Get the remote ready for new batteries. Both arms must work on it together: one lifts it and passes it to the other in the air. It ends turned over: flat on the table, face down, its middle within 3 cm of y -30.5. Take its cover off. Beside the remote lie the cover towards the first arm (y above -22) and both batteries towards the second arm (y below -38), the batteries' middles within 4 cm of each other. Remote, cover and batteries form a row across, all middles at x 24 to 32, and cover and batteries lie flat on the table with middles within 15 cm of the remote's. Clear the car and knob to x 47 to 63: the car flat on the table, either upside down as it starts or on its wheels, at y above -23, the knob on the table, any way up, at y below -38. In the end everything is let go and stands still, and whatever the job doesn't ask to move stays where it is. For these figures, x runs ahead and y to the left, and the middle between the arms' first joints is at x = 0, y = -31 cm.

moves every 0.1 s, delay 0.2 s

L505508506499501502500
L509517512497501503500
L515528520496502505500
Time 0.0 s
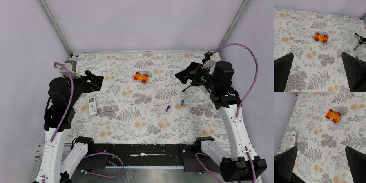C560 R548666371447531579577557530085 L446654363530518594591465477085

L518532525496502507500
L517529527498502508500
L516523528500501508500
L516521529502501508500
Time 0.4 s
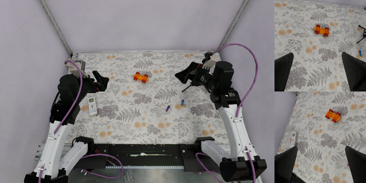C560 R548666371447531579577557530085 L451667368533531589592467477085

L517519528503501508500
L518520529503502508473
L518521530502502508473
L518521530502502508480
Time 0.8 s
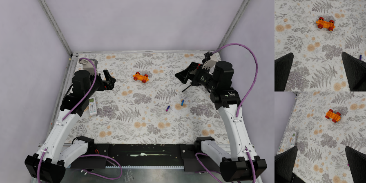C560 R548666371447531579577557530085 L457679376533539586593473477077

L519523529502502508500
L520523529502503507500
L519523529502503507500
L520522530501503507500
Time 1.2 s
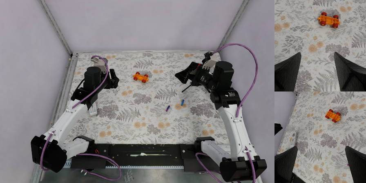C560 R548666371447531579577557530085 L463690384532546583595479475058

L521521530501503507500
L522518530502503507500
L523511533504504506500
L524506536505504505500
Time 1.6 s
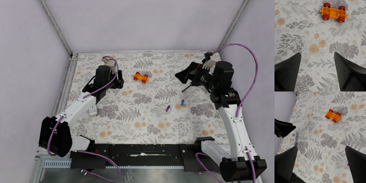C560 R548666371447531579577557530085 L468705390530557576595485474058

L525504537506504505500
L526507537505504505500
L526510535504504506500
L526511535503504506500
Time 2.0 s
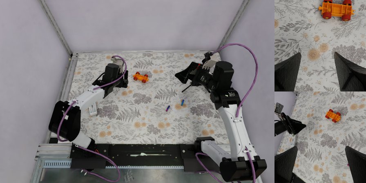C560 R548666371447531579577557530085 L474715397529562573595490471058

L524510534503503506500
L523508532504503505500
L520505528504503505500
L517502524504503504500
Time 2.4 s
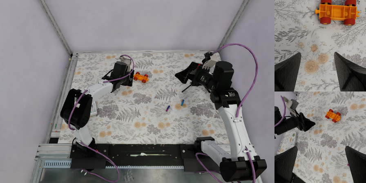C560 R548666371447531579577557530085 L480725405526567569595495468058

L515497521504502503500
L513495518504502502500
L512495516504502502500
L511496513503502502500
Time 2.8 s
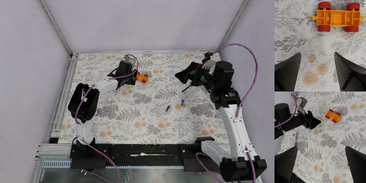C560 R548666371447531579577557530085 L483729410525569568594498467058

L511496512503502502500
L511495511503502502500
L510495511503502503500
L510495510502502503500
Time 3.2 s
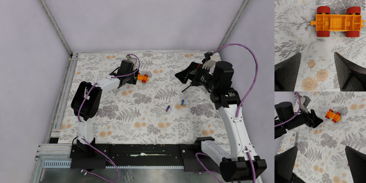C560 R548666371447531579577557530085 L484732412525570567594499466058

L508494509502501502500
L507493507502501502500
L505491505503501501500
L506490505503501501500
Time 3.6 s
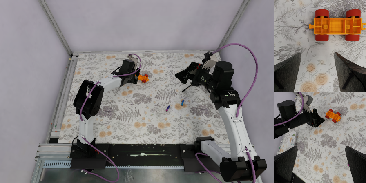C560 R548666371447531579577557530085 L485733413525570567594500465058

L506490506503501501500
L506490506503501501500
L506490506503501501500
L506490506503501501500
L506490506503501501500
L505491505503501501500
L503495502
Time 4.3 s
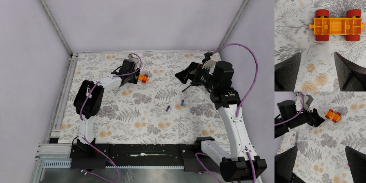C560 R548666371447531579577557530085 L486732414525570567594501465058

hold
hold
hold
L502508500
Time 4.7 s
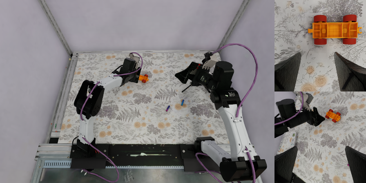C560 R548666371447531579577557530085 L487731415525569568593502464058

L504517500
L505525501
L505528503
L504526504
L501518503
L501514503
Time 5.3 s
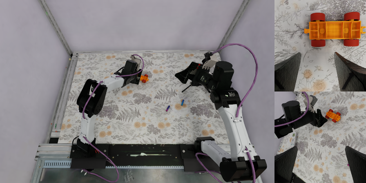C560 R548666371447531579577557530085 L488737415524570567593503464058

L501512504
L501513504
L501512503
L501509505
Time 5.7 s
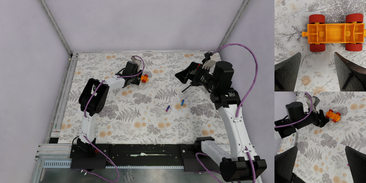C560 R548666371447531579577557530085 L489740416524570568593503464058

L502505508
L503504510503500498500
L504502511503500498500
L502502509
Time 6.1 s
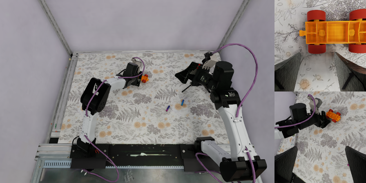C560 R548666371447531579577557530085 L489744417524570567593503464058

L501502506
L500502504
L499502503
L499502503
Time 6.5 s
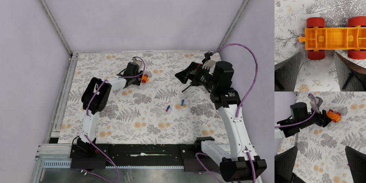C560 R548666371447531579577557530085 L490744418524569568593503464058

L499502503
L499502503
L499502503
L499502503
L499502502
L499502500
L499502499
L499502500
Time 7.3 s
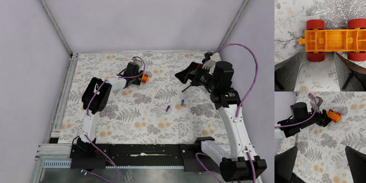C560 R548666371447531579577557530085 L490744419525568569593503464058

L499502500
L499502500
L499502500
L499502500
L499502499
L499502499
L500502498
L500502498
L500502498
L499502499
L499502499
L500502498
L500502498499500500462
L500502498499500500462
L499502498499500500473
L499502498499500500494
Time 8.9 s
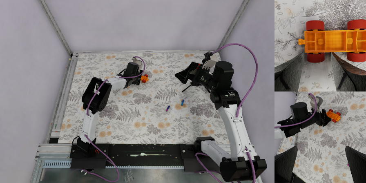C560 R548666371447531579577557530085 L491744419525568569593502464027

L499502498499500500494
L499502498499500500494
L499491498499500500504
L499481498
L491469500
L483458503
L470459508
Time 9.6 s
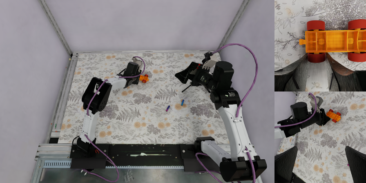C560 R548666371447531579577557530085 L491744419525569568593502464027

L459460512
L457462516504501497500
L458466515504502497500
L460472511504503497500
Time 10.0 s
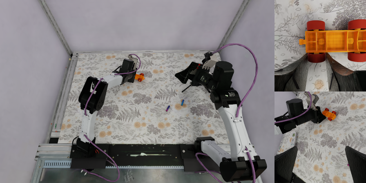C560 R548666371447531579577557530085 L479740422521572566594503466027

L463475508503504498500
L463476508504504498500
L462477508504504498500
L465477507504504497500
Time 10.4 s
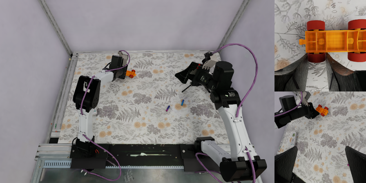C560 R548666371447531579577557530085 L465739427521572567594503467027

L476478504503504497500
L487486501503504497500
L497492499503505498500
L501497499503505498500
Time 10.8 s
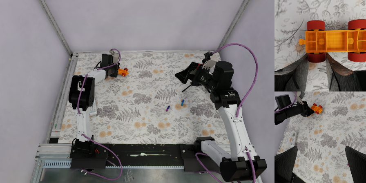C560 R548666371447531579577557530085 L452739430520571567595503468027

L501501499503504498500
L501504499503503498500
L501504499503503498500
L500506499502502498500
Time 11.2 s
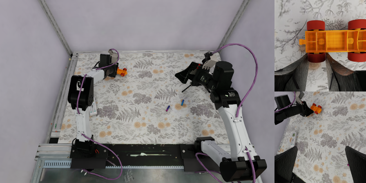C560 R548666371447531579577557530085 L453740430522571567594503466027

L500507499502502497500
L501508499501502497500
L501508498501502498500
L501506498
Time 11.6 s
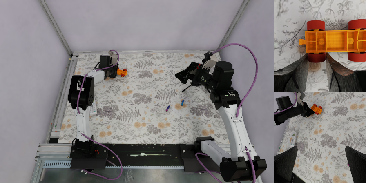C560 R548666371447531579577557530085 L453742430523570568594503465027

L501503498
L501501498
L502501497
L501501496
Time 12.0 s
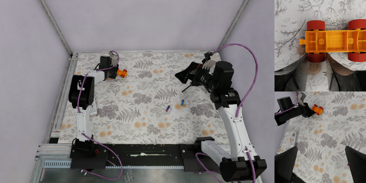C560 R548666371447531579577557530085 L453744431523570568594503465027

L501501496
L501501496
L501501496
L501501496
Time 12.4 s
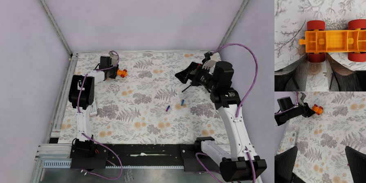C560 R548666371447531579577557530085 L453744431523570568594503465027

L501501496
L501500496
L501500496
L501500495
L500500495
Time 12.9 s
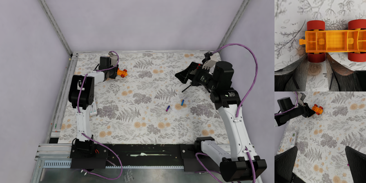C560 R548666371447531579577557530085 L453744431525568569593503464027

L501500495499500499532
L500500495499500499532
L500500495498500500525
L501500494
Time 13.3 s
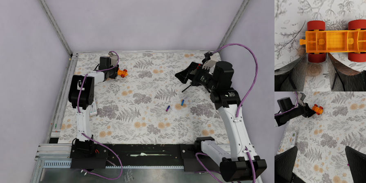C560 R548666371447531579577557530085 L453744431525568569593503464056

L501500494
L501500494
L501500494
L501488494
L501476494
L501460494
L501444496
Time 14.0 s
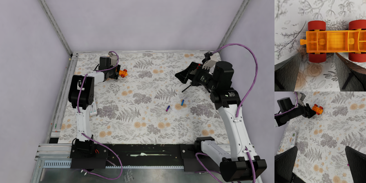C560 R548666371447531579577557530085 L453744431525568569593502464057

L498427497502499499500
L496414497506499499500
L497429496506499499500
L490430487507497499500
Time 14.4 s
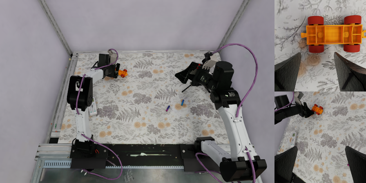C560 R548666371447531579577557530085 L452734428524571566593501464057

L482432478506495499500
L473429465506493499500
L467426457506492499500
L464431452507490499500
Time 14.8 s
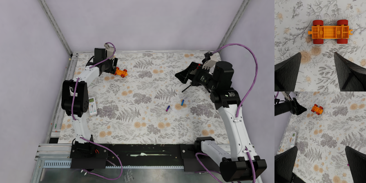C560 R548666371447531579577557530085 L449716424524567570594502466057

L463441450505489499500
L466458452503489499500
L468469456501489499500
L471476460500489499500
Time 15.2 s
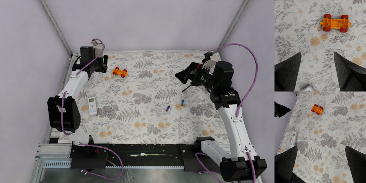C560 R548666371447531579577557530085 L438695411519560578596504474057

L478485470499491500500
L478485469500491500500
L477485466501490500500
L472484460501488500500
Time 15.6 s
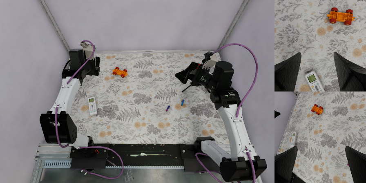C560 R548666371447531579577557530085 L432689402514559580598504480057

L476483468502490500500
L476484468502489500500
L476489466501488500500
L472494460499487499500
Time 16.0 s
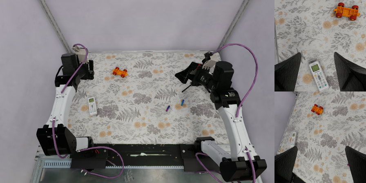C560 R548666371447531579577557530085 L425684392508556582599504488057

L477493467500488499500
L477492466501488500500
L478497464500487500500
L473500458499485499500
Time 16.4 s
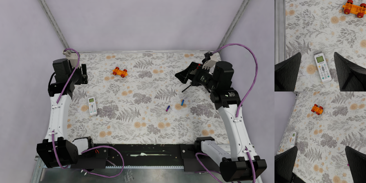C560 R548666371447531579577557530085 L418681383500555584600504498057

L477499466499486499500
L478500466499486499500
L479504464498485499500
L475508458498483499500
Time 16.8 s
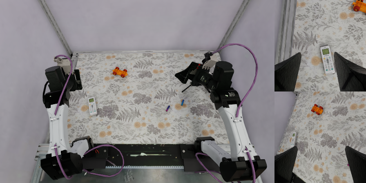C560 R548666371447531579577557530085 L411680373490553584599504509057

L479505464498485499500
L480505465498484499500
L480508464497483498500
L477513460496481498500
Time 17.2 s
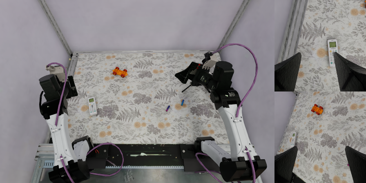C560 R548666371447531579577557530085 L405680362479553582597504522057

L475515455496478497518
L477515455495477497518
L482514462495480496513
L482516462494479495500
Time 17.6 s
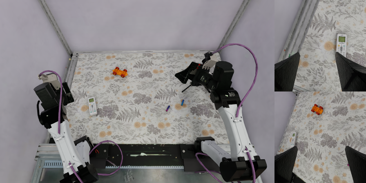C560 R548666371447531579577557530085 L397683351465555576592503540074

L482518460494477495500
L485516466494481495500
L487516464494479495500
L487515461494478494500
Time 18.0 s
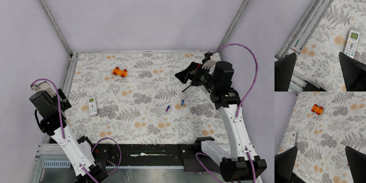C560 R548666371447531579577557530085 L392687340453559565582502557075

L486517455494473494500
L486518451494471493500
L491517453495472493500
L493516453495472493500
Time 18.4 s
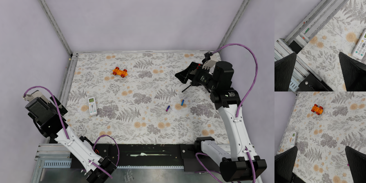C560 R548666371447531579577557530085 L387690331444563553570502572075

L496514454496472493500
L498513455496472493500
L501512456497471493500
L502512456497471494500
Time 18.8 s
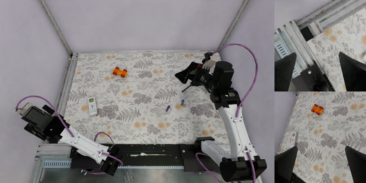C560 R548666371447531579577557530085 L383694316434568532544501590075

L504510457498471494500
L505509457498471495500
L505506458498471496500
L506504460499472497500
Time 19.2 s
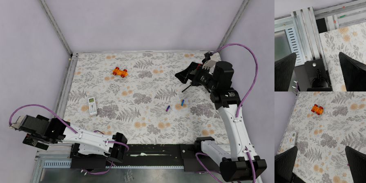C560 R548666371447531579577557530085 L382696304431572511516501599075

L506502460499472497500
L506500459499471498500
L506498460499472498500
L506495459499472498500
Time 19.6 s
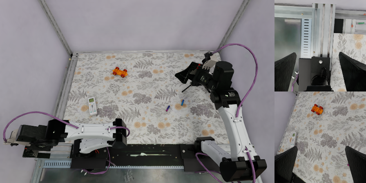C560 R548666371447531579577557530085 L383697291432573491487501599075

L506492457500472498500
L505487456499472499500
L505481454499472501500
L504477454498474502500
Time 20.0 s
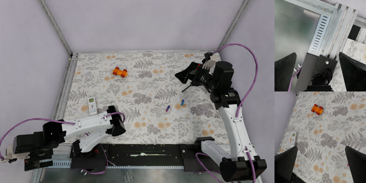C560 R548666371447531579577557530085 L385698279441576473459501591075

L502480466497481502500
L502479465496482503500
L503478462496482503500
L504477463495482504500
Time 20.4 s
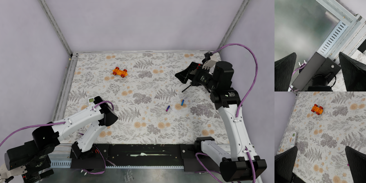C560 R548666371447531579577557530085 L386696268450578462440501580075

L505476457495481504500
L505477457495482504500
L506477457495483503500
L509475454493482504500
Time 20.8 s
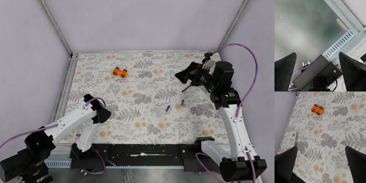C560 R548666371447531579577557530085 L389694257459579454426501567075

L511476454493483503500
L513475451493482503500
L509477462493487503500
L510478463493488503500
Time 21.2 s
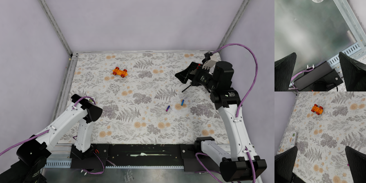C560 R548666371447531579577557530085 L393691244468578446415501552075

L512479465493489503500
L513478463492488503500
L512479464492489502500
L507481472493492502500
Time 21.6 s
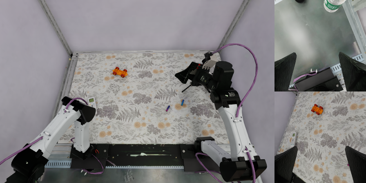C560 R548666371447531579577557530085 L397689234475577441409501540075

L507481476493493502500
L508481478493493502500
L507482480493494501500
L506482481494495501500
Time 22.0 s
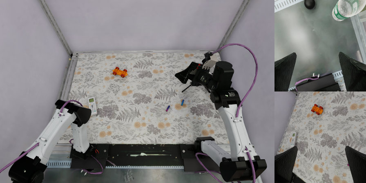C560 R548666371447531579577557530085 L399688228478576439406501535075

L505483482494495501500
L506483483494495501500
L506484484494495501500
L505483485494495501500
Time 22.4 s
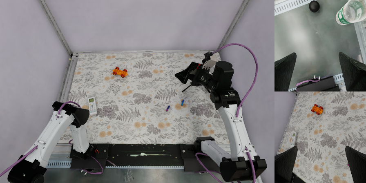C560 R548666371447531579577557530085 L401688226480576438405501532075

L504483487494496501500
L502484489494497501500
L502484490494497501500
L501484491494498501500
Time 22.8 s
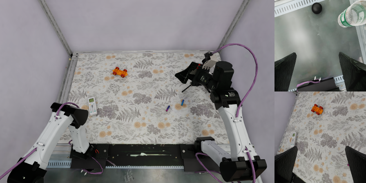C560 R548666371447531579577557530085 L402687224481576437405501530075

L501485491494498501500
L502485491495498501500
L502485492495497501500
L502485492495497501500
L501485492495498501500
L501485493495498501500
L501485493495498501500
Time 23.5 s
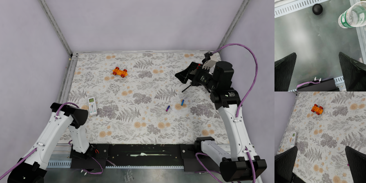C560 R548666371447531579577557530085 L402687223481575437405501530075

L501485493495498501500
L501485493495498501500
L501485493495498501500
L501487493495498500500
L501492495497498500500
L501497497
L501499498
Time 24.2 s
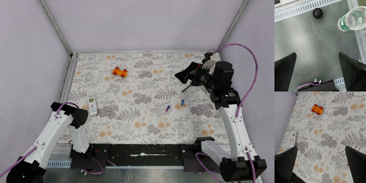C560 R548666371447531579577557530085 L401684222481573434404501529075

L501499498
L501499498
hold
hold
hold
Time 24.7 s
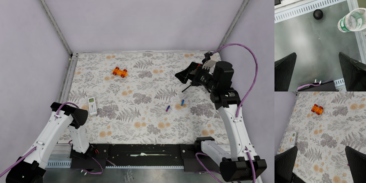C560 R548666371447531579577557530085 L402684222481573434404502529075

L499509493
L497518487499500500500
L494530479498500500500
L493543476
L492547475500500500500
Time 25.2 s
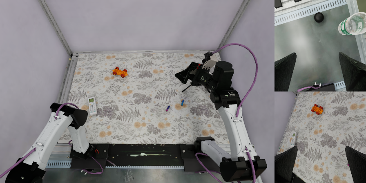C560 R548666371447531579577557530085 L401685218481571432404502528075

L492545473498500501493
L492542471496500501493
L491540471496500501494
L491541470496501501500
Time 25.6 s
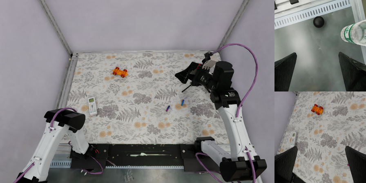C560 R548666371447531579577557530085 L399698211482571432404502528069

L491542471496501501500
L492542473496501501500
L492540474496501501500
L493536477496501501500
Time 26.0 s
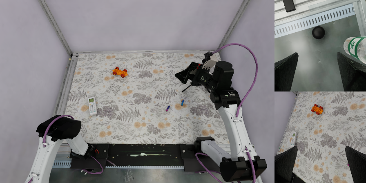C560 R548666371447531579577557530085 L396711202481570431404502528068

L494531480497501501500
L495527485
L497522490
L498520494498501500500
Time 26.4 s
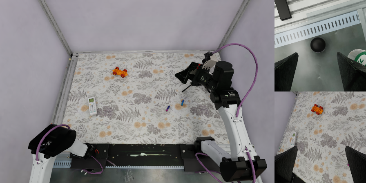C560 R548666371447531579577557530085 L394720194481568429404502528068

L499518497
L499519499
L500519500
L500520501
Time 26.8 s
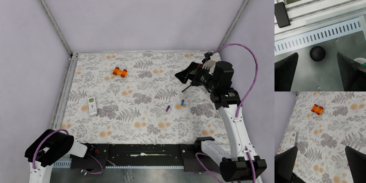C560 R548666371447531579577557530085 L393722191480565427404502528068

L501519502
L501519502
L501516504
L501513505
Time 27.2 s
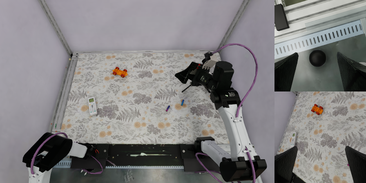C560 R548666371447531579577557530085 L392725189480565427404502528068

L502511507
L502510507
L502510508
L502511508
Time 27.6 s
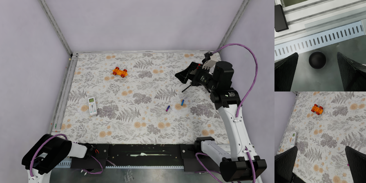C560 R548666371447531579577557530085 L392725188480565426404502528068

L502511508
L502511508
L502511508
L502511508
L502510508
L502508506
L501504503
L500502502
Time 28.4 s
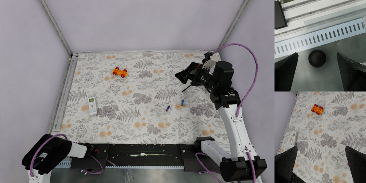C560 R548666371447531579577557530085 L392728190480566428404502528068

L500502502
L500502502
L500502502
L500502502
L500501501
L500500501
hold
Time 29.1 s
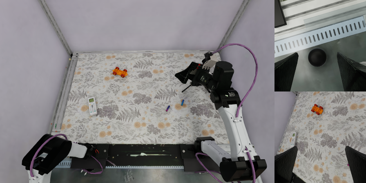C560 R548666371447531579577557530085 L392728190480566428404502528068

hold
L501510501
L501521501
L501520501
L501522500
L501516498
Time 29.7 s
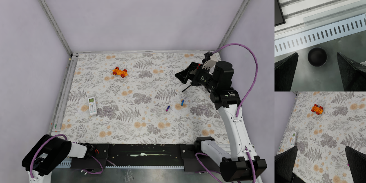C560 R548666371447531579577557530085 L393733191481568429404502528068

L501514496497499501500
L501514497
L501511496
L500508496
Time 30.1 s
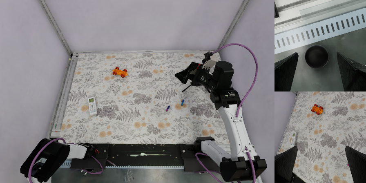C560 R548666371447531579577557530085 L393739192481568429404502528068

L500506496
L500507497
L501508498
L501508498
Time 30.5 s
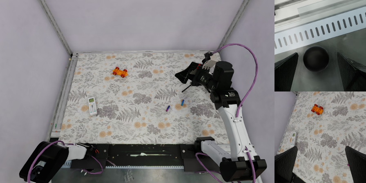C560 R548666371447531579577557530085 L393742192481567428404502528068

L501505498
L501503498
L501503499
L501503500
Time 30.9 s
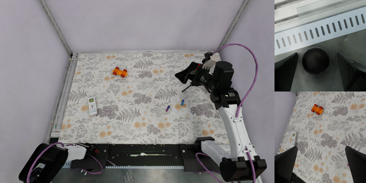C560 R548666371447531579577557530085 L393743191480566427404502528068

L501503500
L501503500
L502503500
L502503501
L502503501
L502503501
L502503501
L502503501
L502503500
L501503501
L500503501
L500503501
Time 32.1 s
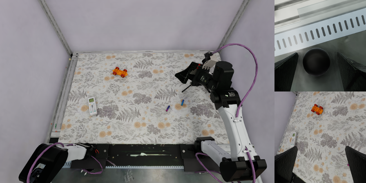C560 R548666371447531579577557530085 L393743191480565427404502528068

L500503501
L500503501
L500503501
L500503502
L500503502
L500503502
L500503502
L500503502
L501503502
L501502502501500500462
L500503502501500500462
L500502502501500500473
L501502502501500500488
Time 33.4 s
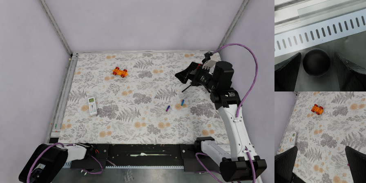C560 R548666371447531579577557530085 L393743191480565427404502528043

L501502502501500500488
L501502502501500500488
L503489502
L506476501
L516457509501498500490
L525438516501496500490
L524433523498496500490
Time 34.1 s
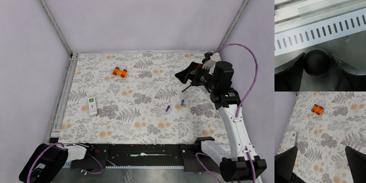C560 R548666371447531579577557530085 L395743193482568429404502526043

L518438528495497501490
L513454534497499500490
L510477532
L508487538
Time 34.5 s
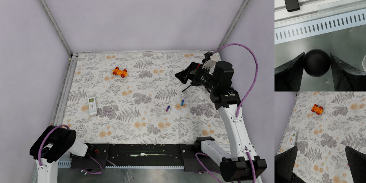C560 R548666371447531579577557530085 L402726198485565426402502522043

L506487540502502500490
L506483547
L503480536498503500490
L501480536498504500490
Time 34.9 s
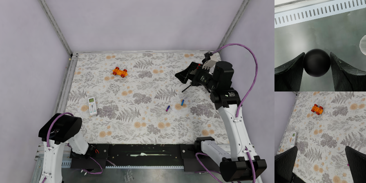C560 R548666371447531579577557530085 L405722211485568428402502522043

L501486539499505500490
L501489548501506500490
L499490541500506500490
L496488540500508500490
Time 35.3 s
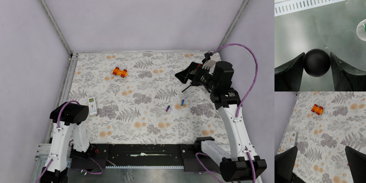C560 R548666371447531579577557530085 L407717222485566426402502522043

L495491543502510500490
L495492550503511499490
L495493542502510500490
L487492541502514500490
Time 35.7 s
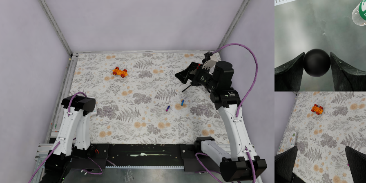C560 R548666371447531579577557530085 L408713232482564426403502526043

L481492541503518499490
L478491540503520499490
L472486539502523500490
L468479536500524501490
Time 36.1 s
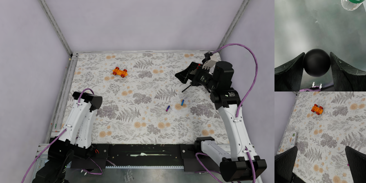C560 R548666371447531579577557530085 L404712244473566430408502538043

L471477527498521502490
L470477527497522502490
L471479529497521502490
L475479525497518503490
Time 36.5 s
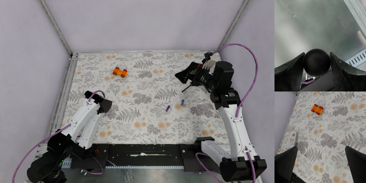C560 R548666371447531579577557530085 L396710253459568439418502557043

L475477528497519503490
L477477529497518504490
L481478524497515504490
L481479529497518504490
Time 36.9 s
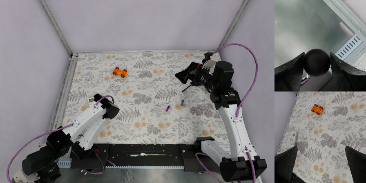C560 R548666371447531579577557530085 L388708263447569450433502574043

L484479531497517504490
L487480526497514504490
L487479531498517505490
L490480532498517505490
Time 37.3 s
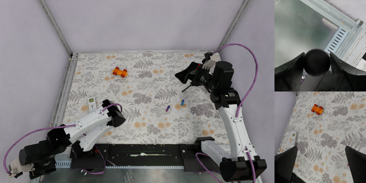C560 R548666371447531579577557530085 L382707274436569465453502588043

L492481524498513505490
L492481532498517505490
L494481533499517505490
L495481542499522505490
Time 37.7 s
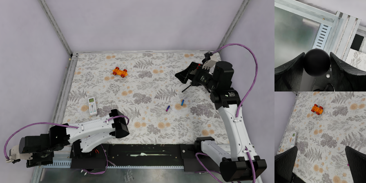C560 R548666371447531579577557530085 L379706282432569476468502595043

L497480546500524506490
L500481543500523506490
L501481542500523506490
L503481542501523506490
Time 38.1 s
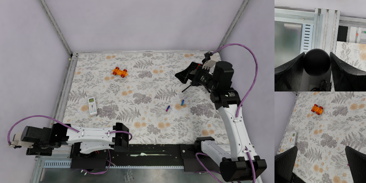C560 R548666371447531579577557530085 L378705297428569496497502600043

L504480543501523506490
L505481543502523505490
L506481544502523505490
L503483529502514504490
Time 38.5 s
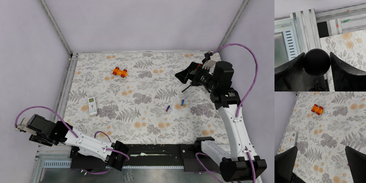C560 R548666371447531579577557530085 L381704312429568517526502597043

L505481531503514505490
L506480533504515506490
L505479531505513507490
L508479536505515507490
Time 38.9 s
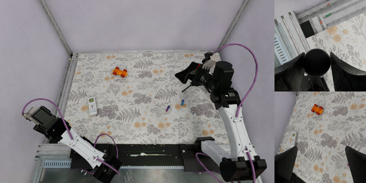C560 R548666371447531579577557530085 L385705321436570530545503589043

L508479538506514507490
L509479539506514506490
L511478542507514506490
L511477542508512506490
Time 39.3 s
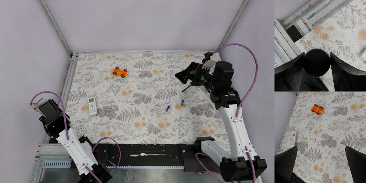C560 R548666371447531579577557530085 L390706332444571542563504578043

L515476546509514506490
L518476547509513505490
L519476546510512504490
L521475546510512504490
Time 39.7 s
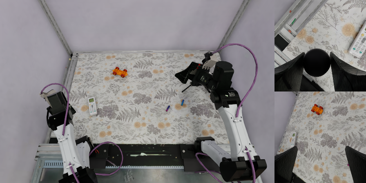C560 R548666371447531579577557530085 L397706343452572550575505565043

L515475537510508504490
L518475536510508503490
L521474537511509503490
L527475542511511502490
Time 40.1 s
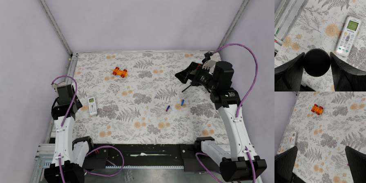C560 R548666371447531579577557530085 L404707353459572556584505554043

L522477536510509502490
L524477536510508502490
L526476536511508502490
L532476540511510501490
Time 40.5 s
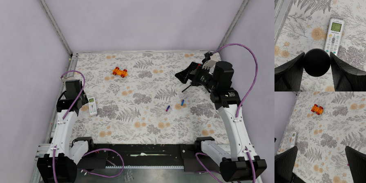C560 R548666371447531579577557530085 L412707361467572561590505543043

L526476535511508500490
L527477534511507500490
L530477535511507500490
L538478538510509500490
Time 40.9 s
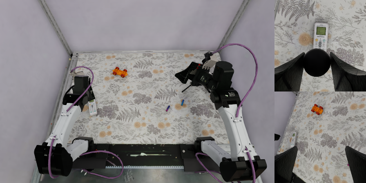C560 R548666371447531579577557530085 L421708369473572564594505533043

L531478534510507499490
L531479533510506499490
L532479533511506499490
L540479536510508498490
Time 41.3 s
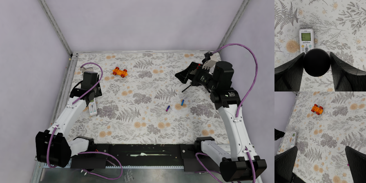C560 R548666371447531579577557530085 L431709375480572566597506523043

L534479532510507498490
L534479531510506498490
L537480531510506498490
L544481534510508497490
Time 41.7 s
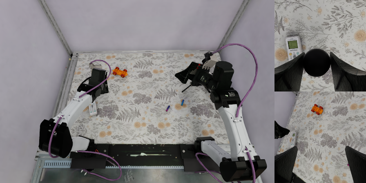C560 R548666371447531579577557530085 L440711382486572568599506515043

L537481530510506497490
L537481529510506497490
L539480529510506497490
L547480533509508497490
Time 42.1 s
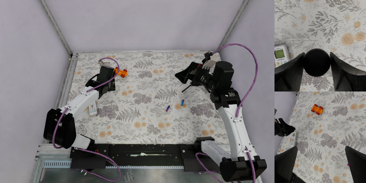C560 R548666371447531579577557530085 L450714388491572569600506507043

L540481529509506497490
L540482527509506497490
L541483526509507496490
L548483530509508496490
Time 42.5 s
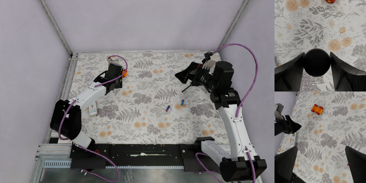C560 R548666371447531579577557530085 L461716393496571570600505500043

L542482527508507496490
L543483525508508496490
L545483524507508496490
L552484525508510496490
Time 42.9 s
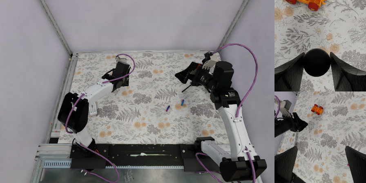C560 R548666371447531579577557530085 L471718399501571570600505494043

L547485522507509496490
L547487519507509496490
L547487520506509496490
L553486524507510496490
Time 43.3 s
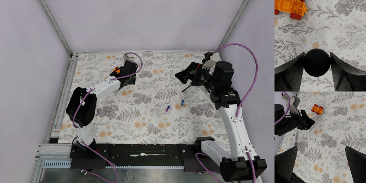C560 R548666371447531579577557530085 L482721404505571570599505487043

L548485520507509496490
L548487517506509496490
L548488517506508496490
L553488521506509496490
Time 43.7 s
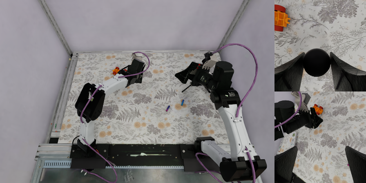C560 R548666371447531579577557530085 L493725408510570570598505481043

L546488516505508496490
L545491515504509497490
L545492515504508497490
L551492519505509497490
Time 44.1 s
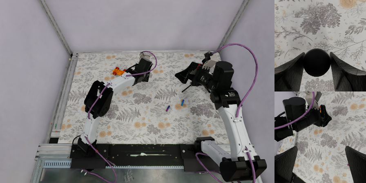C560 R548666371447531579577557530085 L503727413514569571597504476043

L543492513504508497490
L542496511502509498490
L542496512502508498490
L547495519503508498490
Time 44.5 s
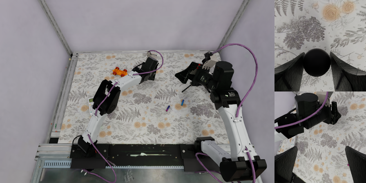C560 R548666371447531579577557530085 L515732418519568570595503470043

L540495513503508498490
L530502504501507499490
L521505499501506500490
L519503501502505499490
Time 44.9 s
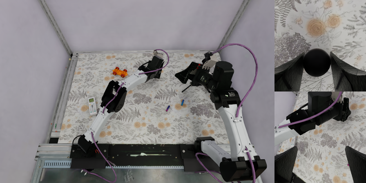C560 R548666371447531579577557530085 L525737424523568570594503466043

L519500503503504498490
L520495503504504497490
L521488504505504496490
L519490502504504496490
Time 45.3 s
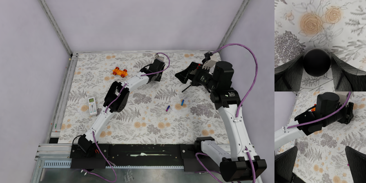C560 R548666371447531579577557530085 L525744425522570568594504465043

L518493501504504497490
L516495500503504497490
L515499499503504498490
L514502498502504498490
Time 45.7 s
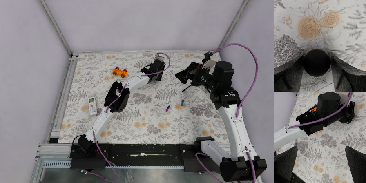C560 R548666371447531579577557530085 L527744426524568569594503465043

L513501497502504499490
L512501496501504499490
L511501495501503500490
L511502494501503500490
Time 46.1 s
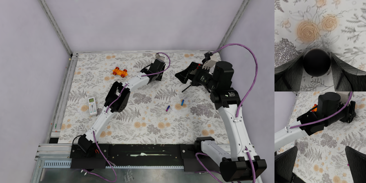C560 R548666371447531579577557530085 L527744427525567570593502465043

L510502494500503500490
L510501494500503500490
L510501494500503500490
L510502494500503500490
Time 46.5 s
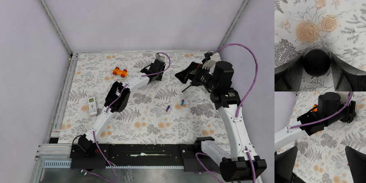C560 R548666371447531579577557530085 L528744427525566571593502464043

L510502494500503500490
L510501494500503500490
L510501494500503500490
L510502494500503500490
L510501494500503500490
L510502494500503500490
L510501494500503500490
L510502494500503500490
L510502494500503500490
L510501494500503500490
L510501494500503500490
L510502494500503500490
L510501494500503500490
L510501494500503500490
L510501494500503500490
L510502494500503500490
L510501494500503500490
L510501494500503500490
L509502494500503500490
L509501494500503500490
L509502494500503500528
L509501494500503500528
L509502494500503500523
L508501494500503501500
L507502494500503501500
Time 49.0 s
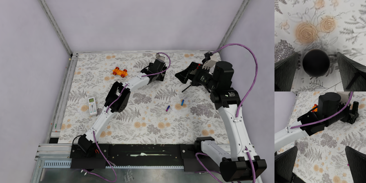C560 R548666371447531579577557530085 L528744427526566571593502464069

L507501494500503501500
L507502494500503501500
L507490493
L507478493
L506463492
L505448491
L494440487499501499500
L483436482498498498500
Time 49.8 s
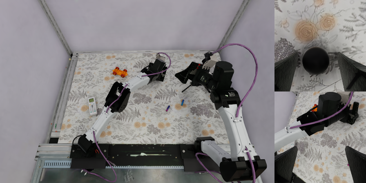C560 R548666371447531579577557530085 L528742426525568569593503464069

L470444476497496498500
L463447475497494497500
L462453476498493495500
L472460487500494495500
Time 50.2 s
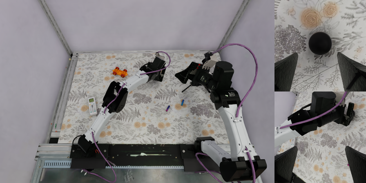C560 R548666371447531579577557530085 L522736418521573565593505464069

L471466489499493495510
L471469488499493494510
L464471480497492495508
L473466487500494494500
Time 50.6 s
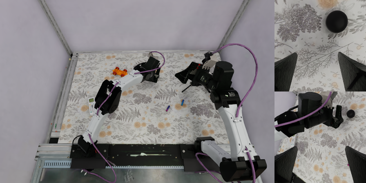C560 R548666371447531579577557530085 L511734413516577561595504470078

L474462490501493493500
L471464487501493494500
L464471480498492495500
L472472486500494495500
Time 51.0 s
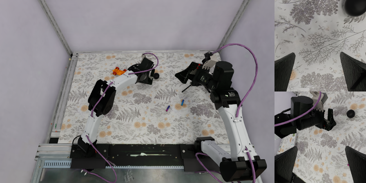C560 R548666371447531579577557530085 L501732407513580558597502476079

L472471486500493495500
L470473483499493496500
L463476477497493496500
L471476483498494496500
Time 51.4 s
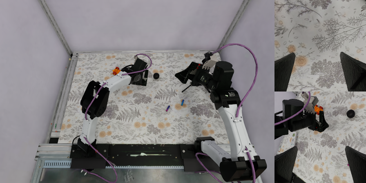C560 R548666371447531579577557530085 L492731402510582556598501482079

L469476483498494496500
L469478481497493497500
L462482474495493498500
L470481480497494498500
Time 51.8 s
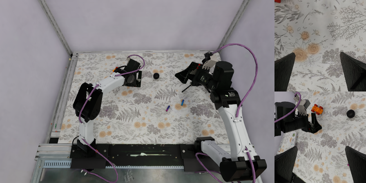C560 R548666371447531579577557530085 L483729398507584553599500487079

L469481480497494497500
L468482478497494497500
L462485473495493498500
L469484479496494498500
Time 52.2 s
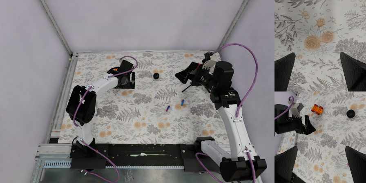C560 R548666371447531579577557530085 L473729393504587549600499493079

L469483479496494498500
L469486476496494498500
L461488470494493499500
L469487476496494499500
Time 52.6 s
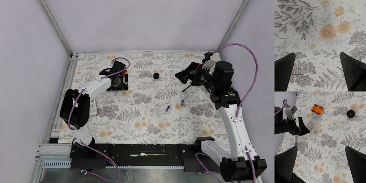C560 R548666371447531579577557530085 L462728387501590544600499500079

L469486477496495499500
L469488475495496499500
L462490470493495499500
L469490475495496500500
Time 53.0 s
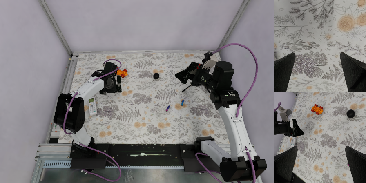C560 R548666371447531579577557530085 L453727383498591540600499507079

L469490475495496500500
L469491473495497500500
L462492468494496500500
L469491474495497500500
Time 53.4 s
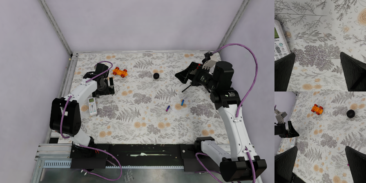C560 R548666371447531579577557530085 L442727377496594534599499514079

L471493474495498500500
L476495476495499500500
L475498474494498499500
L475497476495498499500
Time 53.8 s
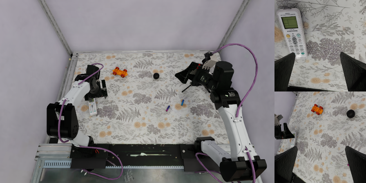C560 R548666371447531579577557530085 L432727371494595529598501519079

L481496480497499499500
L488499483
L493501486498501499500
L496501488
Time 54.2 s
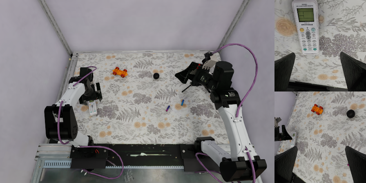C560 R548666371447531579577557530085 L425728367492597525597502524079

L496501492
L496502493
L496502495
L496502497502500500500
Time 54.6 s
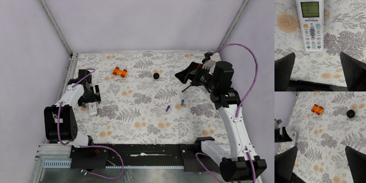C560 R548666371447531579577557530085 L423731364492597521597503524079

L498499498
L499497499
L499495499
L499494499
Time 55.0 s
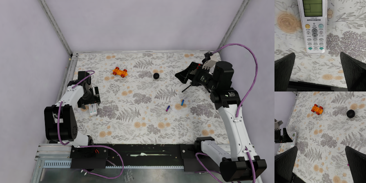C560 R548666371447531579577557530085 L422732363492597521597503524079

L499494499
L499494498
L499495498
L499495498
L499494498
L499494498
L499494498
L499494498
L499494498
L499495498
L500495498
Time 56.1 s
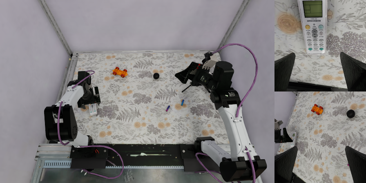C560 R548666371447531579577557530085 L422732364492597522597503524079

L500498498
L501500498
L501500498
L501500498
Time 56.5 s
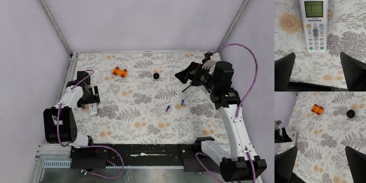C560 R548666371447531579577557530085 L422731364492597524597502524079

L501500498
L501500498
L501500498
L501500498
L501500498
L501500498
L500510497
L499518498
L499518499
L498518504501499500500
L497518508
L497520507
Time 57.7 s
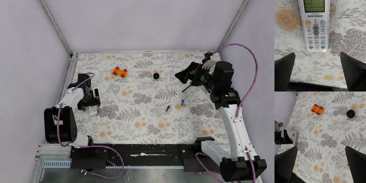C560 R548666371447531579577557530085 L422735361492597522597503523079

L497520506
L498516507
L498514508
L498514507
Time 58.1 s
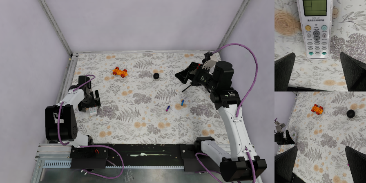C560 R548666371447531579577557530085 L421739361492597521597503524079

L499514506
L499515505
L499511505
L499508505
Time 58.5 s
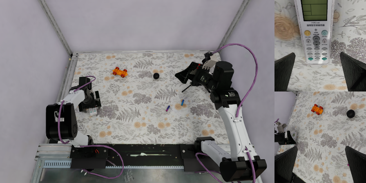C560 R548666371447531579577557530085 L421742361492597522597502524079

L499506506
L499505505
L499505504
L499505504
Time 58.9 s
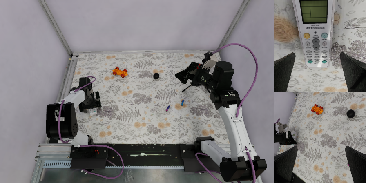C560 R548666371447531579577557530085 L421743362492597523597502524079

L499505504
L499505504
L499505504
L499505504
L499505503
L499502503
L499500502
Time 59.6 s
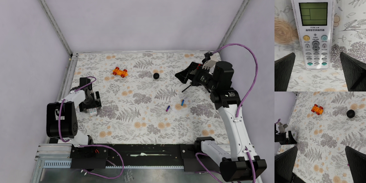C560 R548666371447531579577557530085 L421744362492597522597502524079

hold
hold
hold
L500500500500499500460
L500500500500499500460
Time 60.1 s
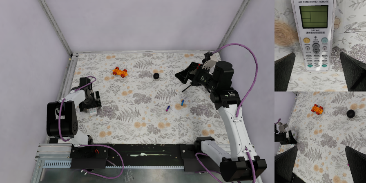C560 R548666371447531579577557530085 L421744363492597523597502524079

L500500500500499500467
L500500500500499500489
L500500500500499500490
L500500500500499500490
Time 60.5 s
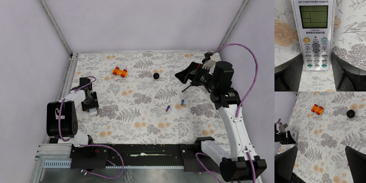C560 R548666371447531579577557530085 L421744363492597523597502524046

R498502500499499501500 L503488500500500498490
R496505501497497503500 L505476500501500497490
R491510502495495505500 L512463500501500493490
R487514502493492507500 L518451502502501490490
R486514502493492507500 L519449505504501490490
R484517502492490509500 L528456503504501485490
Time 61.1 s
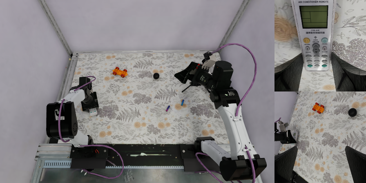C560 R547668372444532576574560530085 L423739362496598522597499524046

R482519502491488511500 L538464498502502480490
R485515501493490509500 L533474496501502482490
R483517501492489510500 L539474499503503479490
R482516500492488511500 L545473502505504476490
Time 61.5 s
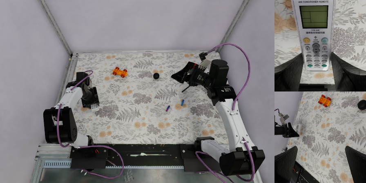C560 R543672373436534569568567530085 L428731363507597524596487524046

R479519501490486513500 L553470504506504472490
R477523501488485514500 L557469504507505470490
R477522500488485514500 L559468504507505469490
R476519499489484515500 L559469505508505468490
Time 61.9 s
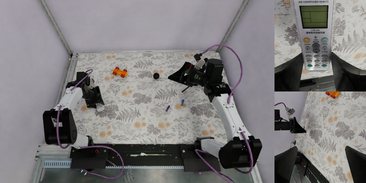C560 R538679374426534558557577528085 L440727362529592524591465522046

R477518499489484515500 L559470503508505467490
R476518498489483515500 L559472501507505467490
R475518496489483515500 L559470502507505467490
R473518494489483515500 L559467504508505467490
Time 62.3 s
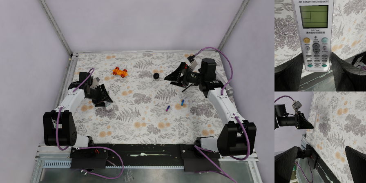C560 R533686377416530546544587523085 L454722363553580527579442519046

R473517493489482515500 L559465505509505466490
R474517494489482516500 L558463505510505466490
R475516494489482516500 L557461504510505465490
R476516493489483516500 L556459505511506465490
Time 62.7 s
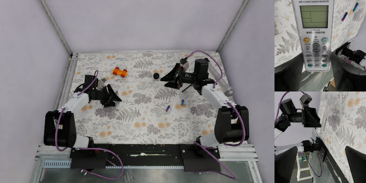C560 R526693378408523531529594517085 L469719363573563528561422517046

R476515492489483515500 L555457506512506465490
R478512492490483514500 L551458506511506467490
R483507492493486511500 L540463505510505474490
R487505491494488510500 L533464504510505477490
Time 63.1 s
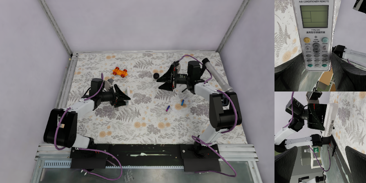C560 R520700379402513517515599507085 L483715363587539529537408512046

R489502491496489508500 L528464503511504479490
R490503491496490507500 L526469501510504481490
R490506490495491506500 L523474498508504484490
R491504491496492505500 L520475497508504486490
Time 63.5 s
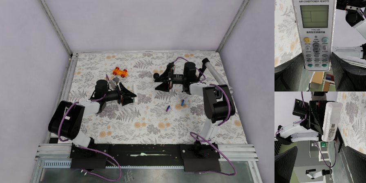C560 R517702380401506509506600503085 L491710365593522529521403509046

R494502491498494503500 L514476498508503489490
R495503491498494503500 L512479498508503491490
R495503492497495502500 L511482498507502492490
R494506492496495502500 L512484497506502492490
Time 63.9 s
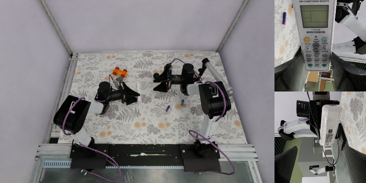C560 R516702380400502506502600501085 L495707365595513528511401507046

R493508492496495502500 L514486497506502491490
R494506492497495502500 L512486498506501492490
R495505493497495501500 L509486499506501494490
R496504493498496500500 L506485499506500495490
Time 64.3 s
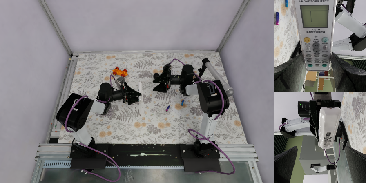C560 R515703380400500503500600500085 L498707365596508525506400506046

R496503493498497500500 L504486500506500496490
R496503494498497500500 L504488500506500497490
R496503494498497500500 L504489499505500497490
R496503494498497500500 L504490499505500498490
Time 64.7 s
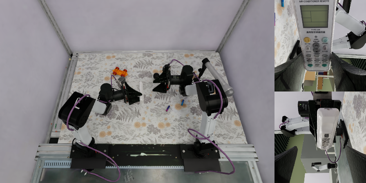C560 R515703379400499502499600499085 L498705365597505525504400505046

R496504495 L504490500505500498490
R496504495 L504491499505500498490
R496505495 L504491499505500498490
R496505495 L504491500505500498490
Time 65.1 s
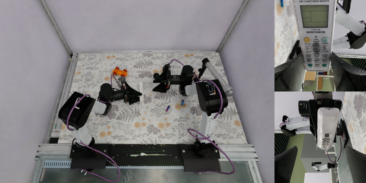C560 R515703379400499502499600499085 L498705365597505525504400505046

R496505495 L504491499505500498490
R496504495 L504491500505500498490
R496504495 L504491499505500498490
R496504496 L504491499505500498490
R497504496 L504491500505500498490
R498504497 L504491499505500498490
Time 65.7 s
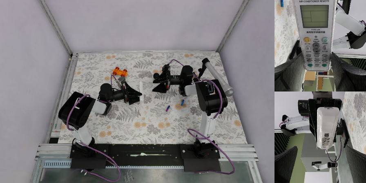C560 R514703379400499501499600499085 L498705365597505525504400505046

R498503497 L504491499505500498490
R498503497 L504491500505500498490
R498503497 L504491500505500498490
R498503497 L504491499505500498490
R498503497 L504491499505500498490
R498503497 L504491499505500498490
R498503498 L504491500505500498490
R499502499 L504491500505500498490
L504491500505500498490
L503491500504499498490
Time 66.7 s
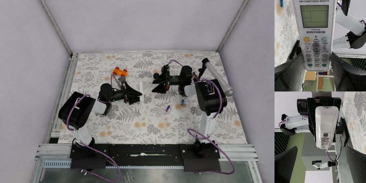C560 R514704378400499500499600498085 L498705364597505525504400505046

L503492500504499498490
R490504501498500500500 L503492500504500498490
R479508503497500501500 L503492500504500498490
R480508503 L503493500504500498490
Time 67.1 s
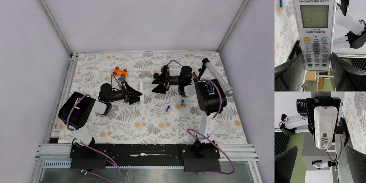C560 R514704378400499499499600498085 L498705365597504526503400504046

R477503506 L503493500503500498490
R480494510503503501500 L503494500503500499490
R480490512505504502500 L503494500503500499490
R480491511504504502500 L503494500503500499490
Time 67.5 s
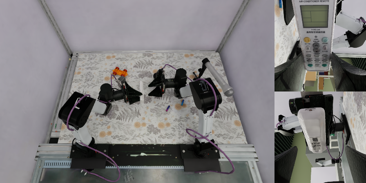C560 R507708376400499495500600491085 L498704365597504526503400503046

R484495510502504501500 L503494500503500499490
R487495511502504501500 L503494500503500499490
R489493511503504501500 L503494500503500499490
R489493511503504501500 L503495500503500499490
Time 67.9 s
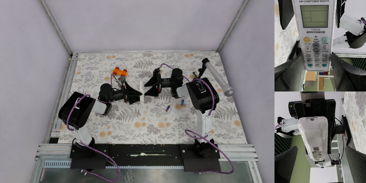C560 R502708376400499495499600492085 L499704365597504525503400503046

R489495510502504501500 L502495501503500499490
R488495510502504501500 L501495501
R491495510502504501500 L500495501
R494494510502504501500 L500495502
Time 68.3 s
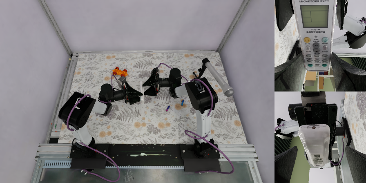C560 R499708376400499495499600493085 L499704364597504525503400503046

R496494510502504501500 L500495502
R497494510502504501500 L500495501
R497494510502503501500 L500495501
R498494509502503501500 L500495502
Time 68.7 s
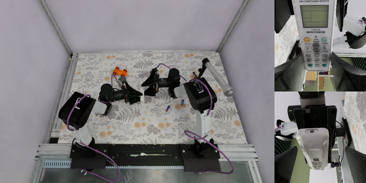C560 R498708376400499496499600492085 L499704364597504525503400503046

R498494509503503501500 L500495502
R498494509503503501500 L500495502
R498494509503503501500 L500495501
R498494509503503501500 L500495501
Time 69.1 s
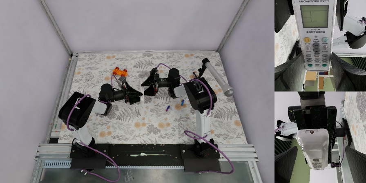C560 R498708376400499496499600492085 L499704364597504525503400503046

R498494509503503501500 L500495501
R498494509503503501500 L500495501
R498494508502503501500 L500495501
R499497505 L500496501
R500499502 L500496501
L500496502
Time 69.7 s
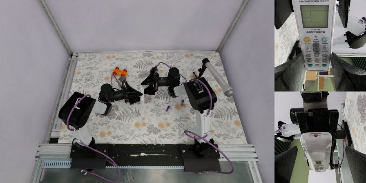C560 R498707378400498498498600494085 L499704364597503525503400503046

L500496501
L500496501
L500496501
L500496501
L500496501
L500496501
L500496501
L500497501
L500497501
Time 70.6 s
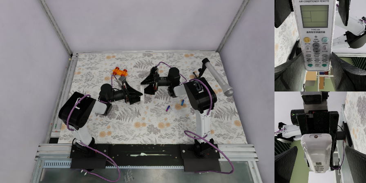C560 R498707379400498498498600494085 L499704364597503525503400502046

L500497501
L500497501
L500497501
R500500500500500499460 L500497501
R500500500500500499460 L500497501
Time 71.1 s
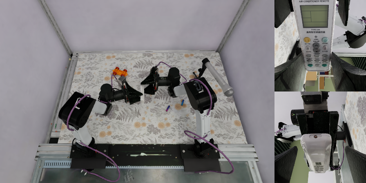C560 R498706379400498498498600495085 L499704364597503525502400502046

R500500500500500499460 L500497501
R500501499500499499486 L500495501
R500502499500499499488 L500494501503499499490
R500501499500499499488 L500494501503499499490
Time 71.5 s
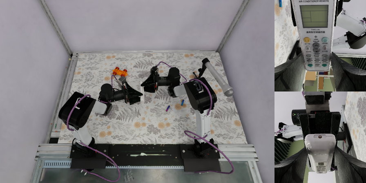C560 R498706379400498499498600495046 L499705364597504525503400504046

R500501499500499499488 L500494501503500499490
L500494501503500499490
L500494501503499499490
L500494501503499499490
L500494501503500499490
L500494501503500499490
L500494501503500499490
L501494501503500499490
L501494501503500499490
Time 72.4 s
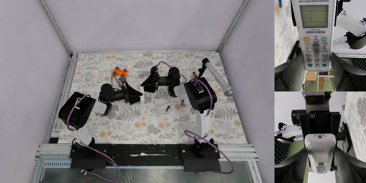C560 R497706379400498499498600495046 L499705364597504525503400504046

L500494500503500499490
L500494500503500499490
L500494500503500499524
L501494500503500499524
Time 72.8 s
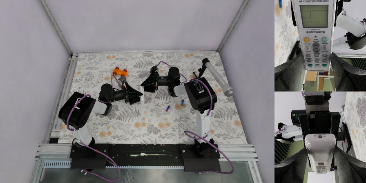C560 R497706379400498499498600495046 L499705364597504526503400504046

L501495500502500499521
R501497499 L500501500
R500497499 L500502501
R500497499 L500503500
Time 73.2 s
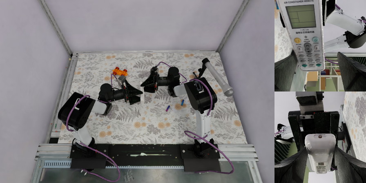C560 R497707379400500499500600494046 L499703364597502526502400500069

R500497499 L500503500
R500497499 L500502500
R501498499 L500502501
R500498499 L500502500
R500498499 L500503500
R500498499 L500503500
R501498499 L500503501
R500498499 L500503500
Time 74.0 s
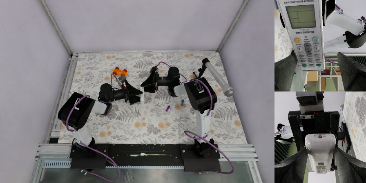C560 R497707379400499499499600494046 L499702364597502526502400500069

L500503500
L500503500
L500504501
L500504501
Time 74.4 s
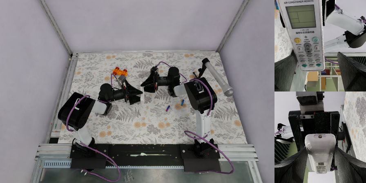C560 R497707379400499499499600495046 L499702364597502526502400499069

L500504501
L500504500
L500505500
L500505500
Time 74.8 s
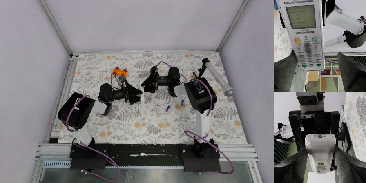C560 R497706379400499499499600495046 L499702364597501526502400499069

L500505500
L500505500497500501500
L500505500497500501500
L500505500497500501500
L500505500497500501500
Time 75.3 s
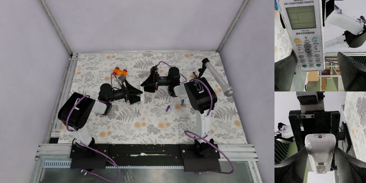C560 R498706379400498498498600495046 L499702364597501526502400498069

L500505500497500501500
L500505500497500501500
L500505500497500501500
L500505500
L500505500
L493505498
L485504496
L472504492
L460504486
L465505484
R501502501499502497490 L466507479497501503500
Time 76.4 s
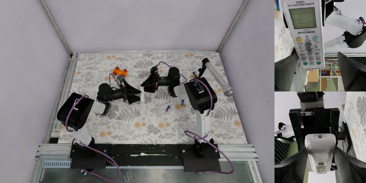C560 R498706379400499499499600494046 L493702365596501529502400499069

R502504500498503494490 L466510476496499506500
R503507499495505487490 L471513475495495509500
R504505499494508482490 L478516480494492512500
R505501499494510479490 L491523484491490514500
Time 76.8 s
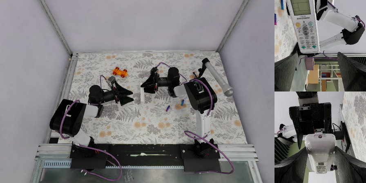C560 R498710378400503499503600491046 L482699362594503534504400497069

R505504499494511476490 L497532488488488516500
R506511499492511474490 L499538490486485517500
R506513500491511473490 L499540491485484518500
R507511501491511473490 L497540493485483519500
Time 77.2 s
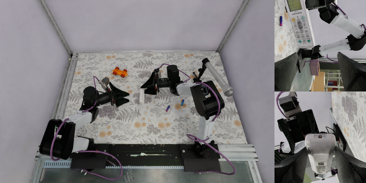C560 R499712377403523507522596483046 L481697359590511543514401497069

R508506500493511473490 L495540494486482519500
R508503500493510473490 L495539495487482519460
R509502500494510473490 L495536497488482519460
R510501500494510473490 L494533498489481519471
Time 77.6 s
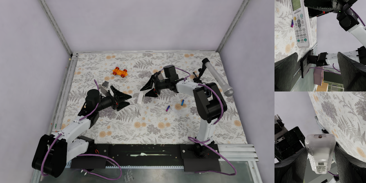C560 R500719376413548511543585470046 L482701356580526554527404506059

R511501499493511473490 L493529500491481519500
R512500498493511473490 L493523502492480519500
R512499499493511474490 L492520503493480518500
R513500499492512474490 L491519503493479518500
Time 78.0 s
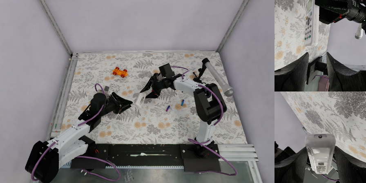C560 R501723375429570512561569460046 L483707354567541561540410516030

R514503499491513474490 L489519502493479517500
R514508498490514473490 L489519502494478517500
R514513496489514472490 L488519502494478517500
R516515495488514471490 L488521502494478518500
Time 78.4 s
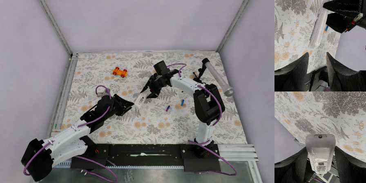C560 R503723375447584514571552452046 L484708352552552568549417525030

R517513495488514471490 L487521502494478519500
R518511496489515471490 L487520502494478519500
R519510495489515471490 L486520502495478519500
R519520493489514471490 L486521502496478519500
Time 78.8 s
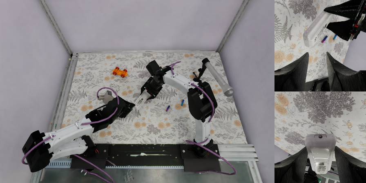C560 R504728374470595508576529441046 L485711352533561572556426537030

R520530492489513472490 L486522502496478519500
R519539492492510478490 L490526506496478520500
R518542493495508485490 L494529510497479520500
R514530497498506491490 L499533516498483516500
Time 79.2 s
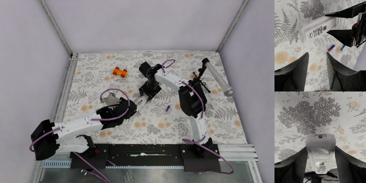C560 R505735374490599502574509434046 L487714352516566573558434547030

R512522499500504494490 L500533518500488512500
R507516503501503496490 L500528518501492509500
R507511503501503496490 L500518515502494506500
R507507501500503496490 L503513515503496504500
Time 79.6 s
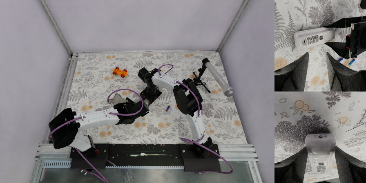C560 R507745372497600499572502431046 L490724355497570571560445557030

R508505500500503495490 L501512516503496503500
R508505500500503495490 L500513515502496504500
R508505500500503495490 L498514514502496504500
R508505500500502495490 L497512511502497505500
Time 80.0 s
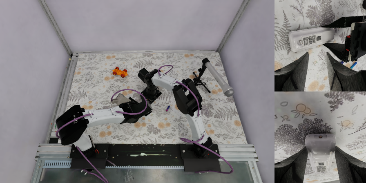C560 R507746372497600500572502431046 L494726358497570572559444558030

R508505500500502495490 L495512508502498505500
R508505500500502495490 L493514507501498505500
R508505500500502495490 L491515506501498505500
R508505500500502495490 L490518505501498506500
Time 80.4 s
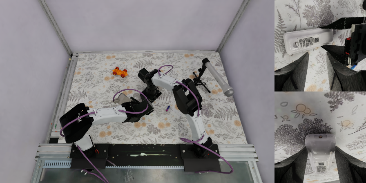C560 R507746372497600500572502431046 L496728360497569572558443558030

R508505500500502495490 L488517504501498507500
R508505500500502496490 L487518502500498508500
R508504500500502496490 L485517501500498508500
R508504500499502496490 L484516501500498508500
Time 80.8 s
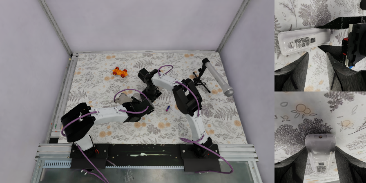C560 R507746372497600500572502430046 L497728361498569573557441557030

R508504500499502496490 L484515501500498508500
R508504500500501496490 L483515500499498508500
R508504500500501496490 L483516500499498509500
R508504500500501496490 L483516500499498509500
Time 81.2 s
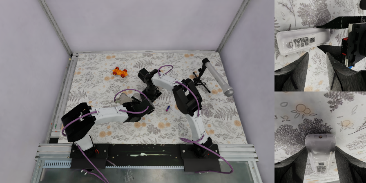C560 R507746372497600500572502430046 L497728361499568573556440557030

R508504500499502496490 L483516500499498509500
R508504500499501496490 L483516500499498509500
R508504500500501496490 L483516500499498509500
R508504500500501496490 L484515500499498508500
R508504500500501496490 L485511499499499507500
R508504500499501496490 L488507498500499505500
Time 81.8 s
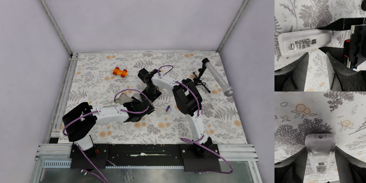C560 R507746372497600500572502430046 L497730362496568573557442558030

R508504500500501496490 L492504498500500504500
R508504500500501496490 L493504498500500503500
R508504500500501496490 L494504497
R508504500499501496490 L494504497
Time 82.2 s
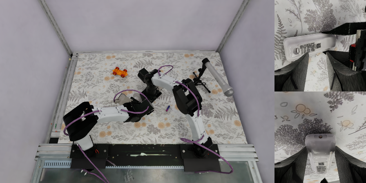C560 R507746372497600500571502430046 L495731362494568573559443558030

R508504500499501496490 L495503498
R508504500499501496490 L495502498
R507504500500501496490 L496502498
R507504500500501496490 L496502498
R507504500500501496490 L496502498
R507504500500501496490 L496502498
R508504500500501496490 L496502498
R508504500499501496490 L496502498
R508504500500501496490 L496502498
R507504500500501496490 L498501498
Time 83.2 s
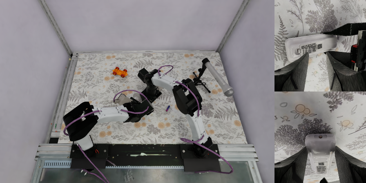C560 R507746372497600500571502430046 L494732362493568573559444558030

R507504500500501496490
R507504500500501496490
R507504500500500496490
R507504500500500496490 L499501498
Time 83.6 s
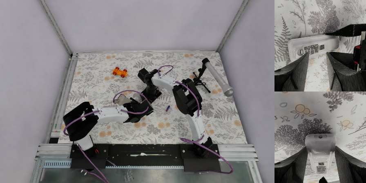C560 R507746372498600500571502430046 L493732361492568573560445558030

R507504500500500496490 L497503497499500501500
R507504500499500496490 L497503497
R507504500500500496490 L497504496499500501500
R507504500500500496490 L497505495499501501500
R507504500500500496490 L498505496
R507504500500500496490 L500503497
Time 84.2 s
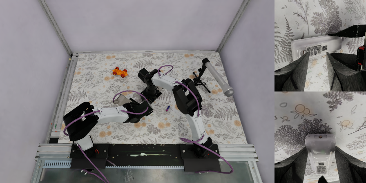C560 R507746372498600500571502430046 L492734361491569572561447559030

R507504500500500496490 L503499498
R507504500500500496490 L503499499
R507504500500500496490 L503499499
R507504500500500496490 L503499499
R507504500500500496490 L503499499
R507504500500500496490 L503499499
R507504500500500496490 L503499499
R507504500500500496490 L503499499
R507504500500500496490 L504499499
R508504500500500496490 L504498499
R507504500500500496490 L504498500
R507504500500500496490 L503498500
R507504500500500496490 L503498500
R507504500500500496490 L503498500
R507504500500500496490 L503498500
R507504500500500496490 L503498500
R507504500500500496490 L503498500
R507504500500500496490 L503498500
R508504500499500496490 L502498500
R507504500500500496490 L502498501
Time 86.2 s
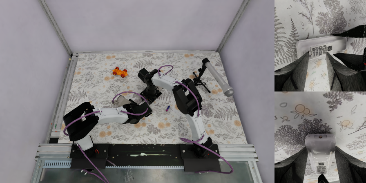C560 R507746372498600500571502430046 L491735360491569572562448559030

R507504500500500496490 L501499501
R507504500500500496490 L501499501
R507504500500500496490
R507504500500500496490
R507504500500500496490
R507504500500500496490 L500501500499500501500
R507504500500500496490 L500502500
R507504500500500496490 L499504499
R507504500500500496490 L499505499499500502500
R507504500500500496490 L499506499
R507504500500500496490 L498508499498500503500
R507504500500500496490 L498509499498500503500
R507504500500500496490 L498511499498500504500
R508504500499500496490 L497512498498500504500
R507504500500500496490 L497512498498500504500
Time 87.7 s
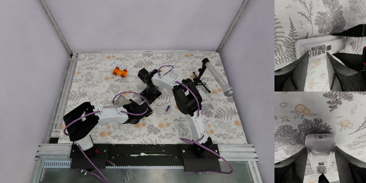C560 R507746372498600500571502430046 L491735360491569572562448559030

R507504500500500496490 L498511499498500504500
R507504500500500496490 L497511499498500504500
R507504500500500496490 L497512498498500504500
R507504500500500496490 L500500500500500500500
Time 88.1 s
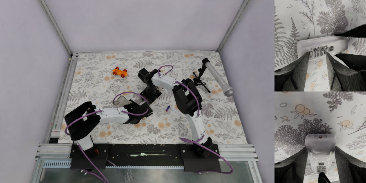C560 R507746372498600500571502430046 L491737360490569571562448559030

R507504500499500496490
R507504500499500496490
R507504500500500496490
R507504500500500497490 L501501501
R507504501500500497490 L502502502
R507504500500500496490 L503503503
R507504500500500496490 L504504505
R507504500500500496490 L505505506
R507504500499500496490 L506506506
R507504500499500496490 L507506507
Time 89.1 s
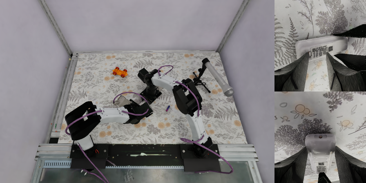C560 R507746372498600500571502430046 L492737360490569572563448558030

R507504500500500496490 L509507507
R507504500500500497490 L500500500500500500500
R507504500500500497490 L500500500
R507504499499500497490
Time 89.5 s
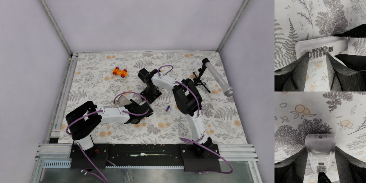C560 R507746372498600500571501429046 L492737361490568572564449558030

R507504500499500497490
R507504500499500497490 L503497505502501499500
R507504499499500497490 L506494508504502498500
R507504499500500497490 L511490511506503497500
R507504499499500497490 L515486513508504495500
R507504499499500497490 L518482515510504493500
R507504500499500497490 L521478517512504491500
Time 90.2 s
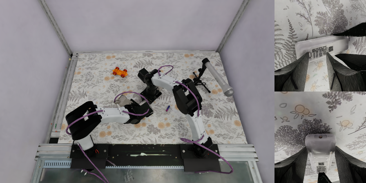C560 R507746372498600500570501429046 L492737361491568573567450555030

R507504499499499497490 L521476516512502490500
R507504499499499497490 L522473516512501489500
R507504499500499497490 L522472514511499488500
R507504499500499497490 L522471512511499487500
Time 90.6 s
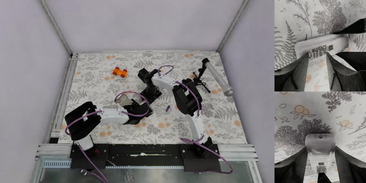C560 R507746372498600500570501429046 L492737361493567574571451551030

R506504499499499497490 L522470511510498487500
R506504499499499497490 L522469510510498487500
R506504499499499497490 L522469508509498487500
R506504499499499497490 L522469507509498487500
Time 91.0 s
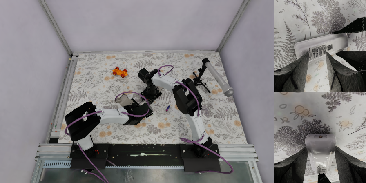C560 R507746372498600500570501429046 L493736361493565575572451549030

R506504499499499497490 L521471506508498487500
R506504499499499497490 L521471504507498487500
R506504499500499497490 L516477500504496489500
R506504499499499497490 L511482496501495490500
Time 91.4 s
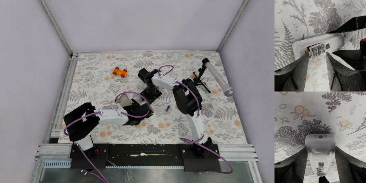C560 R507746372498600500570501429046 L493734360493563577571449548030

R506504499499499497490 L503488492497493493500
R506504499499499497490 L492498488493491498500
R506504499499499497490 L488502483491491501500
R506504499499499497490 L488503479490492502500
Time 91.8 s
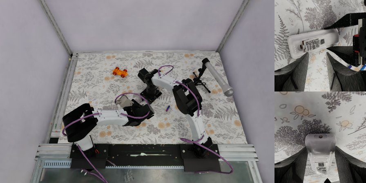C560 R507746372498600500570501429046 L494732359493564576566445552030

R506504499499499497490 L494501482491498502500
R506504499499499497490 L498500487491503502500
R506504499499499497490 L503498492491511503500
R506504499499499497490 L507497494491519504500
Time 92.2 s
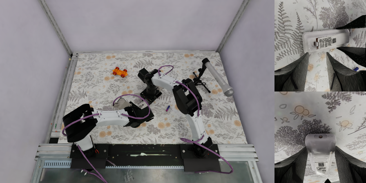C560 R507746372498600500570501429046 L490734354488569571565451558030

R506504499499499497490 L508496496492524505500
R506504499499499497490 L508498498493527505500
R506504499499499497490 L508500498494529506512
R506504499499499497490 L509500498496531506512
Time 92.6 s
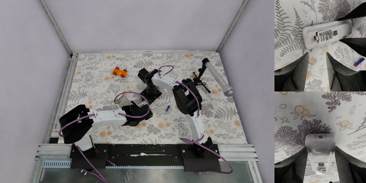C560 R507746372498600500570501429046 L492732353498573568577458548030

R506504499499499497490 L510499499498532506509
R506504499499499497490 L510497500500533506500
R506504499499499497490 L511496501502532505500
R506504499499499497490 L511495503503532505500
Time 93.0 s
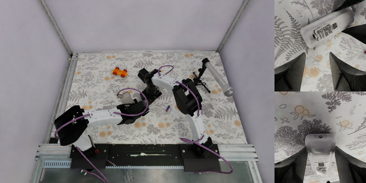C560 R507746372498600500570501429046 L493733353510576565590466527041

R506504499499499497490 L511495504505532504500
R506504499499499497490 L510494506506532504500
R506504499499499497490 L510492506508532504500
R506504499499499497490 L511490507509531503500
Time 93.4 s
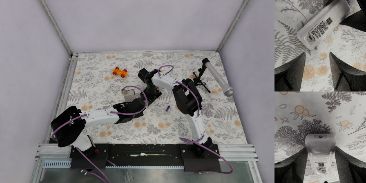C560 R507746372498600500570501429046 L493733353522575562596472500041

R506504499499499497490 L512489508511531503500
R506504499499499497490 L511489509512531503500
R506504499499499497490 L511488510514530503500
R506504499499499497490 L511487511515530502500
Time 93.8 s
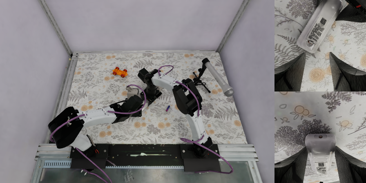C560 R507746372498600500570501429046 L494732355533573560594480472041

R506504499499499497490 L511486512516529502500
R506504499499499497490 L511485513517529502500
R506504499499499497490 L511487513517527502500
R506504499499499497490 L511490511516526502500
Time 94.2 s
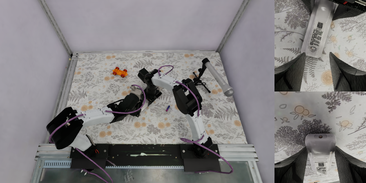C560 R507746372498600500570501429046 L494732357542569559586490451041

R506504499499499497490 L510494508511519501500
R506504499499499497490 L510497505507513499500
R506504499499499497490 L509500503503508498500
R506504499499499497490 L508505502500506499500
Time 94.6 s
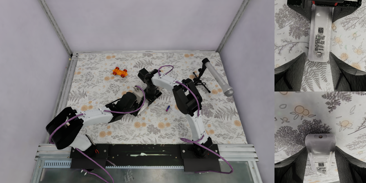C560 R507746372498600500570501429046 L494731359550565558575502433041

R506504499500499497490 L506508501499504499500
R506504499500499497490 L506509501498503499500
R506504499499499497490 L506505502499503498500
R506504499499499497490 L507502502499503497500
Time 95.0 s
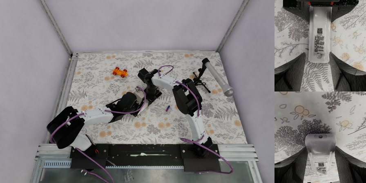C560 R507746372498600500570501429046 L494733359550566556573504431041

R506504499499499497490 L507500502499502497500
R506504499499499497490 L507500502499502496500
R506504499499499497490 L507500502499502496500
R506504499499499497490 L507500502499502496500
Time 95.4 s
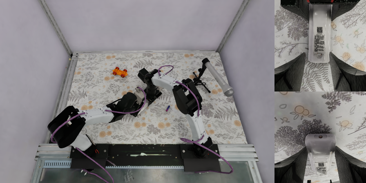C560 R507746372498600500570501429046 L494733359550566556572504431041

R506504499499499497490 L507500502499502496500
R506504499499499497490 L507500502499502496500
R506504499499499497490 L506500502500502497500
R506504499499499497490 L505499501
R506504499499499497490 L504499501
R506504499499499497490 L502499500
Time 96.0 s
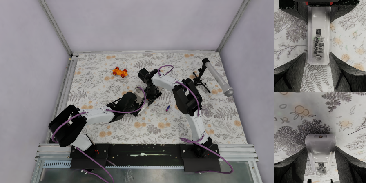C560 R507746372498600500570501429046 L495734360552565555572502430041

R506504499499499497490
R506504499499499497490
R506504499499499497490
R506504499499499497490 L500503500499500501500
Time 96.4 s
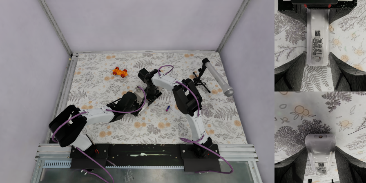C560 R507746372498600500570501429046 L496733360553565555571501430041

R506504499499499497490 L500506500
R506504499499499497490 L500508500498500502500
R506504499499499497490 L500508500
R506504499499499497490 L500508500498500502500
R506504499499499497490 L501506501
R506504499499499497490 L501504501
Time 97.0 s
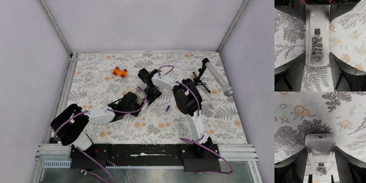C560 R507746372498600500570501429046 L495736359551567553571502430041

R506504499499499497490 L501500502
R506504499499499497490 L502498502
R506504499499499497490 L502497502
R506504499499499497490 L502498502
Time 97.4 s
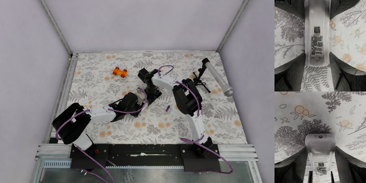C560 R507746372498600500570501429046 L495738359551568553571502430041

R506504499499499497490 L501498502
R506504499499499497490 L501498502
R506504499499499497490 L501498502
R506504499499499497490 L501498502
R506504499499499497490 L501498501
R506504499500499497490 L501498501
R506504499499499497490 L501498501
R506504499499499497490 L501498501
R506504499499499497490 L501498501
R506504499499499497490 L501498501
R506504499499499497490 L501498501
R506504499499499497490 L501498501
R506504499499499497490 L501498501
R506504499499499497490 L501498501
R506504499499499497490 L501498501
R506504499499499497490 L501498501
R506504499499499497490 L501498501
R506504499499499497490 L501498501
R506504499499499497490 L501498501
R506504499499499497490 L501498501
R506504499499499497490 L501498501500500500473
R506504499499499497490 L501498501500500500473
R506504499499499497490 L501499501500500500480
R506504499499499497490 L501499501500500500492
R506504499499499497490 L501499501500500500492
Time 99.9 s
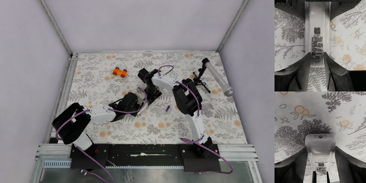C560 R507746372498600500570501429046 L495738359551568553571502430022

R506504499499499497490 L501499501500500500492
R506504499499499497490
R506504499499499497490
R506504499499499497490
R506504499499499497490
R506504499499499497490
R506504499499499497490
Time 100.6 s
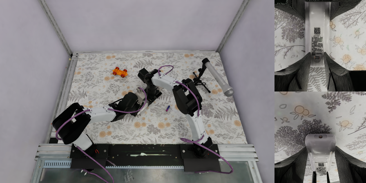C560 R507746372498600500570501429046 L495738359551568553571502430022

R506504499499499497490
R506504499499499497490
R506504499499499497490 L502491502502500498490
R506504499499499497490 L503482503504500496490
R506504499500499497490 L501474504506500494490
R506504500 L498465505507500492490
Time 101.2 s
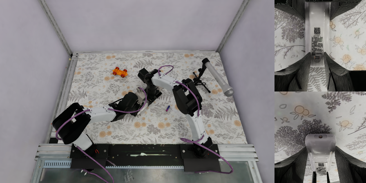C560 R507746372498600500570501429046 L495738359551568553571502430022

R506504500 L483470505506499492490
R506504499499499497490 L467483503503499495490
R506504499499499497490 L461500498
R506504499499499497490 L454515490497501502490
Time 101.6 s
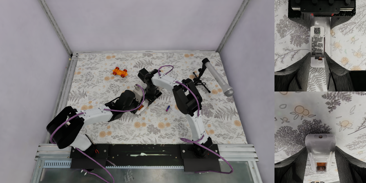C560 R507746372498600500570501429046 L494728363555560558572501431022

R506504500500499497490 L454519486495503503490
R506504500 L452520485495504503490
R503503500500500498490 L455526486495504503490
R502502500500500499490 L464533483495505503490
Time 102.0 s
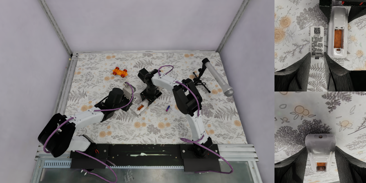C560 R507746372498600500570501429046 L479727366553559561575500434022

R501501500 L472538481494506503490
L482530483496506501490
L492526488498505500490
L498525489499504500490
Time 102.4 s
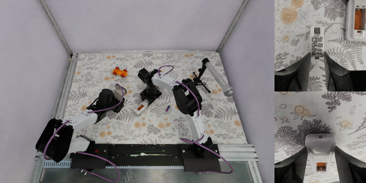C560 R507746372498600500570501429046 L468734364552563558575499434022

L500527489498504500490
L499524489498503500490
L500518490
L500516490
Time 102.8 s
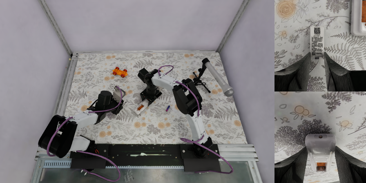C560 R507746372498600500570501429046 L468739364553563557574499433022

L499517489
L498519488
L498520487
L498517488
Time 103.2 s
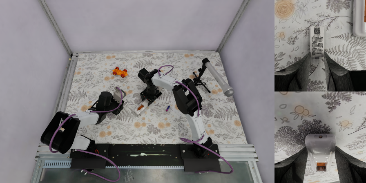C560 R507746372498600500570501429046 L468741364553562558574500432022

L498513488
L498510488
L498510487
L498510487498502500490
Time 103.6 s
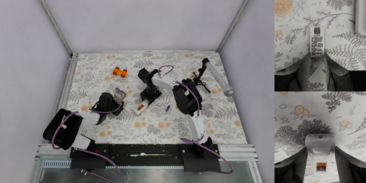C560 R507746372498600500570501429046 L469743364553562558574500432022

L498511486497502500490
L497512486497502500490
L497512485497502501490
L497512485496502501490
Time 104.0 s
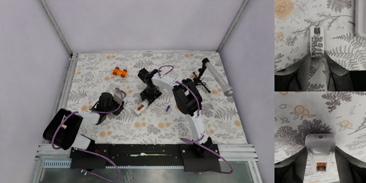C560 R507746372498600500570501429046 L469743365554561558574500432022

L497512485496502501490
L496512486496502501490
L497512485496502501490
L497512485496502501490
L497512485496502501490
L496512485496502501490
L496512486496502501490
L497511487497501501490
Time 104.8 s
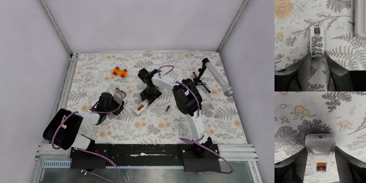C560 R507746372498600500570501429046 L469743364554561558573500432022

L498509489
L497509489
L496509490
L496509490
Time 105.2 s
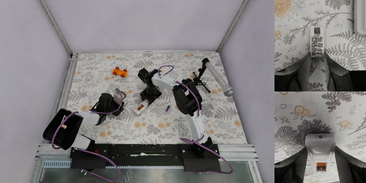C560 R507746372498600500570501429046 L469743364554561558573500432022

L496509490497500501490
L496509490497500501490
L496509490497500501490
L497509490497500501490
L497509490497501501490
L496509491497500501490
L496509491497500501490
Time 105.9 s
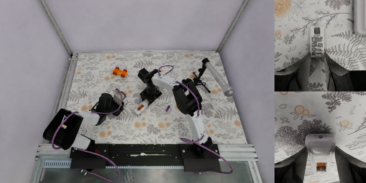C560 R507746372498600500570501429046 L469743364554561558573500432022

L497509490497500501490
L497509490496500501490
L497509491496500501490
L496509491496500501490
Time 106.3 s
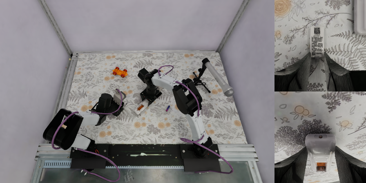C560 R507746372498600500570501429046 L469743364554560558573500432022

R501501500500500500531 L496509491496500501518
R501501500500500500531 L497509490496500501518
R500500500500500500526 L497509490496501501515
R497497499 L497509490496500501500
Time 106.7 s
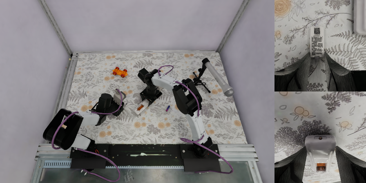C560 R508747372500600500570500429074 L469743364555560558573500431037

R496497500 L496509491496500501500
R496497500 L497509490496501501500
R496497500 L497509490496500501500
R496485500 L497498490496501501500
R496474500 L497487490496501501500
R498459500 L495472488496500501500
R498444500 L496458489
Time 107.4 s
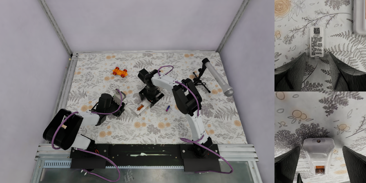C560 R509747372501600500570499429075 L468743363554562557573499431038

R509444497504497501500 L492454484
R522449492507494499500 L487461475496501501500
R532453488509492498500 L481473467493501503500
R540460486510491496500 L482483467492501503500
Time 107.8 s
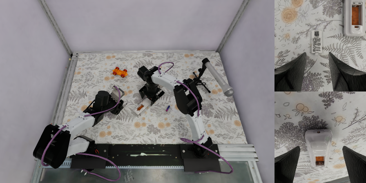C560 R510739373504600502571498429075 L467727361556557560573501431038

R543467488511490496500 L485487472492501503500
R545473490512490495500 L488489475493501503500
R545477494513489495471 L492493482494501502500
R538479499513490497471 L495495488496501502500
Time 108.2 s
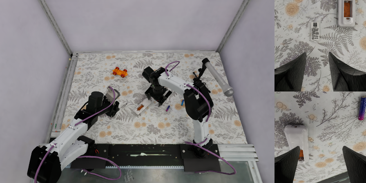C560 R524733365513599508577496436075 L463721354555560558573500432038

R530482501513490498478 L497498493497501501500
R524484503512492499500 L498498496
R518486504510493500500 L500496498
R512489506509494502500 L500495499
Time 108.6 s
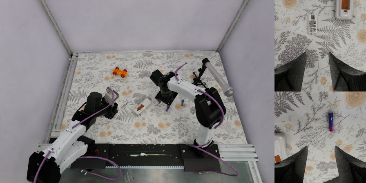C560 R536731362519597517581495442047 L461721351554563556573499432038

R507492507507496503500 L501494499
R504495506506497503500 L501494499
R502495506506497504500 L501494499
R501495506506498504500 L501494499
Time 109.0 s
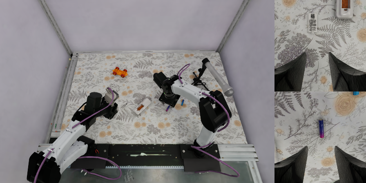C560 R540733362521595521583494445047 L461721351554563556573499432038

R502494506506498504500 L501494499
R501492507506498504500 L501494499
R499490507506498505500 L501496500
R498488507506499505500 L500498500
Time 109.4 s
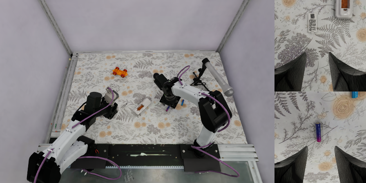C560 R542735361522595522584493446047 L461720351554563556573498431038

R497486507505499505500
R497486507505499505500
R497486507505499505500
R497486506505499505500
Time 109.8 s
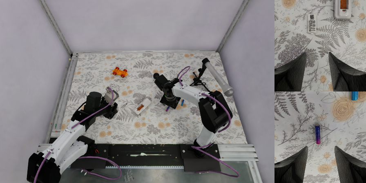C560 R542736361522595523584494447047 L461720351554563556572498431038

R497486506504499505500
R497486505504499505500
R497486505504499505500
R497486505504500505500
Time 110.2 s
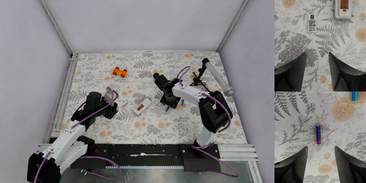C560 R542736362522595524585494447047 L461720351554563556572498431038

R497486505504500505500
R497486505504500505500
R497486505504499505500
R497486505504499505500
R497487505504499505500
R497491504502499504500
R497493503502500504500
R497493503502500504500
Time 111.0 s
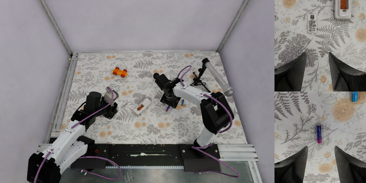C560 R542734362521594526585496447047 L461720351554563556572498431038

R497493503502500504500
R497493503502500504500
R497493503502500504500
R497493502501499503500
R496495501501499503500
R496498500
R496499500
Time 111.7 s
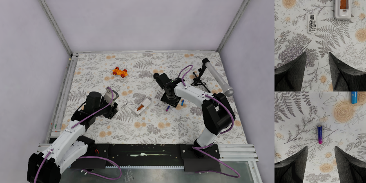C560 R542733363519594528584498446047 L461720351554563556572498431038

R497499499
R497510499
R497520498
R497520498
R496521500
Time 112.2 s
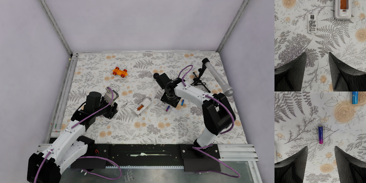C560 R542734363519594528584499446047 L461720351554563556572498431038

R495521502499498502500
R495524501
R496525499497498501500
R496522499497498501500
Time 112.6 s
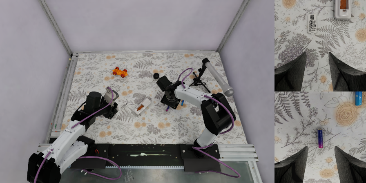C560 R542738363518594530585501447047 L461720351554563556572498431038

R496519500498499501500
R496517500
R497518499497499501500
R497519498497499500500
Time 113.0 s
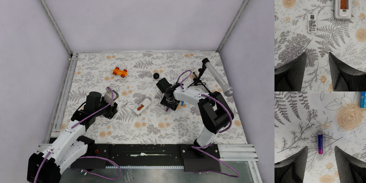C560 R542742363518594530585501447047 L461720351554563556572498431038

R498517497497499500500
R498514497497499500500
R497511497497499500500
R497509498497499500500
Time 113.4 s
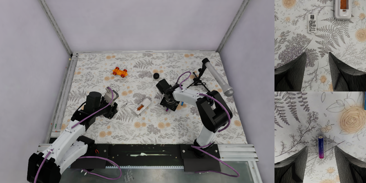C560 R542745363518594530585501447047 L461720351554563556572498431038

R498509497497499500500
R498509497496499500500
R498509497496499500500
R498509496496499500500
R498508496497499500500
R498508496497499500500
R498508497497499500500
R498508497497499500500
R498508496496499500500
R498508496496499500500
R498508496496499500500
R498508496496499500500
R498508496496499500500
R498507497497499500500
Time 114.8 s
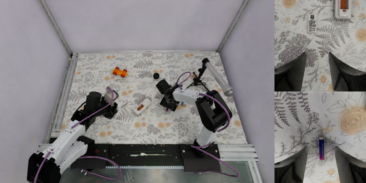C560 R542746363518594530585501447047 L461720351554563556572498431038

R498506497
R498506497
R498506497497499500460
R498506497497499500460
R498506497497499500472
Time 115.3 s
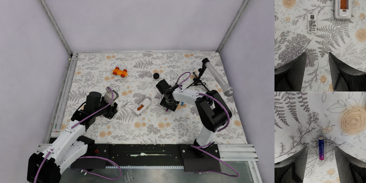C560 R542746363517594530585501448034 L461720351554563556572498431038

R498506497
R498506497
R498506497
R497494498
R496482498
R482478504498494500500
R469477511499490501500
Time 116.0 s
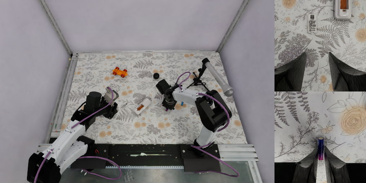C560 R542746363518594529585500448010 L461720351554563556572498431038

R463481515500487501500
R468490507498488500500
R476501502497490499500
R482506500497492499500
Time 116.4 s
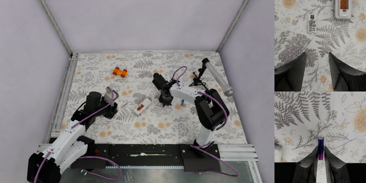C560 R534740368514594532589502455010 L461720351554563556572498431038

R482509502498493499500
R481508503499493500500
R481504505500494501500
R483501507502495502500
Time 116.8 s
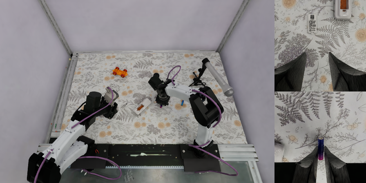C560 R532743368515595529591498460010 L461720351554563556572498431038

R485501507502497503500
R487503506503497503500
R488506504502498503500
R489507503502498502500
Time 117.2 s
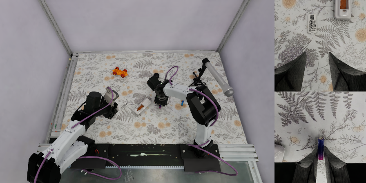C560 R530745368514595529592498462010 L461720351554563556572498431038

R491506500
R493505498
R494504497
R493504497
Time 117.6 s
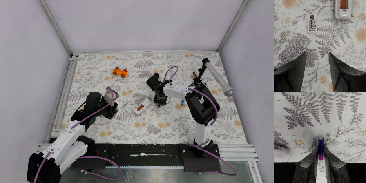C560 R529746370513594530593500462010 L461720351554563556572498431038

R494504497
R494504497
R496504497
R496504497
R496504497
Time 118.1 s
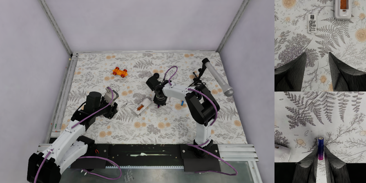C560 R528746370512594531593500463010 L461720351554563556572498431038

R496504497
R496504497
R496504497
R497504497
R498504497
R498504497
R498504497
R498504497498499501510
R499504497498499501510
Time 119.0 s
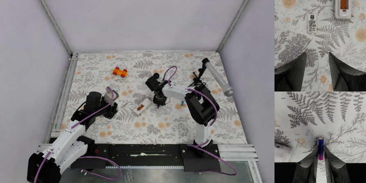C560 R528746370513594532593500463010 L461720351554563556572498431038

R499504497498499501508
R502504496
R502504496
R502504496
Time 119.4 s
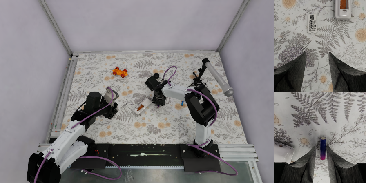C560 R527746370511594532593501464018 L461720351554563556572498431038

R502504496
R503492496
R502480496
R507466496
R512452498
R524450504501501500500
R537452508502502501500
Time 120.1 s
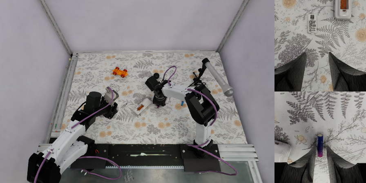C560 R528744368513595528594498465018 L461720351554563556572498431038

R549460509502503501500
R541471507
R542478501
R542481499
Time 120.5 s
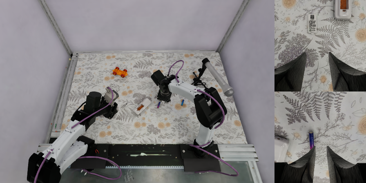C560 R537734372512595530592501462018 L461720351554563556572498431038

R548480499
R541479502
R540480502502500500528
R536484500501500500528
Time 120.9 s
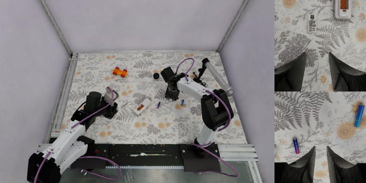C560 R549732373512595529592500461018 L461720351554563556572498431038

R537487499501500500520
R536486502
R529486502
R520489503503499501500
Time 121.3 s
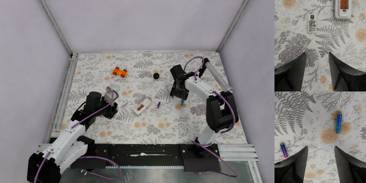C560 R558731372513595527592499461046 L461720351554563556572498431038

R514493503504499501500
R512496503504500501500
R511496504504500501500
R511495505505501501500
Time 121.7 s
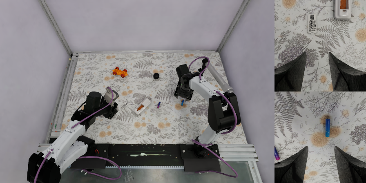C560 R562733372513596526593498462046 L461720351554563556572498431038

R511495506505501501500
R511496505505501501500
R509493506505501501500
R508491506505502501500
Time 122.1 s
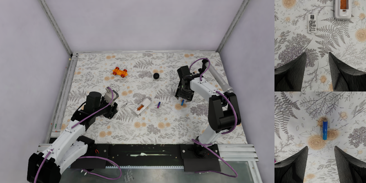C560 R563735372512596526593498463046 L461720351554563556572498431038

R506489506505502501500
R506489505504502501500
R506489504504502501500
R506489504504502501500
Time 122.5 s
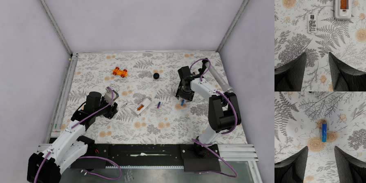C560 R564735372512596527593499463046 L461720351554563556572498431038

R507489504504502501500
R507489504504502500500
R507489504503502500500
R507489504503502500500
R507489503503502500500
R507489503503502500500
R507489504503502500500
R507489504503502500500
R507489504503502500500
R507489504503502500500
R507489503503502500500
R506489503503501500500
R504490503503501500500
R502490502
R502491502
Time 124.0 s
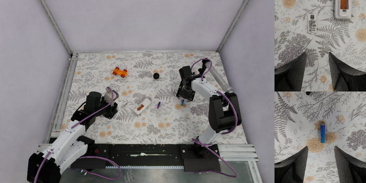C560 R565735373512595527592499462046 L461720351554563556572498431038

R502491502
R502491502
R502491502
R502491502
R502492502
R502494502
R502497501
hold
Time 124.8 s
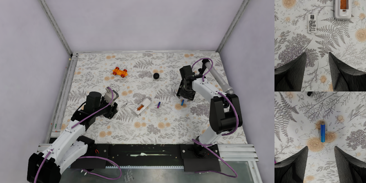C560 R565733373512595529592500461046 L461720351554563556572498431038

R501499501
R501510501
R502520500
R502521500
R503527499
R502526501
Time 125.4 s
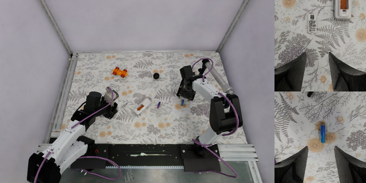C560 R565735373512595530592501461046 L461720351554563556572498431038

R502528502
R502528500
R502524500
R501521500
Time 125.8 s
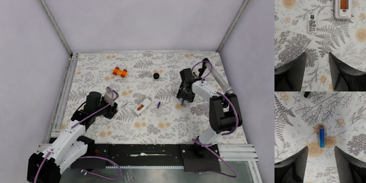C560 R566740373512595530592501461046 L461720351554563556572498431038

R501520501
R501521500
R501523498
R501521497
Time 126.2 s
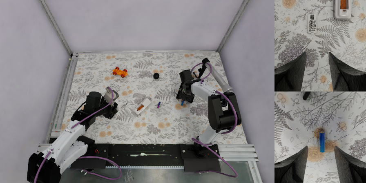C560 R566742373512594531592502461046 L461720351554563556572498431038

R501518498
R501515498
R501513498
R501513497
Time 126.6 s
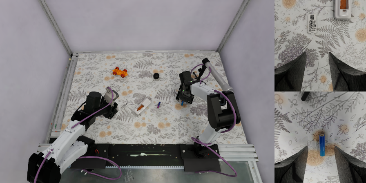C560 R566744374512594531592502461046 L461720351554563556572498431038

R502513496
R502513496
R502513496
R501513496
R501513496
R501513496
R501513496
R501513496
R501512496
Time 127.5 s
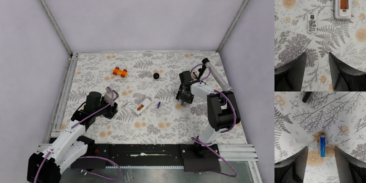C560 R566744374512594532592502461046 L461720351554563556572498431038

R501507497
R501506498
R501506498
R501503498
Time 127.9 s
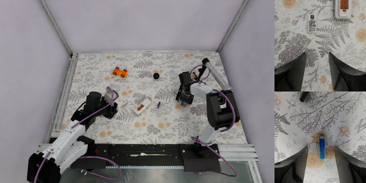C560 R566746373512595530592501461046 L461720351554563556572498431038

R501501498
R501501498
R501502498
R501502498
R501502498
R501502498
R501502498
R501502498
R501502498
R501502498499500500460
R501502498499500500460
R500502498499500500473
R501502498
R501502498
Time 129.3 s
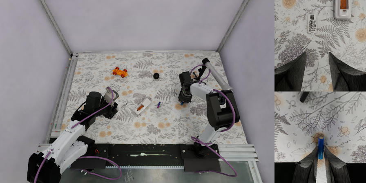C560 R566746373512594531592501461010 L461720351554563556572498431038

R501502498
R500489498
R500477497
R487470495
R474463495
R470463499503499501500
R461471496503499501500
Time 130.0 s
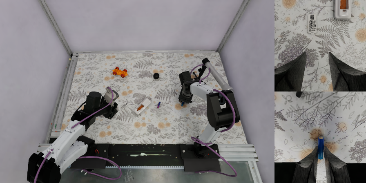C560 R566744372513595527592499461010 L461720351554563556572498431038

R460479494
R456484493
R464485496503503499500
R465489497502503499500
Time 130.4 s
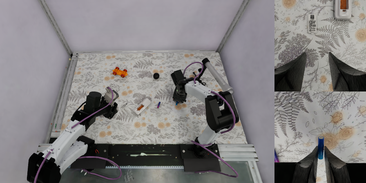C560 R552738369510595528594501466010 L461720351554563556572498431038

R465493495501504498500
R461495495501503498500
R465494496501502499500
R477501498502503499500
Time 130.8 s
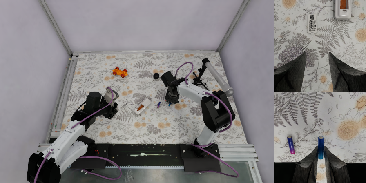C560 R541738368510595529594500466010 L461720351554563556572498431038

R488506501502504499500
R492511502502504498500
R492512502503503499500
R492511502503502499500
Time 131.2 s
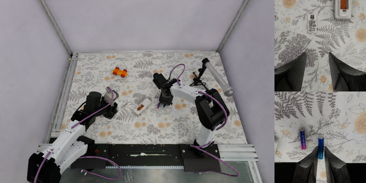C560 R535740366510595528594500465010 L461720351554563556572498431038

R495507501503501499500
R496506501
R498506501
R498508500
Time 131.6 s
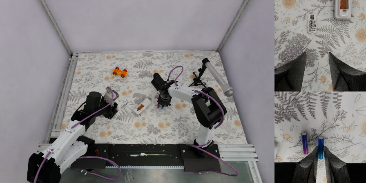C560 R534744367510595529594500465010 L461720351554563556572498431038

R498509500
R498508500
R498505500
R498504499
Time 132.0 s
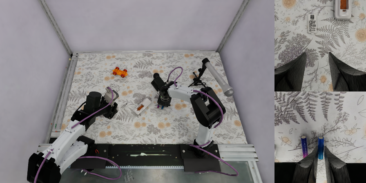C560 R534746367510595529594500465010 L461720351554563556572498431038

R498503499
R499503498
R499503498
R499503498
R499503498
R499503498
R499503498
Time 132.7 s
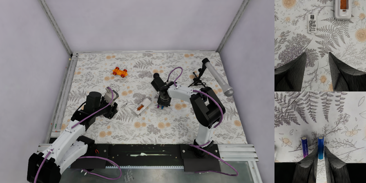C560 R534746367511595530594501465010 L461720351554563556572498431038

R499503498
R499503498
R499503498
R499503498500501500509
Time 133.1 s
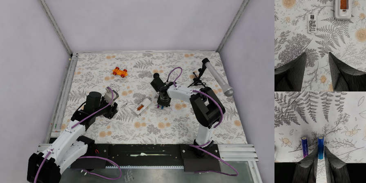C560 R534746367511595531594500465010 L461720351554563556572498431038

R499503498500501500509
R499503498500501500508
R501503497
R502504497
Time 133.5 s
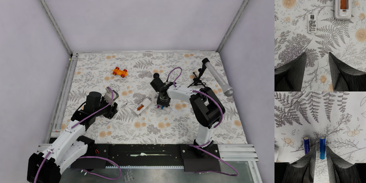C560 R533746368511594531594501465018 L461720351554563556572498431038

R502503497
R502503497
R502491497
R502479497
R503463495
R503447494
R508432486
R515424475
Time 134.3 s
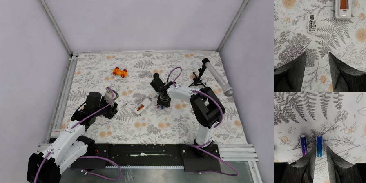C560 R534743366513595528593498464018 L461720351554563556572498431038

R520432467
R520443466
R514464475
R509478484497500498500
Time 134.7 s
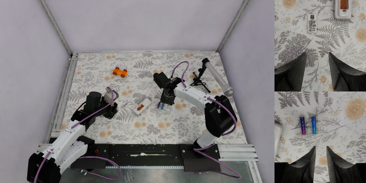C560 R538725360510594532593502464018 L461720351554563556572498431038

R504485492
R501485497
R499485499
R499485500
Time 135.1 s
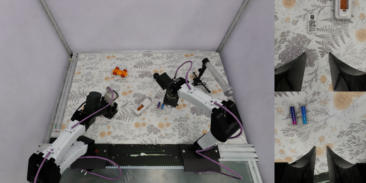C560 R540723356513595529593498464018 L461720351554563556572498431038

R499485501
R498485501
R498485501
R498485501
R498485501
R499486501
R499487501
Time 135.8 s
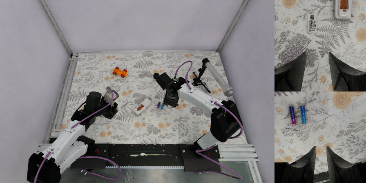C560 R540722356513595528593498464018 L461720351554563556572498431038

R500490499
R500490499
R499490500
R499490500
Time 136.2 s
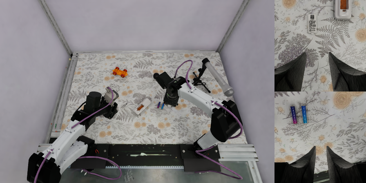C560 R540722356513595529593498464018 L461720351554563556572498431038

R499490500
R499490500
R499490500
R499491500
R499493500
R500495499
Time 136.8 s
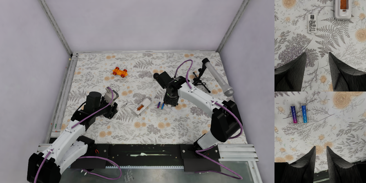C560 R540720357512595529593499464018 L461720351554563556572498431038

R500498500
hold
hold
hold
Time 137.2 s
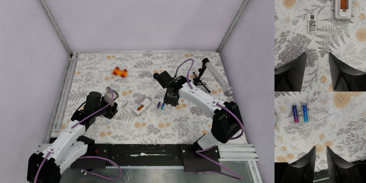C560 R540719356512595530593500464018 L461720351554563556572498431038

hold
hold
hold
hold
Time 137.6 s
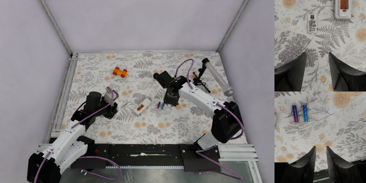C560 R540719356512595530593500464018 L461720351554563556572498431038

hold
hold
hold
hold
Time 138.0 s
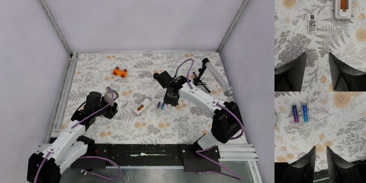C560 R540719356512595530593500464018 L461720351554563556572498431038

hold
hold
hold
hold
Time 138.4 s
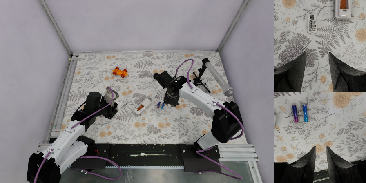C560 R540719356512595530593500464018 L461720351554563556572498431038

done
